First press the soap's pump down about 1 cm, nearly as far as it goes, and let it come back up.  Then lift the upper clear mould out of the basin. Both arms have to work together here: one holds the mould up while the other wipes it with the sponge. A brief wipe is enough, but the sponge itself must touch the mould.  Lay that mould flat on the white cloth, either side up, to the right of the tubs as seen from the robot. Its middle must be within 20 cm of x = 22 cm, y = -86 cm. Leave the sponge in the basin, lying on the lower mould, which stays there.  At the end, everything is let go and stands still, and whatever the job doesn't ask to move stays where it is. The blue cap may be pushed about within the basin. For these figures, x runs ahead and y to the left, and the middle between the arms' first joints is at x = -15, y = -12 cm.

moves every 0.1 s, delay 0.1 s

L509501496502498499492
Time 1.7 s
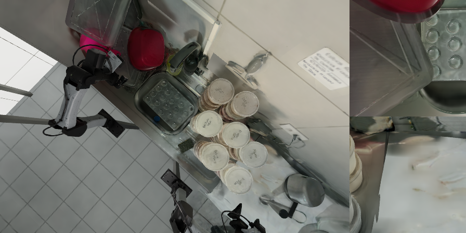C584 R585707160557554562575496434098 L428709328532588535573500432098

L517502492504497497492
L529502486507494495479
L534496485511491492483
L530490489513489490492
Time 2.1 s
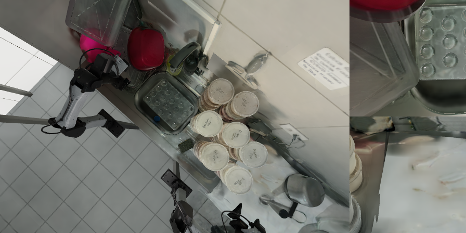C584 R585707160557554562575496434098 L435714324531588534572501431078

L530489493514486489480
L532491494514485488480
L537492491514485487489
L526489498512486488500
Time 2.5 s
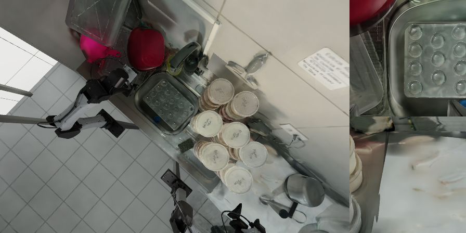C584 R585707160557554562575496434098 L446715317534583544575504434055

L525487501513485487482
L529489501513484487482
L537494496514485488491
L542498500514484488486
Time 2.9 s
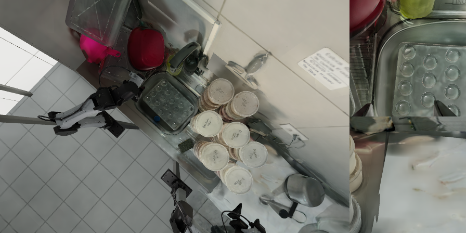C584 R585707160557554562575496434098 L456715312536576555581505441037

L543502507515481489486
L538502511515482489493
L537501515516482489490
L537501519517482488490
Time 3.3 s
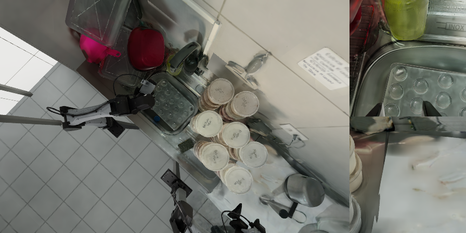C584 R585707160557554562575496434098 L469719311533567567587507450022

L536501520516483489494
L537502521516483489493
L538499522517483488493
L536494520517484488500
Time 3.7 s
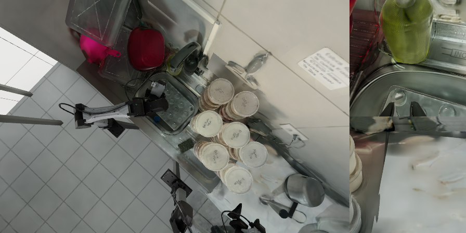C584 R585707160557554562575496434098 L480726316525556579593510463008

L534490525517485487500
L531488531517485487500
L523486528515487489500
L517487535514488491494
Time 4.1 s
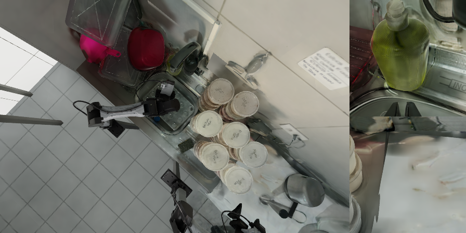C584 R585707160557554562575496434098 L491729321519544587596508475005

L510488543513488492494
L507487542511489493500
L507489544510491495500
L507489540509493496500
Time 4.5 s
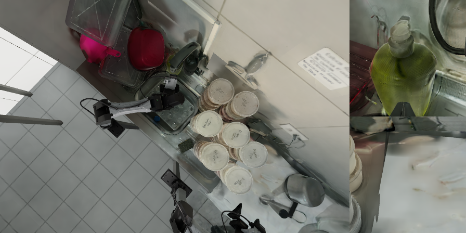C584 R585707160557554562575496434098 L494731332513536592599505484000

L507489538509494496500
L505490535507495497500
L505490529506497497500
L505490525505497497500
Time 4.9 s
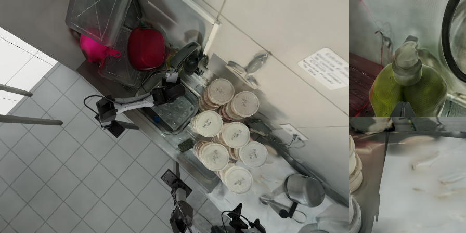C584 R585707160557554562575496434098 L495732342509532594599505489000

L506490521504498497500
L507493518503499498500
L506494513502499498500
L506494512
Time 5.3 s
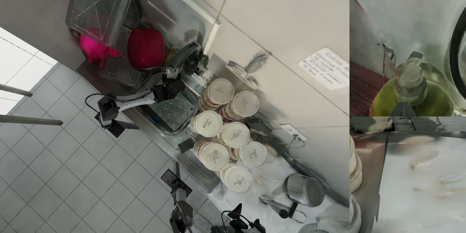C584 R585707160557554562575496434098 L495731347508529595599504491000

L506494513
L505495515
L505497516
L505497513
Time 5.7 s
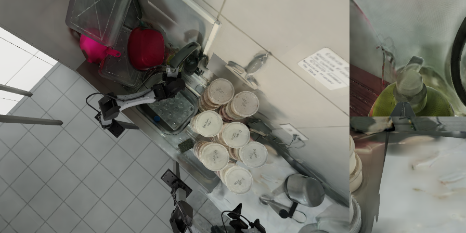C584 R585707160557554562575496434098 L495731349507529595600504491000

L505496509
L505494507
L505494506
L505494506
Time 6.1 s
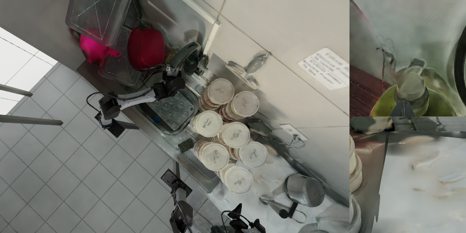C584 R585707160557554562575496434098 L495731350507529595599504491000

L505494506
L503495506
L501497504
L501499502
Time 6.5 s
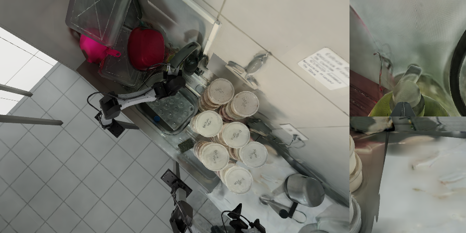C584 R585707160557554562575496434098 L496730352508528596600503491000

hold
hold
hold
hold
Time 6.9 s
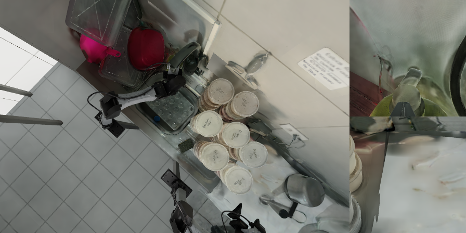C584 R585707160557554562575496434098 L497730352508528596600502491000

hold
L501501506
L502502513
L503503521
L502504526
L502504520
L502504511
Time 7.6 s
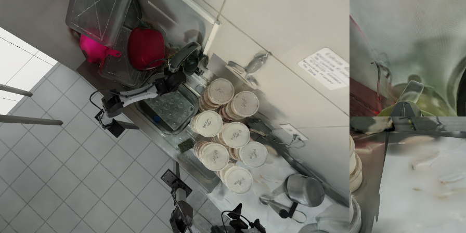C584 R585707160557554562575496434098 L497731358507528596600503492000

L502511503
L502517500
L501518500
L499524499
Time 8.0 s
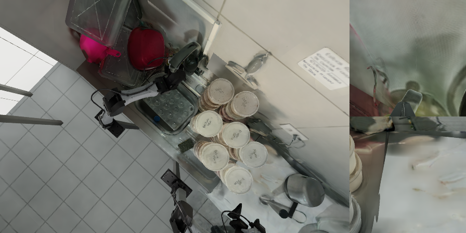C584 R585707160557554562575496434098 L498732360508527596600501492000

L498526499
L497525499
L497524498
L497521498
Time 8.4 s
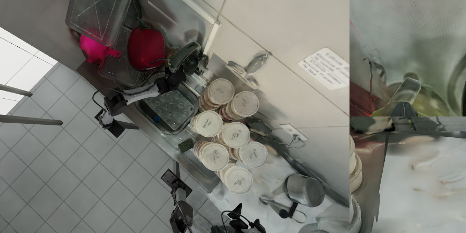C584 R585707160557554562575496434098 L498736360508527596600500492000

L497524498499501504500
L496527498498501505500
L496530498498501505500
L496531497497500506500
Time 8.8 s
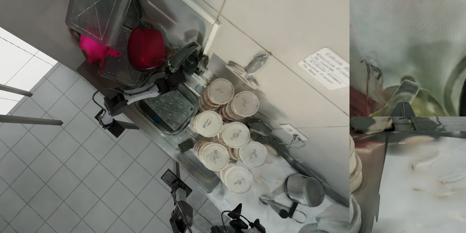C584 R585707160557554562575496434098 L499736361509524597600497491000

L495531497496500507500
L495531497496500508500
L494532497496500508500
L495532497496501508500
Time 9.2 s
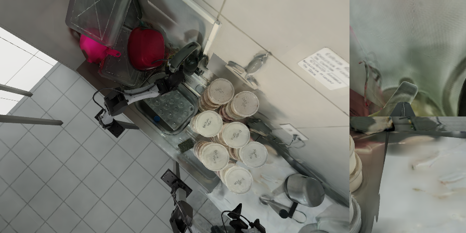C584 R585707160557554562575496434098 L499735361509523597600496491000

L494532497495501509500
L495529497495501509500
L496524497496501508500
L496518498497500506500
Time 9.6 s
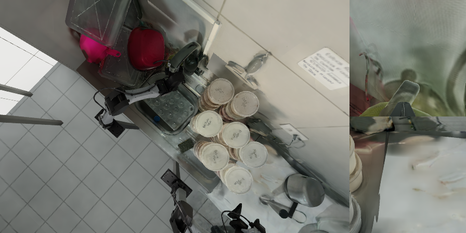C584 R585707160557554562575496434098 L499739361509524597600497491000

L496517498497500506500
L496517498497500506500
L497511498496501506500
L497505498496501506500
L497493496496501507500
L496482495496501507500
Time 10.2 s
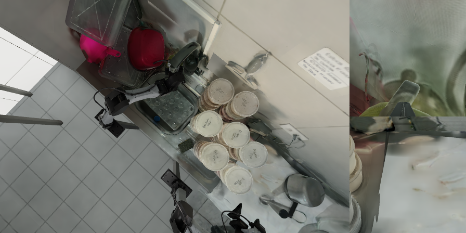C584 R585707160557554562575496434098 L499739361509524597600497492000

L495473485495502508500
L495463475494504507500
L493462462493507508500
L494459452492509508500
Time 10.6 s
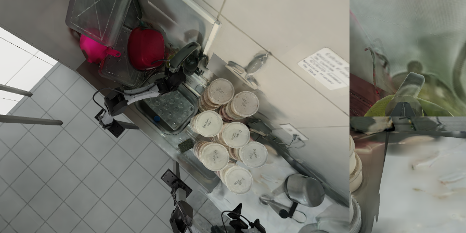C584 R585707160557554562575496434098 L497739358507531595599508490000

L495459458494508503500
L494458458495509502500
L492457458495510502500
L491459457495512505500
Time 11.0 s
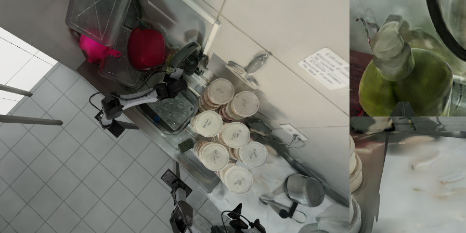C584 R585707160557554562575496434098 L497740346510542590595523478000

L492463454495515507500
L492468456494516509500
L491471458494516510500
R493502503499502501500 L491472459494517510500
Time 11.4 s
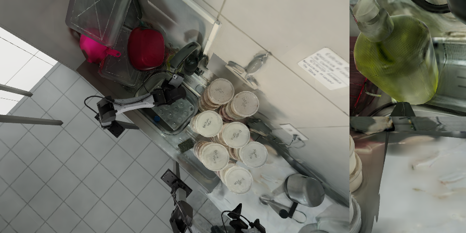C584 R585707160557554562575496434098 L496740333516553584587533463000

R487504506498503502500 L491471459495517510500
R476504509495505502500 L489473461495518509500
R469499512493508501500 L487475464495519509500
R463499514491510501500 L485479470496519508500
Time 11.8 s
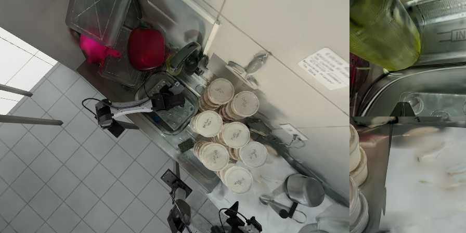C584 R581711161556557560573499432098 L495743322519563575572543445000

R461501515490511502500 L485480475496518506500
R468503512492509503500 L489478481498515502500
R469505511492510504500 L492477483498515500500
R468508511492511505500 L493477483498516500500
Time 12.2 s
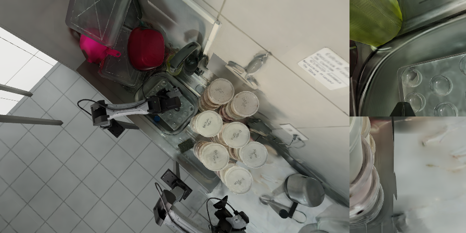C584 R569711167559563550567495426098 L489748315520572567555548432000

R465510512492511505500 L494476483498516499500
R463508513492511504500 L495476483498516498500
R462510513492510505500 L495477483498516498500
R464512512493509507500 L496478484498516498500
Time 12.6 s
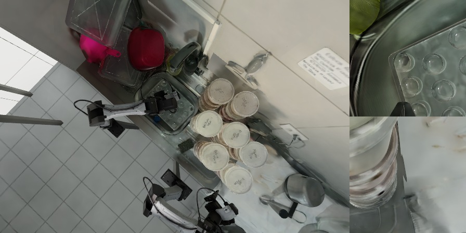C584 R558714172560569540562491422098 L485753311520578559539549422000

R463515513495508508500 L497478484498516498516
R462518513496507509500 L497479484498517498516
R464518513496506509500 L498479485498516498512
R464519514497503508500 L498480485498516498517
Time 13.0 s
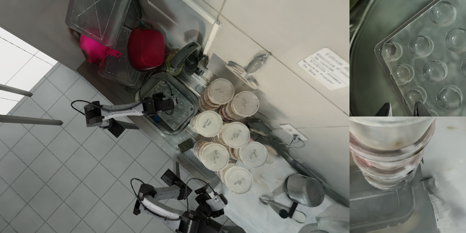C584 R546718179557574536562490422098 L481757306521583551523547415015

R465520514498502508500 L498481485498516498517
R468521512499502508500 L496481485498516498509
R470521513499500508500 L496481485498516499517
R472521513500499507500 L497482485498516499517
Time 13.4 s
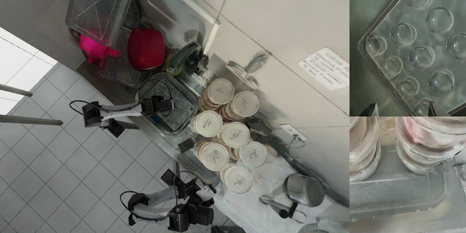C584 R534724187548579539569494428098 L478762302520588544506543410035

R474521513501499507500 L497482485497516499509
R476520513502499506500 L495484484497516500517
R479519514503500505500 L495485484497517500517
R482517515504501503500 L495485484497516500509
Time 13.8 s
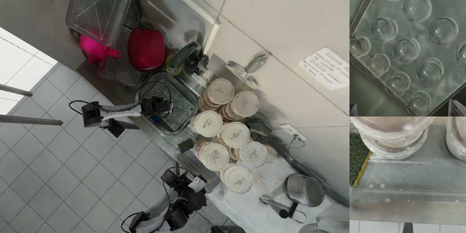C584 R522733194532584545580502440098 L475766299518591536490539408060

R486515518505502502500 L496489485497517500517
R489513522507504502500 L497492485496517501517
R493510523508506501500 L499493487496516500509
R494511527509508501500 L502502489495517501517
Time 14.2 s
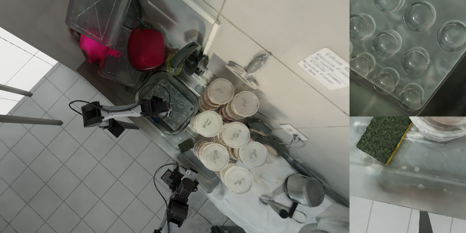C584 R512742199518587546587508451098 L472770295515594529474532409081

R494512531509508501500 L503513491495519502517
R498508528509509500500 L505512492496517501509
R501508529508512499500 L508519496495516501500
R502508531508514498500 L515520500495516499500
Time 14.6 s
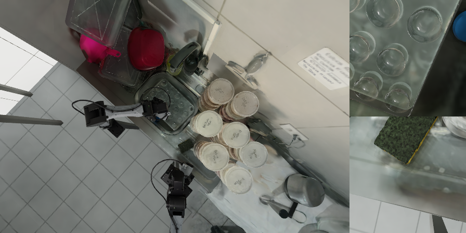C584 R507748205514587547587512452098 L468778291508597521456522413097

R502508530507513498500 L518520502495515498500
R505509531506516496500 L518524502495516498500
R507508532506519495500 L519525501495517498500
R507507529506518495500 L519520502496515496500
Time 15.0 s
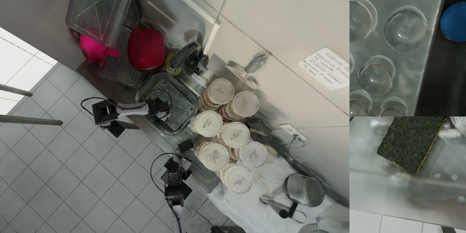C584 R505754211517589543583510445098 L468790291502599513443512418097

R509509530505522494500 L519521502497514496500
R511509530505524494500 L520519502498512494500
R510506526505520494500 L520512503498509493500
R509505526506519494500 L519510503500506492500
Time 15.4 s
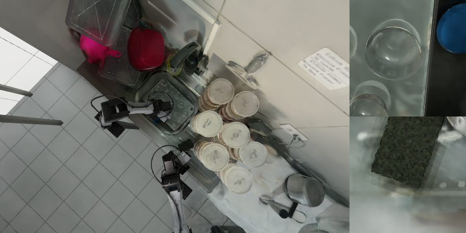C584 R505761217527590534573503432098 L468801291498600509433505426097

R508501526508518494500 L520506504501504490500
R508501525507517494500 L519505503502503490500
R508498524507515494500 L518504503503502490500
R507493524509513494500 L519502503503502490500
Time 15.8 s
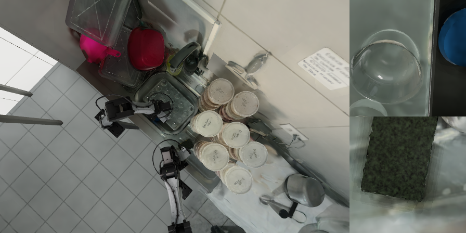C584 R506767220534591525563498422098 L467808290500600508431506428097

R506490524509511494500 L520499503503502490500
R505491522508510494500 L521498503504502490500
R505491520507509494500 L520497504504501490500
R506492519507508494500 L519496504504501491500
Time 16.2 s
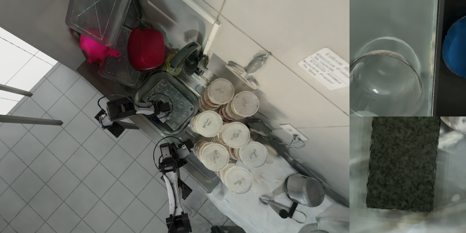C584 R507770223538590522555497417098 L468811291502600509431508428097

R506492519507508494500 L518497504504501492500
R506490516506506495500 L515496503503501493500
R505488515507505495500 L514496502502501494500
R505486513507503495500 L512495501502501495500
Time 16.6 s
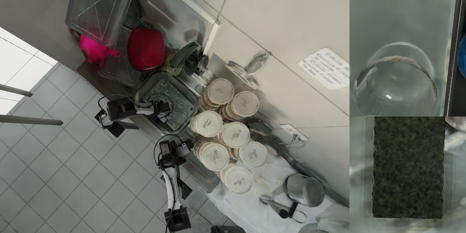C584 R507771225540590520551496414098 L469812292506599511431512429097

R506487512506503495500 L511495500501501496500
R506487512506502495500 L510495500501501496500
R506487512506502495500 L510495500501501496500
R505490509505502495500 L510495500501501496500
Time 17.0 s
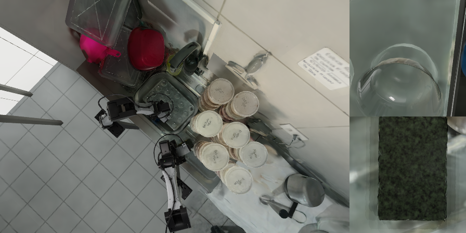C584 R507770227541589521550498413098 L470812292507599512431513429097

R504494505503501496500 L508495500501501497500
R502497502 L507495500
L506495500
L505496501
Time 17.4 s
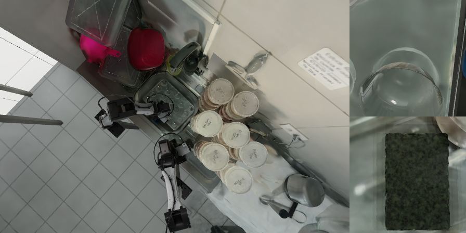C584 R508768228544586524548499412098 L470812291508599512431514429097

L505496501
L505496501
L504496501
L504496501
L504496502
L504496502
L504496501
L504496501
L504496502
L503496501
L503497501
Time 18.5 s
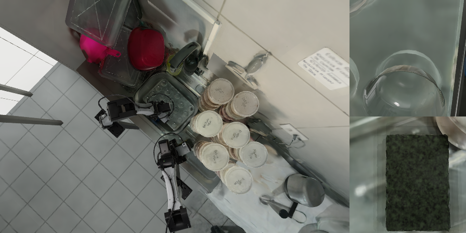C584 R508768229545586524548499413098 L471812291509599512431515429097

L502497501
L501497501
L501498501
L501498501
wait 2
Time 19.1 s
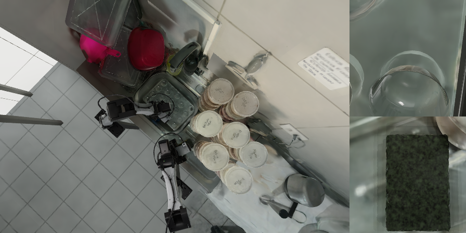C584 R508768229545586524548499413098 L472811291509599512431515429097

hold
R503505500502500497495 L501499501502500499500
R506510499504500494495 L504498502503500497500
R511518497506501488490 L506497504506500495500
R517526493507502483493 L508497504507500493500
R518526494506502484494 L506499506508500493500
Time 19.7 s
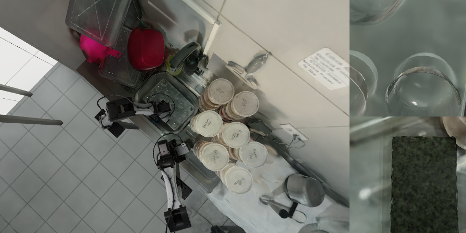C584 R508771229548583528550500413089 L474809292513598515431520430097

R516523498507503487500 L505500507508499493500
R513518503507503491500 L506500509509498493500
R510516502506502494500 L507499510508498493500
R509513500504502496500 L506499509507498493500
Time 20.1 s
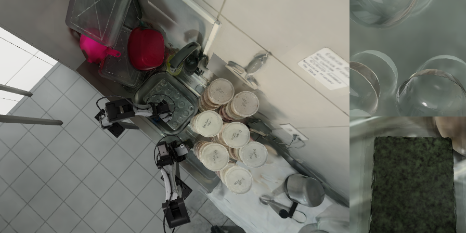C584 R511778229556577530549499413085 L476809294520596522433530432097

R508512498502502496500 L505501508506498494500
R508512496501501496500 L504502508506498494500
R509511494500501496500 L505502508506498494500
R509508492499501496500 L504505509506498495500
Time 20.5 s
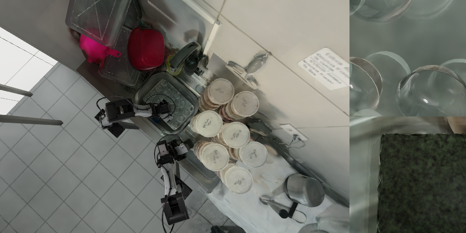C584 R511781230556576533549501413085 L478809295524594526434535433097

R509505492499502496500 L505507508506498495500
R510504491498502496500 L505507508506498495500
R510504490498501496500 L505508508506498495500
R510504490498501496500 L505508508505498496500
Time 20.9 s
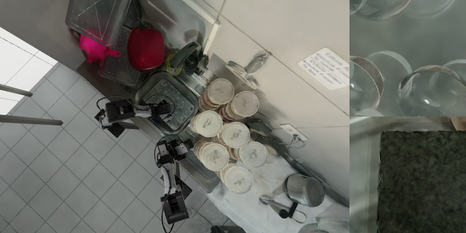C584 R511782231556576533549502413085 L478809296525593528435537434098

R507503491498501497500 L505508508504498496500
R505501495 L505508508504498496500
R504500498 L505508508504498496500
R503500498 L505508508504498496500
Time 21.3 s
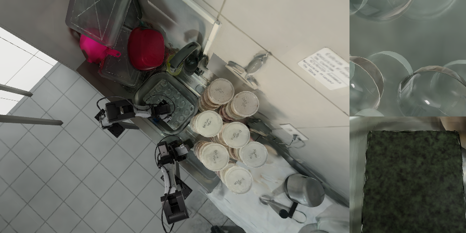C584 R512783229558575532549500413085 L478809296526592528435538434098

R502500498 L505508508504498497500
L505507507504498497500
L505504505503499497500
L505502504502499497500
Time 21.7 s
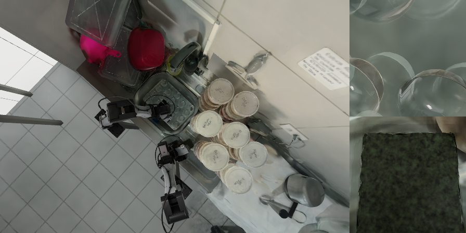C584 R513783229559574532548500412085 L478810296526592530435540435098

L505503504502499497500
L505503504502499497500
R500500500500500500490 L504497504503499496500
R500500500500500500490 L504492504504499495500
R500500500500500500477 L503483503506499493500
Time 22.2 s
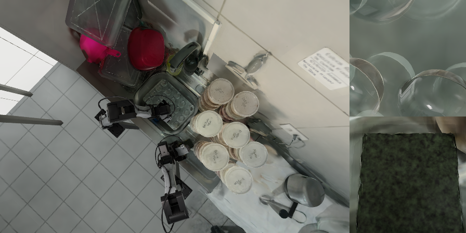C584 R513783229559574532548499412077 L478810296527591531435541435098

R500500500500500500482 L503475503507499491500
R500500500500500500478 L502469503508499490490
R500500500500500500487 L502465502509499489490
R500500499500500500491 L504465500510499488482
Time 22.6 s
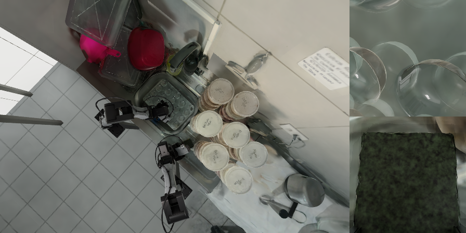C584 R513783229559574532548499412051 L477807296531588536438547438091

R500500500500500500493 L505466500510498488487
R498497501500500500493 L505468501510498487482
R495493502500500500493 L506468501510498486489
R492486503 L505470501509498486483
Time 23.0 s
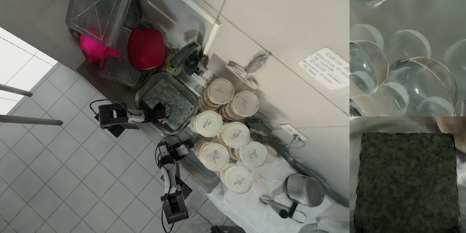C584 R513783228559574532548499412051 L476801296537582544441558444068

R489479504 L505471500509498486488
R486468505502499500490 L505473500509499487479
R484461505 L507472501509499486485
R486455501502497500490 L508474502507499487476
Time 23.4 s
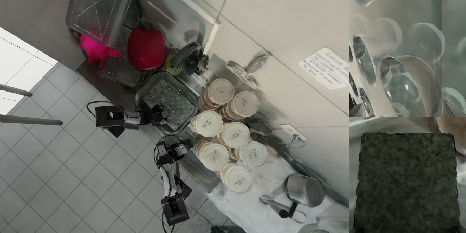C584 R511778229559575532549498413050 L475797295543574551445567449044

R488452497501495500490 L509475503506498488484
R490450493501490499504 L509479503505498489476
R491449491500487499500 L511481502503498489484
R494464493499489498490 L512481503502498490490
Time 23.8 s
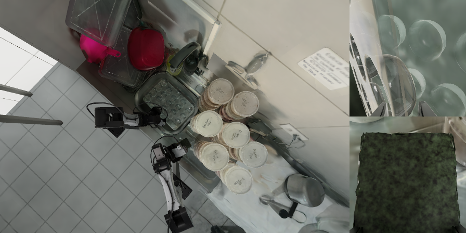C584 R507764229555574539555503416050 L473796294546571554447570453019

R494464494498485497490 L511482503502499491482
R492462493498480497490 L511483503502499491482
R489452494500475498504 L511483502502499491482
R487447496502472500500 L511483502502499492490
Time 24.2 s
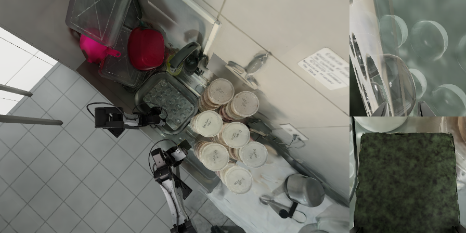C584 R507754227552572546565502424050 L473796294547570554448571453019

R485450495500471500490 L508480501503499493490
R484453494498469499490 L506476499503498494490
R482456496497469500504 L502470494504498495490
R480457498498468502500 L498465489503499497490
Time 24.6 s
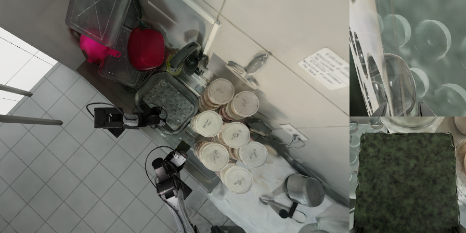C584 R505738225539569560582502443050 L474794293548568555450573453018

R479462501497469503490 L489463483503499500490
R476464504497468505490 L482465479501498502490
R472469508496468507504 L475467475501498503490
R469471510496468508500 L470470475500497504490
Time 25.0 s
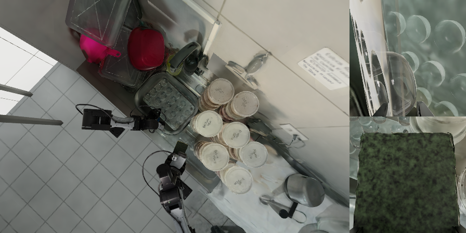C584 R503728225524572565593501464050 L473783288550564558451576458017

R470478510497473508490 L473478482500497504490
R468482512496473508490 L471478484500496504490
R468482513496474509504 L469475484501495504490
R471480513498477510500 L472474484501496503490
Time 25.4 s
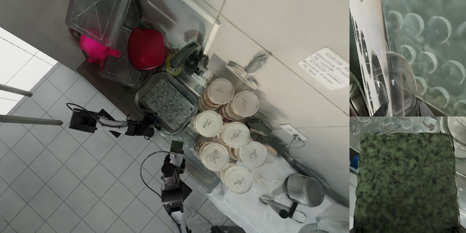C584 R499723226508577563599503484050 L466776280550565557450576458017

R470477514499476511490 L472471484501496502490
R469477514498475511490 L468471485501495502490
R470477513499477511504 L469474487502495503490
R469477514500476511500 L468471487502495502490
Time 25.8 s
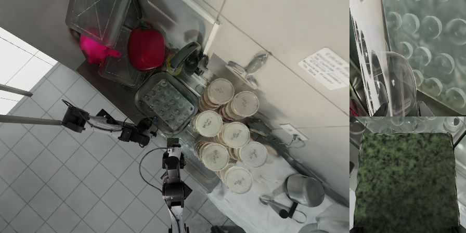C584 R494721230494582557600507500050 L461769272551565556449576459017

R468479513499476511500 L467468488503496502490
R471480512500479510490 L469470491503497501490
R470482515500481510490 L470465494503499500490
R470485515500482510504 L470462496504501499490
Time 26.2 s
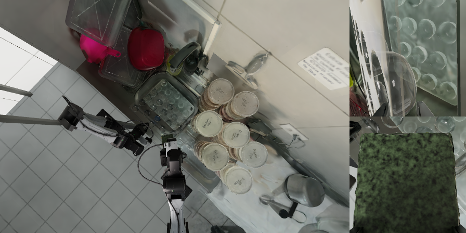C584 R490718234481584551598512516050 L456762263553565555450576459017

R473485515501485510500 L474466499505501499490
R471489517501487510500 L478461500505505497490
R469491520502488509490 L479457502506508496490
R471490518503490509490 L482461504506508496490
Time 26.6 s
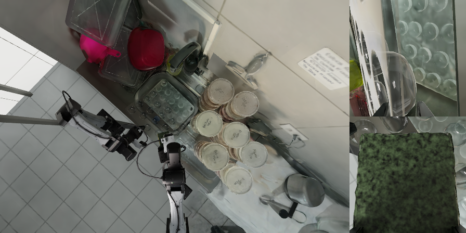C584 R486719238474586545596516524050 L451753258559562551450578462017

R468494523504491508504 L485459503506509495490
R466495529506493508500 L486461504508510496490
R470492528507494508500 L487469505508509498490
R472493530507496508490 L489472507507507497490
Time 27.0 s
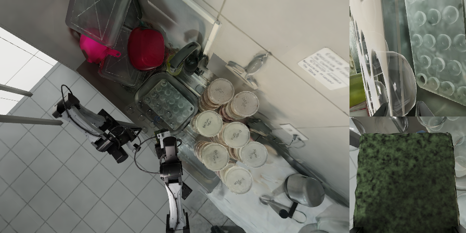C584 R481722242471587540594518529050 L449743255569558543453582467017

R474493529507498508490 L490477509507505498490
R473494529507498508504 L491479508507505499490
R474495528506498507500 L492482508506503499490
R477494525506499507500 L493485509505502500490
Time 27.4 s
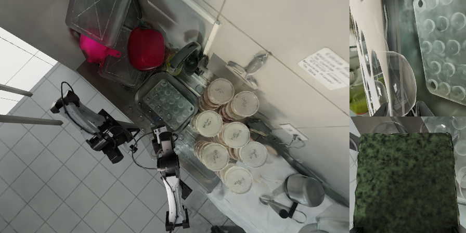C584 R477724247469586541593519531050 L448739254573555540453584472017

R479493523506499506490 L493488510505501500490
R480492521506499506490 L493489510504500500490
R482491518506499506504 L493489510504500500490
R482492518505499506500 L493490510504500500490
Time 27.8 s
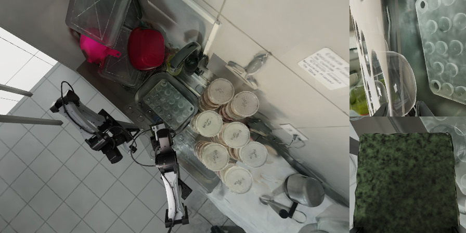C584 R475726250469586541593519531050 L447738254574554540453584473017

R482492518505499506490 L494491509504499500490
R481494519505499506490 L495495507503499501490
R482492517505499506490 L497499505503500502490
R483490515505499506504 L498501503
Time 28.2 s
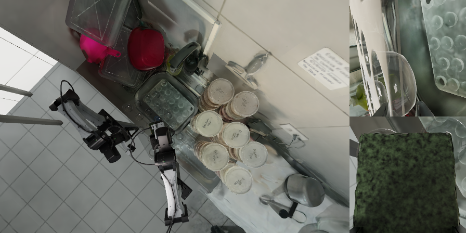C584 R474727252469586541593519531050 L446735256574553541453585475017

R484489513505498506500
R484489512505498506490
R484489512505498506490
R484489512505498506490
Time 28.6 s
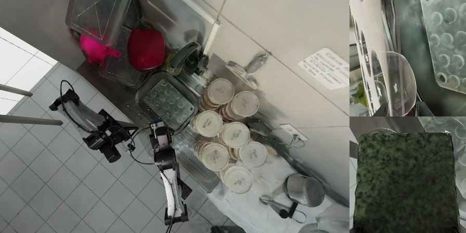C584 R474727253469586542593519531050 L446735256574553542453585476017

R486489511504498506490
R489490508504499505504
R493491504503499504500
R495495500501499503490
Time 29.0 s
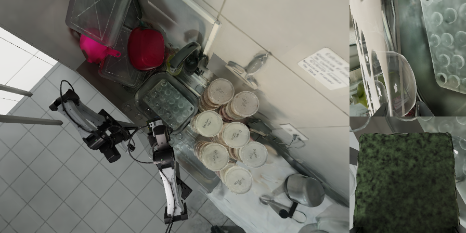C584 R471726256466583544593520532050 L446735256574553542453585477017

R498497499
R499498499
hold
R501500499500500500504
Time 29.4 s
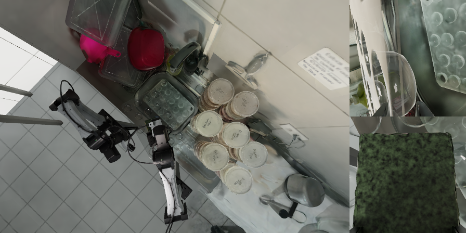C584 R470725256464582545592522533050 L446735256574553542452585477017

hold
R501500499500500500490
hold
hold
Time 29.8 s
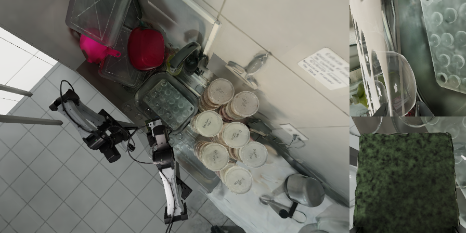C584 R470724256464582545592523533050 L446735256574553542452585477017

hold
R501500499500500499504
hold
R501500499500500499490
hold
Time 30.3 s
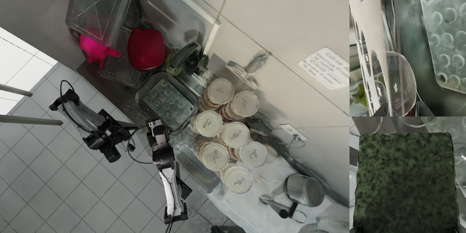C584 R470724256464582545592523533050 L446735256574553542452585477017

hold
hold
R501500499500500499504
R500506499
R499512499501499499490
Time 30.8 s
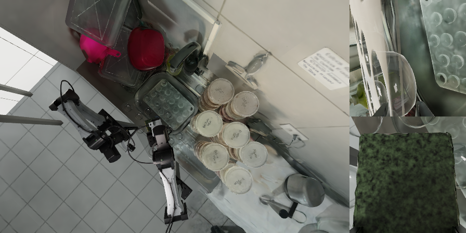C584 R470724256464582545592523533050 L446735256574553541452585477017

R499522499501499498490
R498530499502498498490
R502528503503498498490
R507523508504498498504
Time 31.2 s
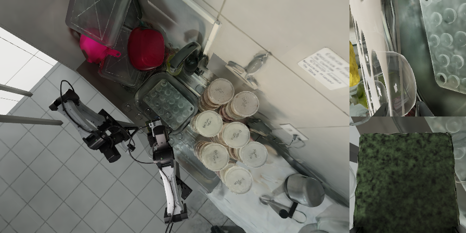C584 R470731255464583543592523533050 L446735256574553541452585477017

R517515515505498498500
R525515516504499498490
R533516518
R533519519
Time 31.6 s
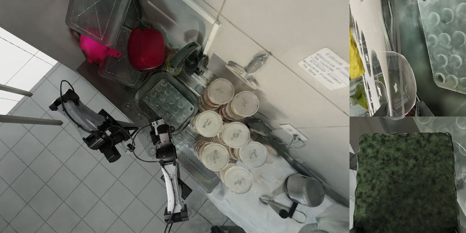C584 R474734258465581547592520534050 L445736256573554541451584477017

R520519514498496500504
R509515509498495501500
R490505499500495501490
R479500492500496501490
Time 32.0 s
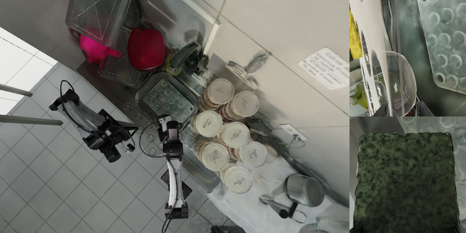C584 R482737262466582546592519533050 L445736256573554541451584477017

R471497486
R466495480499498501504
R474492477
R485491478497503499490
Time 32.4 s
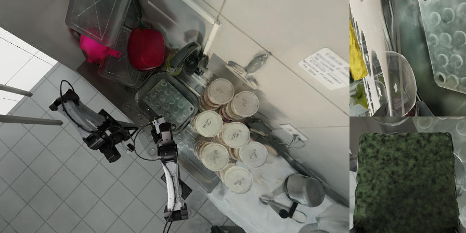C584 R472734259462580547590519539050 L446735256574554541452584477017

R504488473496507499490
R515484468497508498504
R524484461498509499500
R529489458498509499490
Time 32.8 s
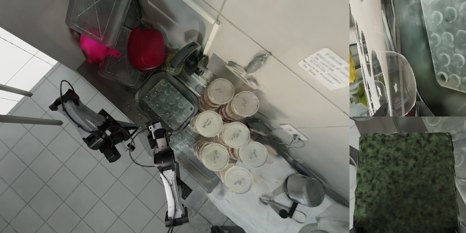C584 R470728252463579548591520538050 L446735257574553542452585477017

R530499457496509498490
R532508457494510498490
R531512457493509498504
R531512457494509498500
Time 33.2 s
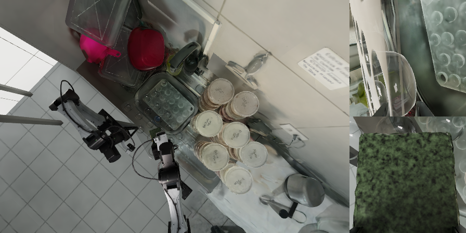C584 R478722241466577554593519532050 L446735257574553542452585477017

R530512457495508499490
R529514456495507499490
R526516456495505499504
R523518456496503500500
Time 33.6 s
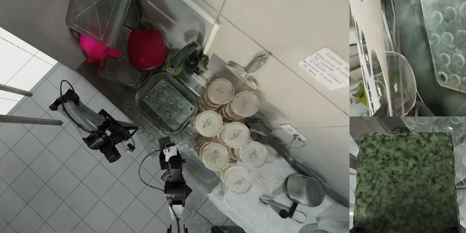C584 R488721229473576559596518521050 L446735257574553542452585477017

R521519456496501501490
R519520457496500501490
R515523460496500502504
R510528463497500502500
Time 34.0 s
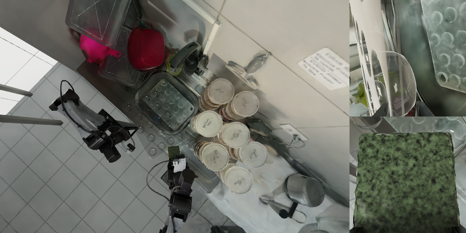C584 R499722218481576563598516511050 L446735257574553542452585477017

R502535474497500503490 L498492500499500500490
R494538485498501503490 L496483501
R490538496498501503490 L494469503498500498490
R493533503500505502504 L492456504497501497490
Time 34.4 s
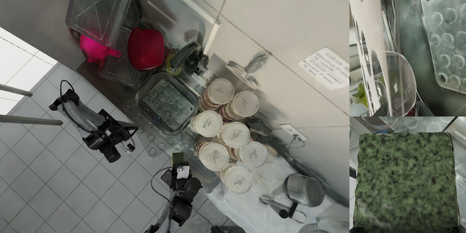C584 R501731209485576563599516505050 L446734256574553541453585476017

R501525507501508501500 L491458506
R506523511501511500490 L491458509500501498490
R507522515501511499490 L492458510502501499490
R505524516501510499490 L493453510502502498490
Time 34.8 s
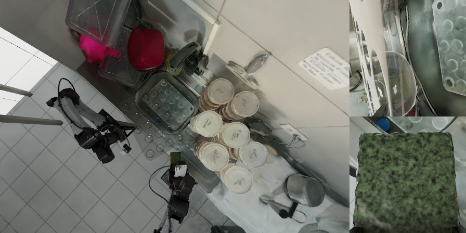C584 R499739210485576564598517503050 L445721256577552537456585472017

R507517513501510499490 L494464508503502498490
R508515517502510498504 L496465508505503498490
R506515522503508498500 L498463509507503497490
R503520525502506498490 L500452509506503495490
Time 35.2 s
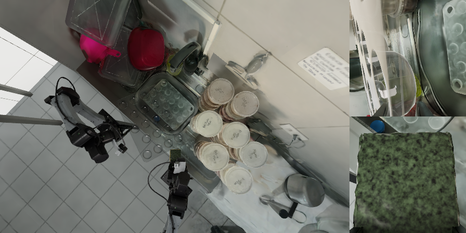C584 R498744213488576564599517499050 L444710257580550534458586471017

R505517521501506498490 L501460508506502496490
R504518525501506498504 L502462508507502496490
R503520528502506497500 L503461508508503496490
R501523529502505497490 L504458509506502495490
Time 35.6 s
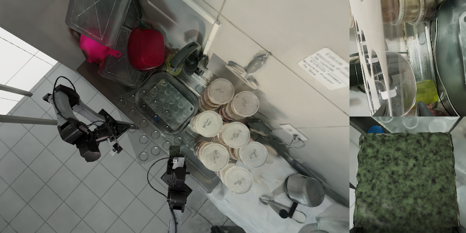C584 R497748219489575565599516499050 L444697258584545530463589472017

R501525534502505497490 L504460507505502495490
R501524540504506496490 L505465504505502496490
R502518534504505497504 L506475501505501497490
R502517536506505497500 L506484500504500498490
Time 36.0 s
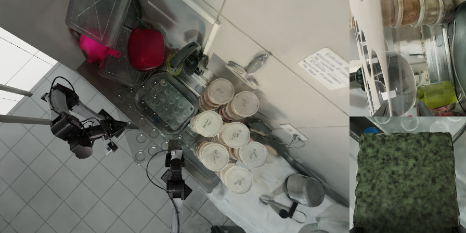C584 R495756227491577563599514498050 L444686260587540529466591475017

R503515540507506497490 L505490499
R500516542507505497490 L505491499
R500518545506505496504 L504491499
R501517546507505496500 L504491500500498497490
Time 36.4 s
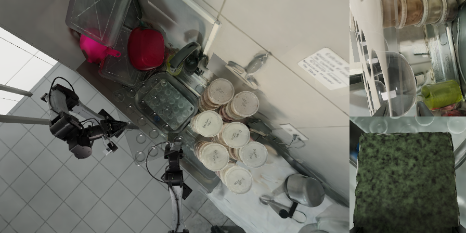C584 R494761237493576564599512497050 L444685260587540529465591479017

R501514549509505497490 L504491500499498497490
R502506538509505498490 L503493500
R501502540510504498490 L503495500
R500500545511504497504 L502497500
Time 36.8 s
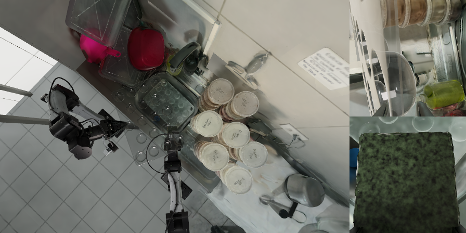C584 R493769247496577564599509495050 L445684260587539530467592478017

R499505552510504497500 L501498500
R500502540509504497490
R500501541509504498490
R500502544509504497504
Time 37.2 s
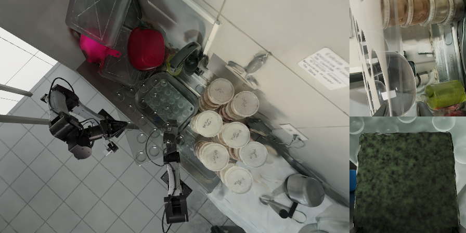C584 R492773258498574567600508495050 L445683260588538530468592478017

R499509550508504497500
R500507536507504498490
R501510533505503497490
R501515534504502497490
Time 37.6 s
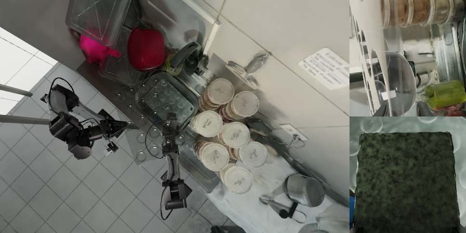C584 R491777269500572569600506494050 L445683260588538530468592478017

R501523539502501497504
R501531535499500496500
R502533532497498496490
R503535531496497495490
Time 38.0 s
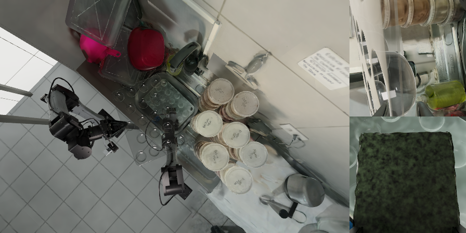C584 R490785279500573568600505494050 L445683260588538530468592478017

R504526521497497496504
R503530516497497496500
R504535514496497497490
R505540516495497497490
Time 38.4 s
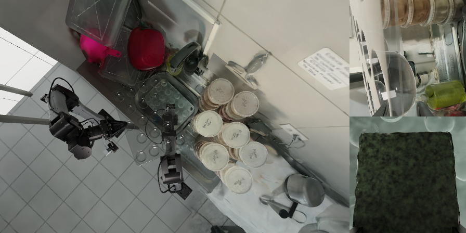C584 R489793287501575566600502497050 L445683260588538530468592478017

R505539511496498497490
R506533506498499498504
R505528504
R505524504500499499490
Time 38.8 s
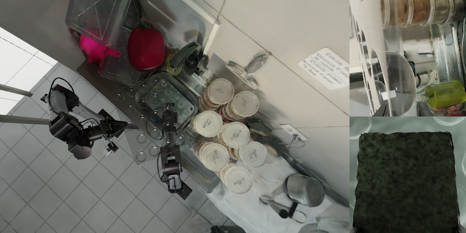C584 R489803290501578562600500498050 L445683260588538530468592478017

R505520505
R505518504501499499504
R506517503
R506518502500500499490
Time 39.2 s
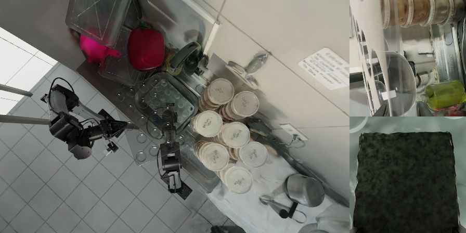C584 R489807291500579562600500499050 L445683260588538530468592478017

R506518501
R506518501500500499504
R506515500
R506513500500500499490
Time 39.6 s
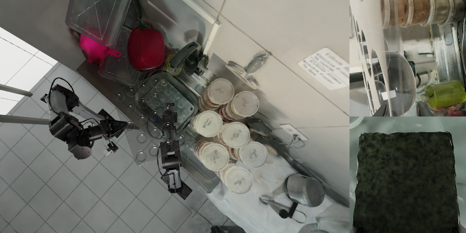C584 R489810291500579562600500499050 L445683260588538530468592478017

R506510500
R506510500500500499504
R506510500
R506511499500500499490
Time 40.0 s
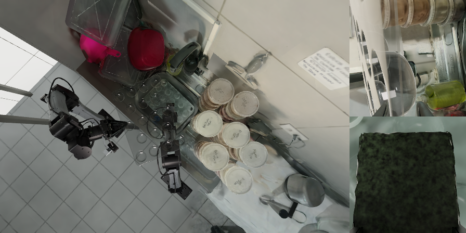C584 R489810291500578562600500499050 L445683260588538530468592478017

R506509499
R503506499
R501502500500500500504
hold
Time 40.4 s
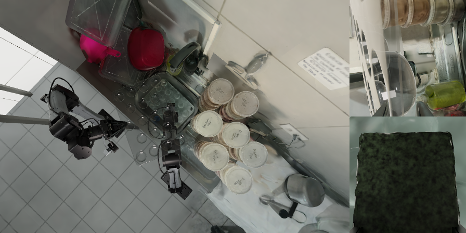C584 R491812291501578562600499499050 L445683260588538530468592478017

R500502499500500500490
hold
R500501498499500500504
R500501498
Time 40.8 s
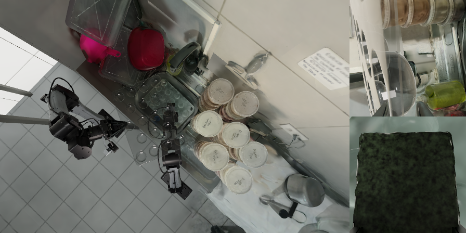C584 R491812291501578563600499499050 L445683260588538530468592478017

R500501498499500500490
R500501498
R500501498499500500504
R500501498
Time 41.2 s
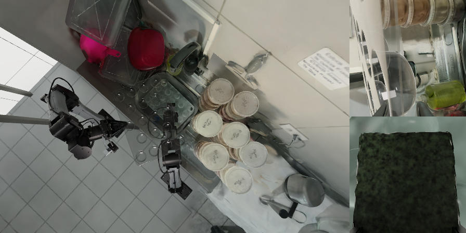C584 R491812291501578563600499499050 L445683260588538530468592478017

R500501498499500500490
R500501498
R500501498499500500504
R500501498
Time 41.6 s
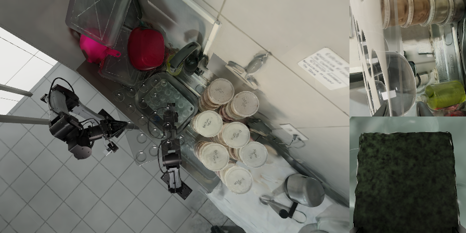C584 R491812291501578563600499499050 L445683260588538530468592478017

R500501498499500500490
R500501498
R500501498499500500504
R500501498499500500514
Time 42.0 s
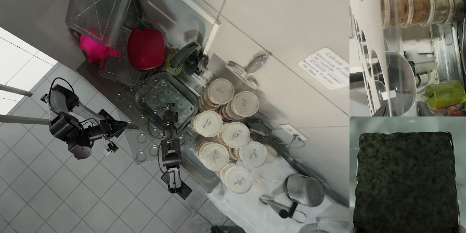C584 R491812291501578563600499499050 L445683260588538530468592478017

hold
R500500499500500500496
R500500499500500500488
R500500500500500500493
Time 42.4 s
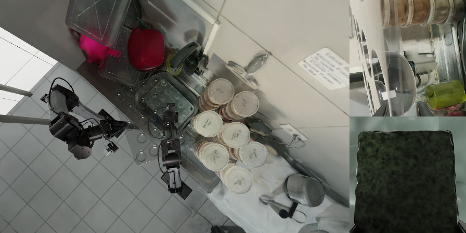C584 R491813291501578562600499499055 L445683260588538530468592478017

hold
hold
hold
R500499500500500500513
R500499500500500500513
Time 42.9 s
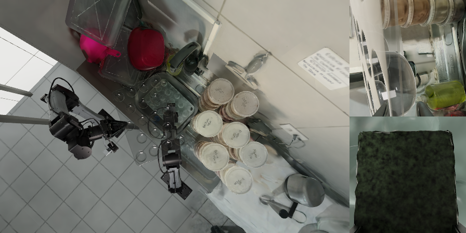C584 R491813291501578562600499499054 L445683260588538530468592477017

R500495498500500500518
R500490497500500500511
R500477491502502501509
R501464486505504503500
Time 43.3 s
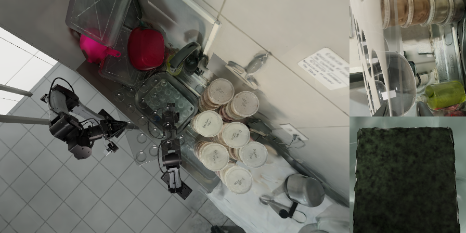C584 R491813290501579561600499499075 L445683260588538530468592477017

R500449485509506505500
R499440490513509506500
R499442493514510507500
R499444492515511508500 L501499500
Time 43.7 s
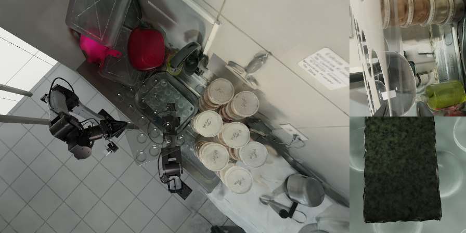C584 R492803282501578563600502495078 L445683260588538530468592477017

R500445490516512508500 L502498501
R500443489517513508500 L503497501
R499451496515511506500 L503497502
R499450496515511507500 L505494502500501498490
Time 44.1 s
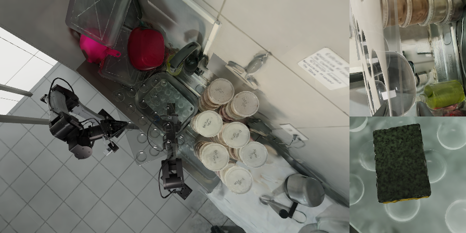C584 R492791275502573569599510487078 L446684260587539530467592478017

R500450492515511508500 L507491502
R501447485515511509500 L508490502500501497490
R500454490513509508500 L507492500
R501456489512509509500 L508491500500501497490
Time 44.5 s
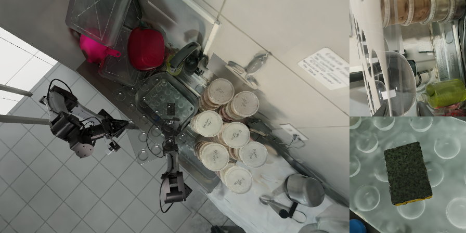C584 R492779271502565576596519481078 L447683261587538531467592478017

R502460484509508510500 L509490501500501496490
R503458476508508512500 L510489502499501496490
R502464482507507510500 L509490500499502496490
R501466481506506511500 L510492499500502497490
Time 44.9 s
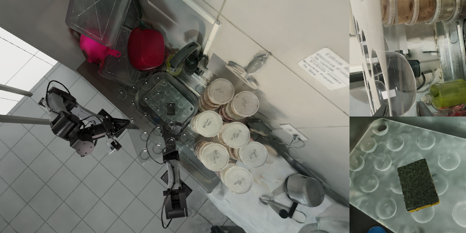C584 R493766267502557582593529478078 L449681262587537532469592478017

R501469478505505512500 L511492498500502497490
R502465473505505514500 L512493499500502497490
R501470479505504512500 L510494499500502497490
R502471479505504513500 L511495498500502497490
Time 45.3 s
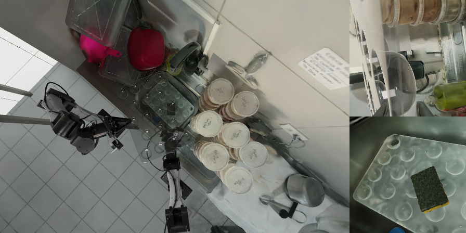C584 R493754261500551586589540477078 L451680263588536532470593478017

R502474476503504514500 L514496497
R503468472504504515500 L516498498
R502472478504504512500 L513498498
R502473479504504513500 L514499497500503499490
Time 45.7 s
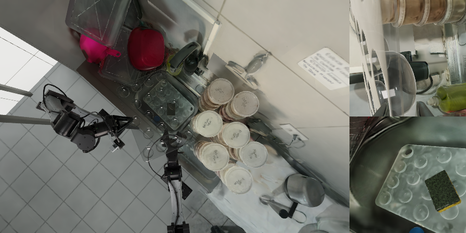C584 R494744254497546589583551476078 L453678265588535533472593477017

R501472478503504514500 L515500496500503499490
R502462475505504515500 L516500497
R502463481506503513500 L514499496500503498490
R501458482507503513496 L514499496500503498490
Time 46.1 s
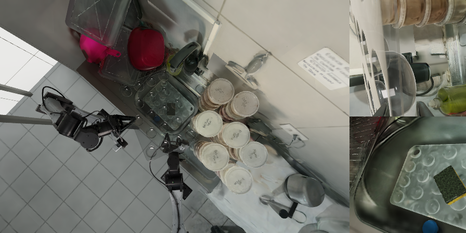C584 R495738247495544590576560475078 L456678265588535533471593478017

R501457481507503514500 L515499497500503499490
R501451477508504515500 L515498498499502498490
R501456481508503513500 L514497498499502498490
R501458480508503513500 L514496497499503497490
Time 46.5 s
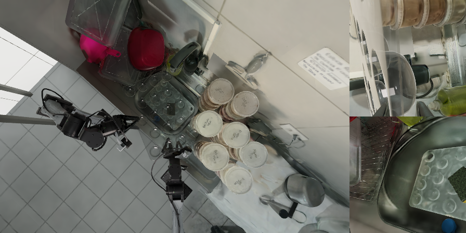C584 R496727241494538592568569476075 L460680265587537533469593478017

R502459478507503514500 L514495498499503497490
R502452475508504515500 L515494498499503496490
R501457480508503513500 L514494497500503497490
R500456478509503513500 L514494497500503496490
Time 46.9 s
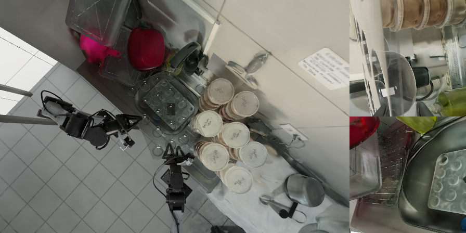C584 R497717235493533594559578477075 L462680266587537533469592478017

R501458476508503514500 L515494498500503496490
R502453473508503515500 L516493499499502496490
R501457477509503512500 L514494498499502496490
R500457477509502513500 L514494497499503497490
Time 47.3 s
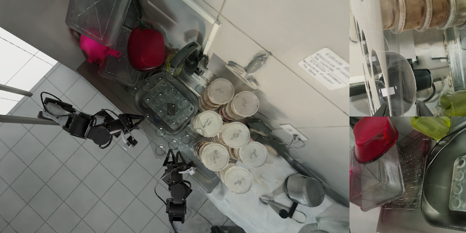C584 R499707229494526596549585480075 L465680266587537533469592478017

R500459475508502514500 L513492498499503496490
R501452472509502515500 L514491499499503495490
R499458476509501512500 L512489498499503495490
R499457482508499513500 L511489498499503495490
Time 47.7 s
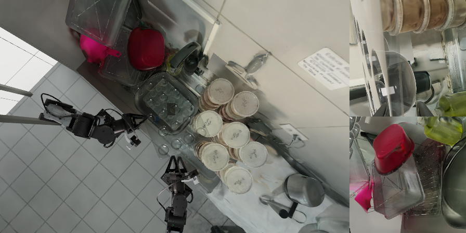C584 R501696223497521598537591482075 L468681267586539532467592478017

R500457487507499516500 L511489498499503495490
R501455490507499516500 L510488498499502495490
R496459500505494515500 L508487498499502494490
R494467506503491514500 L506486498499502494490
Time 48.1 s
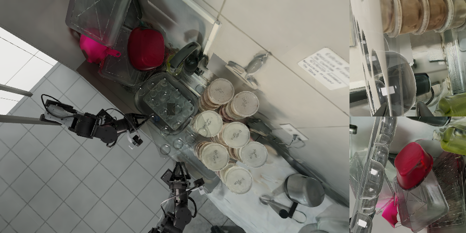C584 R506684220502515599524596485075 L470682267586540532466591478017

R496471509503492513500 L505485498499502494490
R496475507503493510500 L505485498499502494490
R494477503504495507500 L504485498499502494490
R495477501504496505500 L504487498499502494490
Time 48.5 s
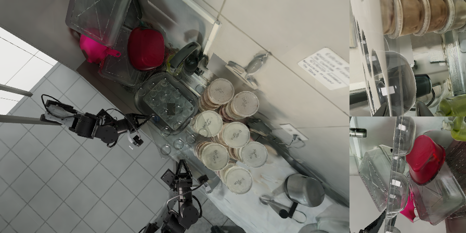C584 R507679223496515599512598485075 L470681267587539532467592478017

R496479501504497504500 L503491499500501496490
R498481502503498504500 L501494500
R499482503503499503500 L500497500
R500482503503499503500
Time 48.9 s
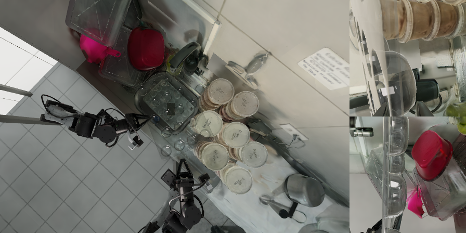C584 R508676225493515599507599486075 L472679266588535531471593478017

R499482502503499503500
R498483501503499502500
R497485499504499501500
R496487497504499500500
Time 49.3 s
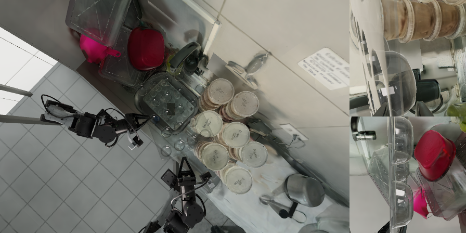C584 R509674227493515599504599485075 L472679266589535531471593478017

R496488497504499499500
R496488497504499499500
R496488497504499499500
R497489497504500499500
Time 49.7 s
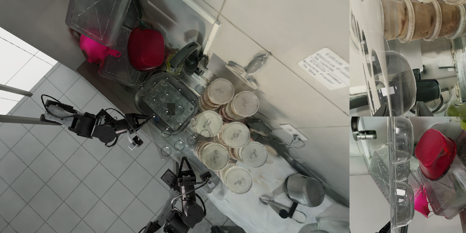C584 R509674227492515599503599485075 L472678266589535531471593478017

R498490497503500498500
R498492498503500498500
R499493498502500498500
R499496499
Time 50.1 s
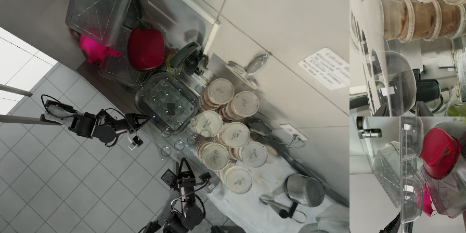C584 R508672226492513599503599487075 L472678266589535531471593478017

R499498499
hold
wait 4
R499501506500500499493
R498503512500500500493
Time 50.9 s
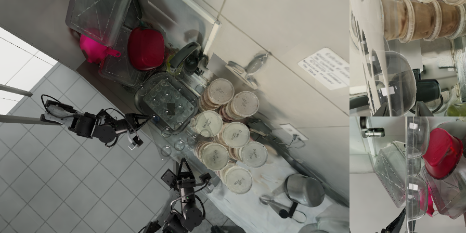C584 R508671226492512599504599488073 L472678266589535531471593478017

R499506521500501500491
R503510530499504501494
R509516538498506502491
R512519542497508503494
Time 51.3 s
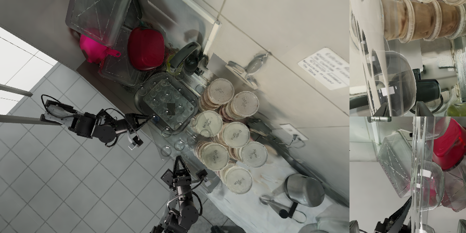C584 R503670230486509599507599492061 L472678266589535531471593478017

R515518539496509503494
R513515533497508502500
R512511522498507502460
R509510514498506501460
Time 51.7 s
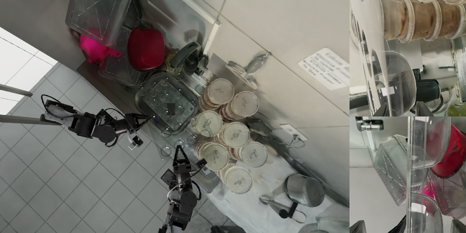C584 R504672239488511599505599489045 L472678266589535531471593478017

R507509510498504501465 L499502500
R506507508499503500481 L500506499
R506507508499503500484 L500506499
R506507508499503500484 L500506499
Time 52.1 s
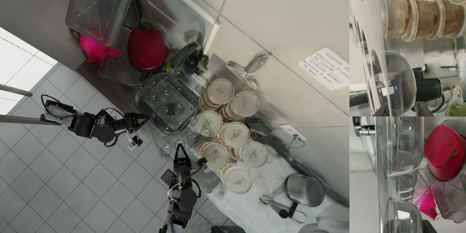C584 R504673240490511599504599489017 L471677267589534531473593477017

R506507507499503500484 L500506498
R506506506499503499490 L500506498500502502523
R506506505499503499490 L500505498500502502523
R505505504499503499490 L500505498500502501519
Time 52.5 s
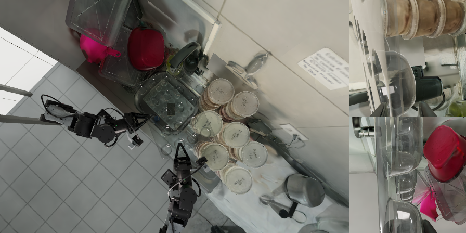C584 R505674241491512599503599488017 L471677267589534532472594478029

L500504499
R495492496502498499490 L499503500
R494490495503497499490 L499498500
R495490495503497499490 L491494499499500499505
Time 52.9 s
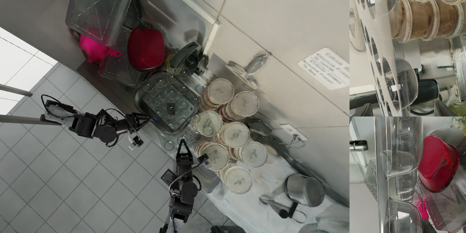C584 R507678244495516599502599484017 L472679266588535531470593479038

R495491495503497499490 L485491496499499499505
R496491495503498500490 L478490494499499499509
R496491496503498500490 L475487494499498499507
R497493497 L475486500499496499500
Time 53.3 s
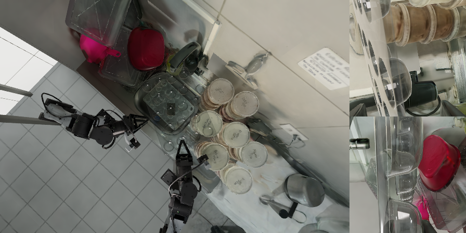C584 R507677243494515599503599485017 L468679263589536528469593480047

R498495499 L478486504499495499500
R499496499 L483491505499495499500
R500497499 L486493505500495499500
R500498500 L487493504500495499500
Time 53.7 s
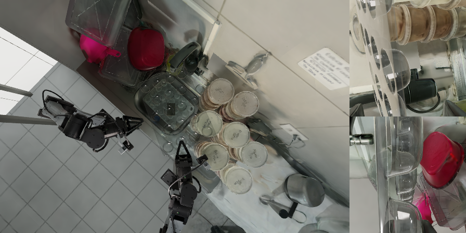C584 R506676243492514599504599487017 L463676262589535527469593479049

L487491504499496499500
L486490504499496498500
L487491504499496498500
L488492504499496499500
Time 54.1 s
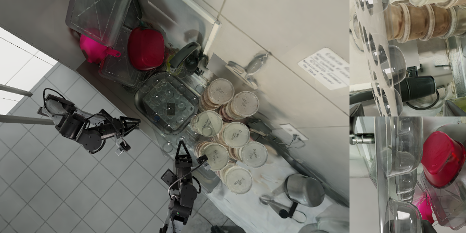C584 R506676243492513599504599487017 L461675261589536528469593480049

L491492506499495499500
L494493506499495499500
L497496505500496499500
L498497504500497499500
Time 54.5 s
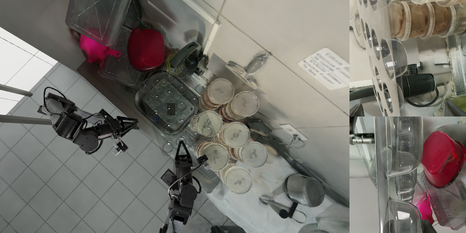C584 R506676243492513599504599487017 L459674261589535528470593479049

L498496503500497499500
L498497503
L499497502
hold
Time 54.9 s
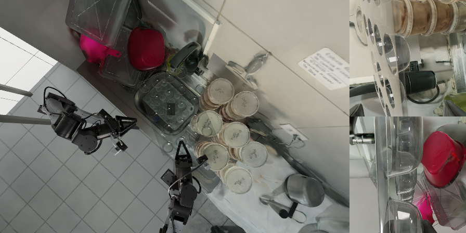C584 R506676243492513599504599487017 L458673262589534530471593478049

hold
L502501499
L502501498
L502501498
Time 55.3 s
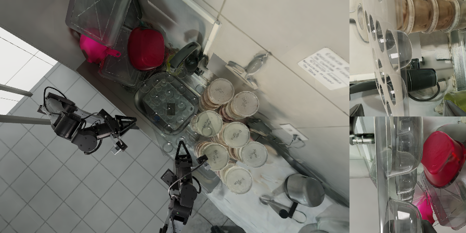C584 R506676243492513599503599487017 L458673263589534531472593478049

hold
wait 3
R504496492
R508493484500501499490
R515488473500503499490
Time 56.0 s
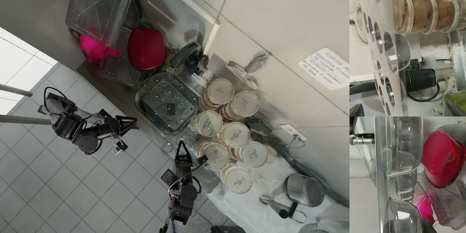C584 R507675242493512599503599488017 L458673262589534531471593478049

R517488465500503499490
R511494469498501499490
R511500472496500500490
R512503474495500501490
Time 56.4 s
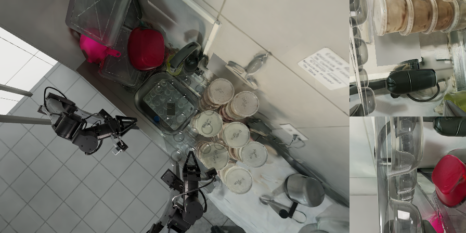C584 R516667232504506600504600494017 L458673262589534531471593478049

R519503471495503501490
R520503471496504502490
R517503473496503503490
R518504476496502504490
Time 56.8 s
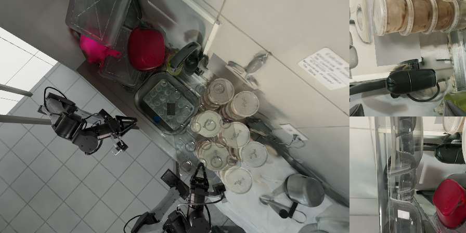C584 R526663221519505598506600494017 L458673262589534531471593478049

R510508487496498505490
R514510488497498507490
R519510485498500508490
R528505477499506508490
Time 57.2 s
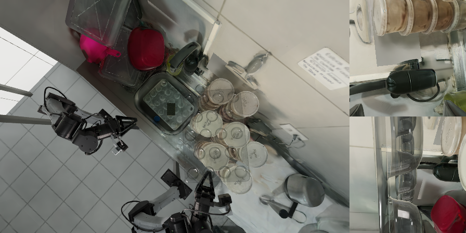C584 R532660214527505596508599492017 L458673262589534531471593478049

R520507484499503507490
R518507485500502508490
R520506482501503508490
R528503476501507508490
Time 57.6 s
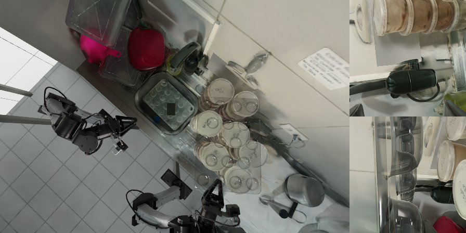C584 R541658207538506592508599491017 L458673262589534531471593478049

R522507483502504509490
R523510483503503510490
R525510480503505509490
R531508474503508508490
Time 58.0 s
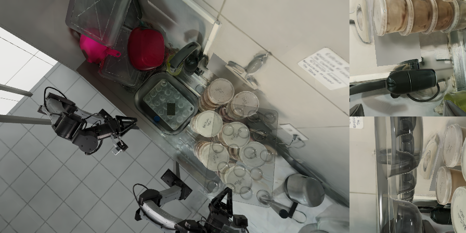C584 R549656200548506588507599490017 L458673262589534531471593478049

R535511472503509508490
R536513472503508507490
R536514471503508506490
R538517471504509506490
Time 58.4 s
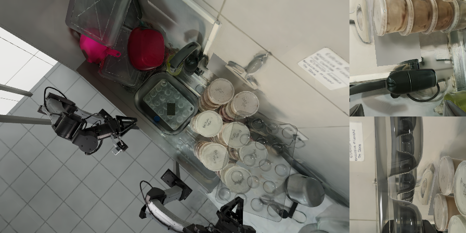C584 R559656192558506581504599490017 L458673262589534531471593478049

R540522469504510507490
R543527467504511508490
R533523474504508507490
R534524473504509507490
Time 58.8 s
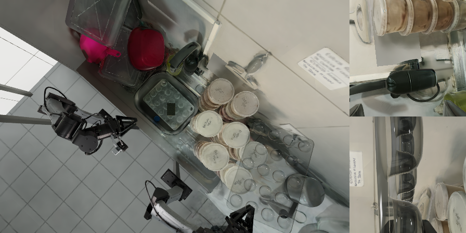C584 R569659184565506576503599490017 L458673262589534531471593478049

R536525471504510507490
R542527466504512508490
R535527472504510508490
R536528470504510508490
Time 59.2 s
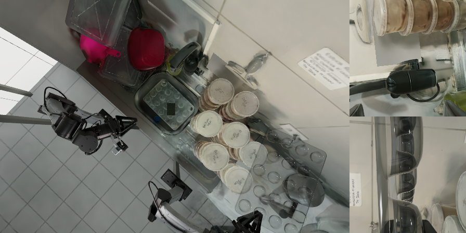C584 R578661177571505570503600491017 L458673262589535531471593478049

R536528469504511508490
R541529465504512507490
R534529471505510508490
R533535470505510508490
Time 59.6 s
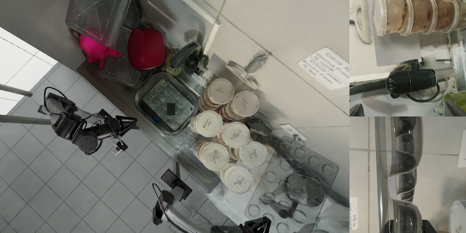C584 R587664171577505564501600491017 L458673262589535531471593478049

R533537470504511507490
R532538470503511507490
R530547473503510508490
R525554476503509508490
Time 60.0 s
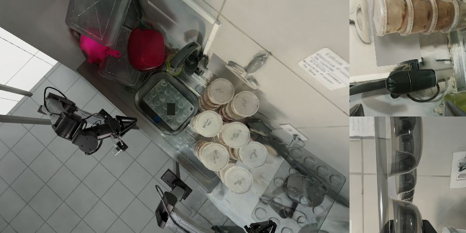C584 R594670165581505558499600492017 L458673262589535531471593478049

R519553480503507507490
R513554485502506506490
R507554490501504505490
R503558493500503505490
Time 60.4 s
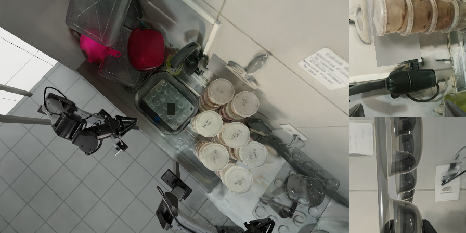C584 R599683161584507554495600493017 L458673262589535531471593478049

R500542495500502504490
R497537498
R496537499497502499490
R494548500497501501490
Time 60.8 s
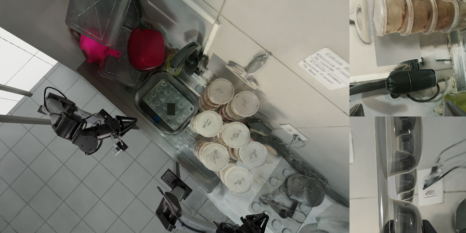C584 R600696160585510552492600495017 L458673262589535531471593478049

R496539500498501502490
R496538500497501501490
R496541501496501500490
R495552502497500501490
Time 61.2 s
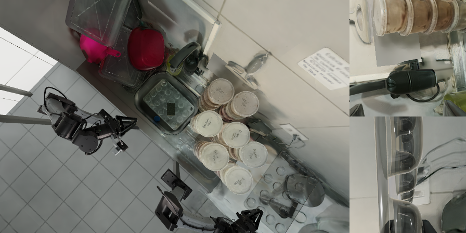C584 R599707160585511551491599494017 L458673262589535531471593478049

R496542501497500502490
R497541500497500502490
R498545500497500502490
R498559501498501504490
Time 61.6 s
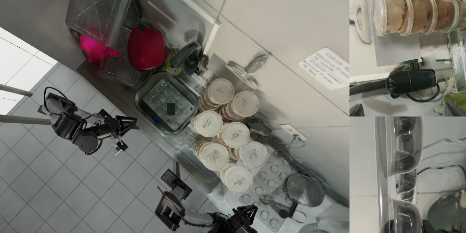C584 R597716161585511551492599492017 L458673262589535531471593478049

R498553500499501505490
R498551501498501505490
R498548502497500503490
R497557504496499504490
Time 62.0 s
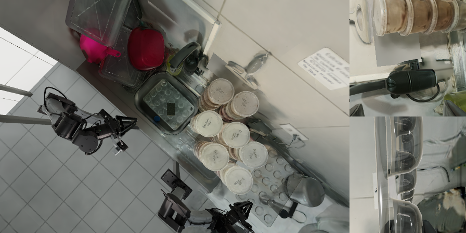C584 R597728160586513550490599491017 L458673262589535531471593478049

R496550505498499505490
R495549505497499504490
R495548505497499503490
R494557506497499504490
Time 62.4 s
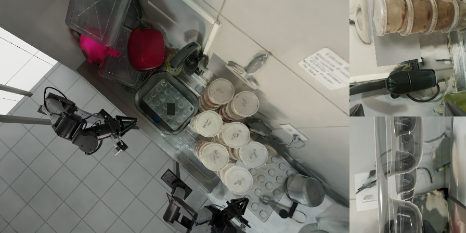C584 R597740161586516549488599489017 L458673262589535531471593478049

R493562507498499505490
R493560507497499504490
R493545506497499502490
R493538506497499501490
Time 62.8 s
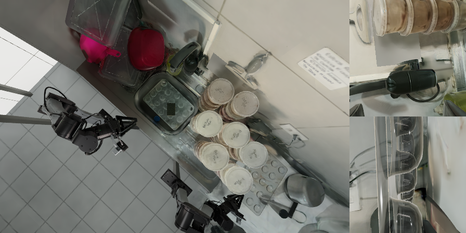C584 R597756161585520549484598488017 L458673262589535531471593478049

R493534506497498500490
R493535507496498505505
R492535508495499511500
R493535508493499517515
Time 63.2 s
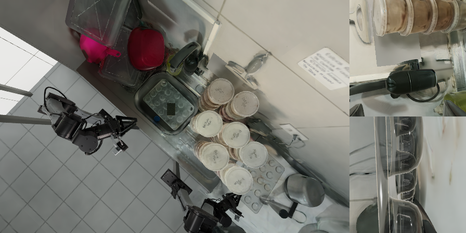C584 R597763161585520548485598485018 L458673262589535531471593478049

R493542508492500524514
R494543505491501528528
R492546505491501531520
R480547499493501529518
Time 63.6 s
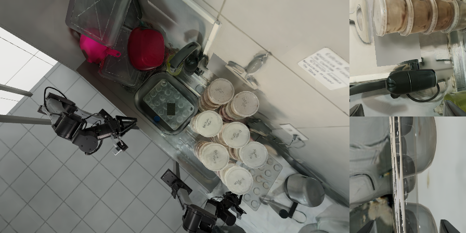C584 R600768162582535545473593477045 L458673262589535531471593478049

R470544493495501527509
R458535486498500521505
R454525480499499516500
R453515476500499511500
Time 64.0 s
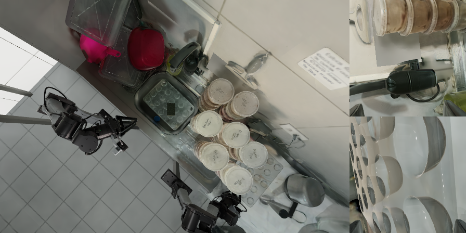C584 R596775158576551540458586471059 L458673262589535531471593478049

R451510483503496509500
R453495494505494509500
R456482502507493509500
R463472508508492508500
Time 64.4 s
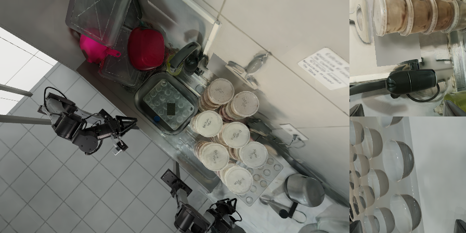C584 R588773146577554534455584469059 L458673262589535531471593478049

R468471511509493508500
R471490516511494510500
R473506521512494512500
R476514522512495511500
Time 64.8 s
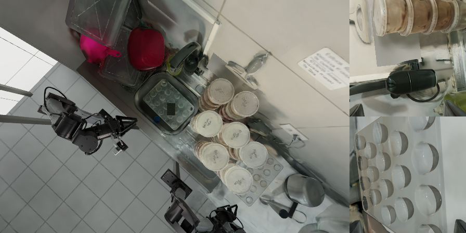C584 R585761143577554534457583465059 L458673262589535531471593478049

R480513519511496509500
R483510516510496508500
R484509515510497507500
R485509514509497507500
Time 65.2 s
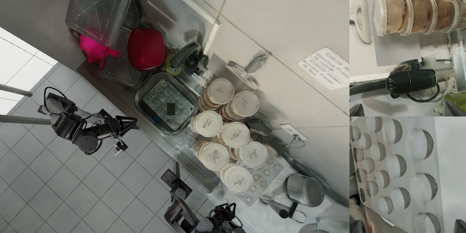C584 R583762145574555537455583466059 L458673262589535531471593478049

R488508511508498506500
R490508509506499505500
R493507506505500505500
R495506504503500504500
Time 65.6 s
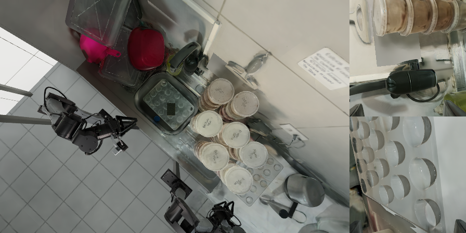C584 R580763147572555541454583470059 L458673262589535531471593478049

R497505503502500503500
R498504501
R499503500
R500502500
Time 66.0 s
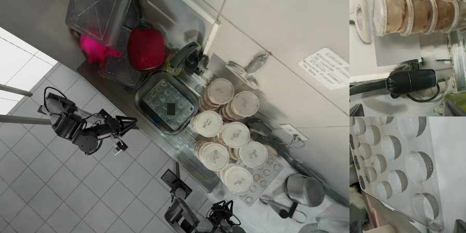C584 R579764148571556543451583471059 L458673262589535531471593478049

hold
hold
hold
hold
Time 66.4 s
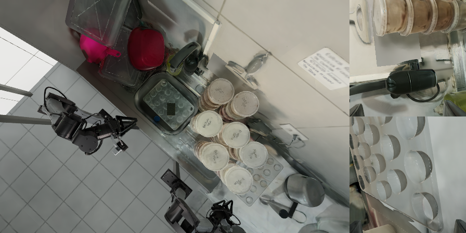C584 R579764148570557543451582472059 L458673262589535531471593478049

hold
hold
hold
hold
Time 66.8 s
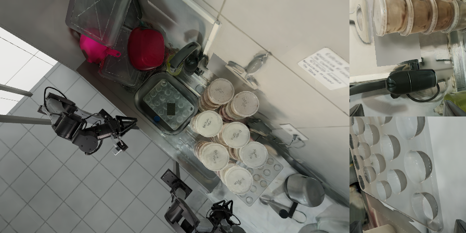C584 R579764148570557543451582472059 L458673262589535531471593478049

hold
hold
hold
hold
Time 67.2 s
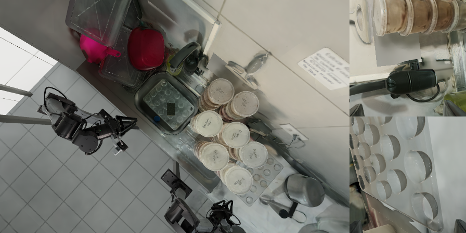C584 R579764148570557543451582472059 L458673262589535531471593478049

done
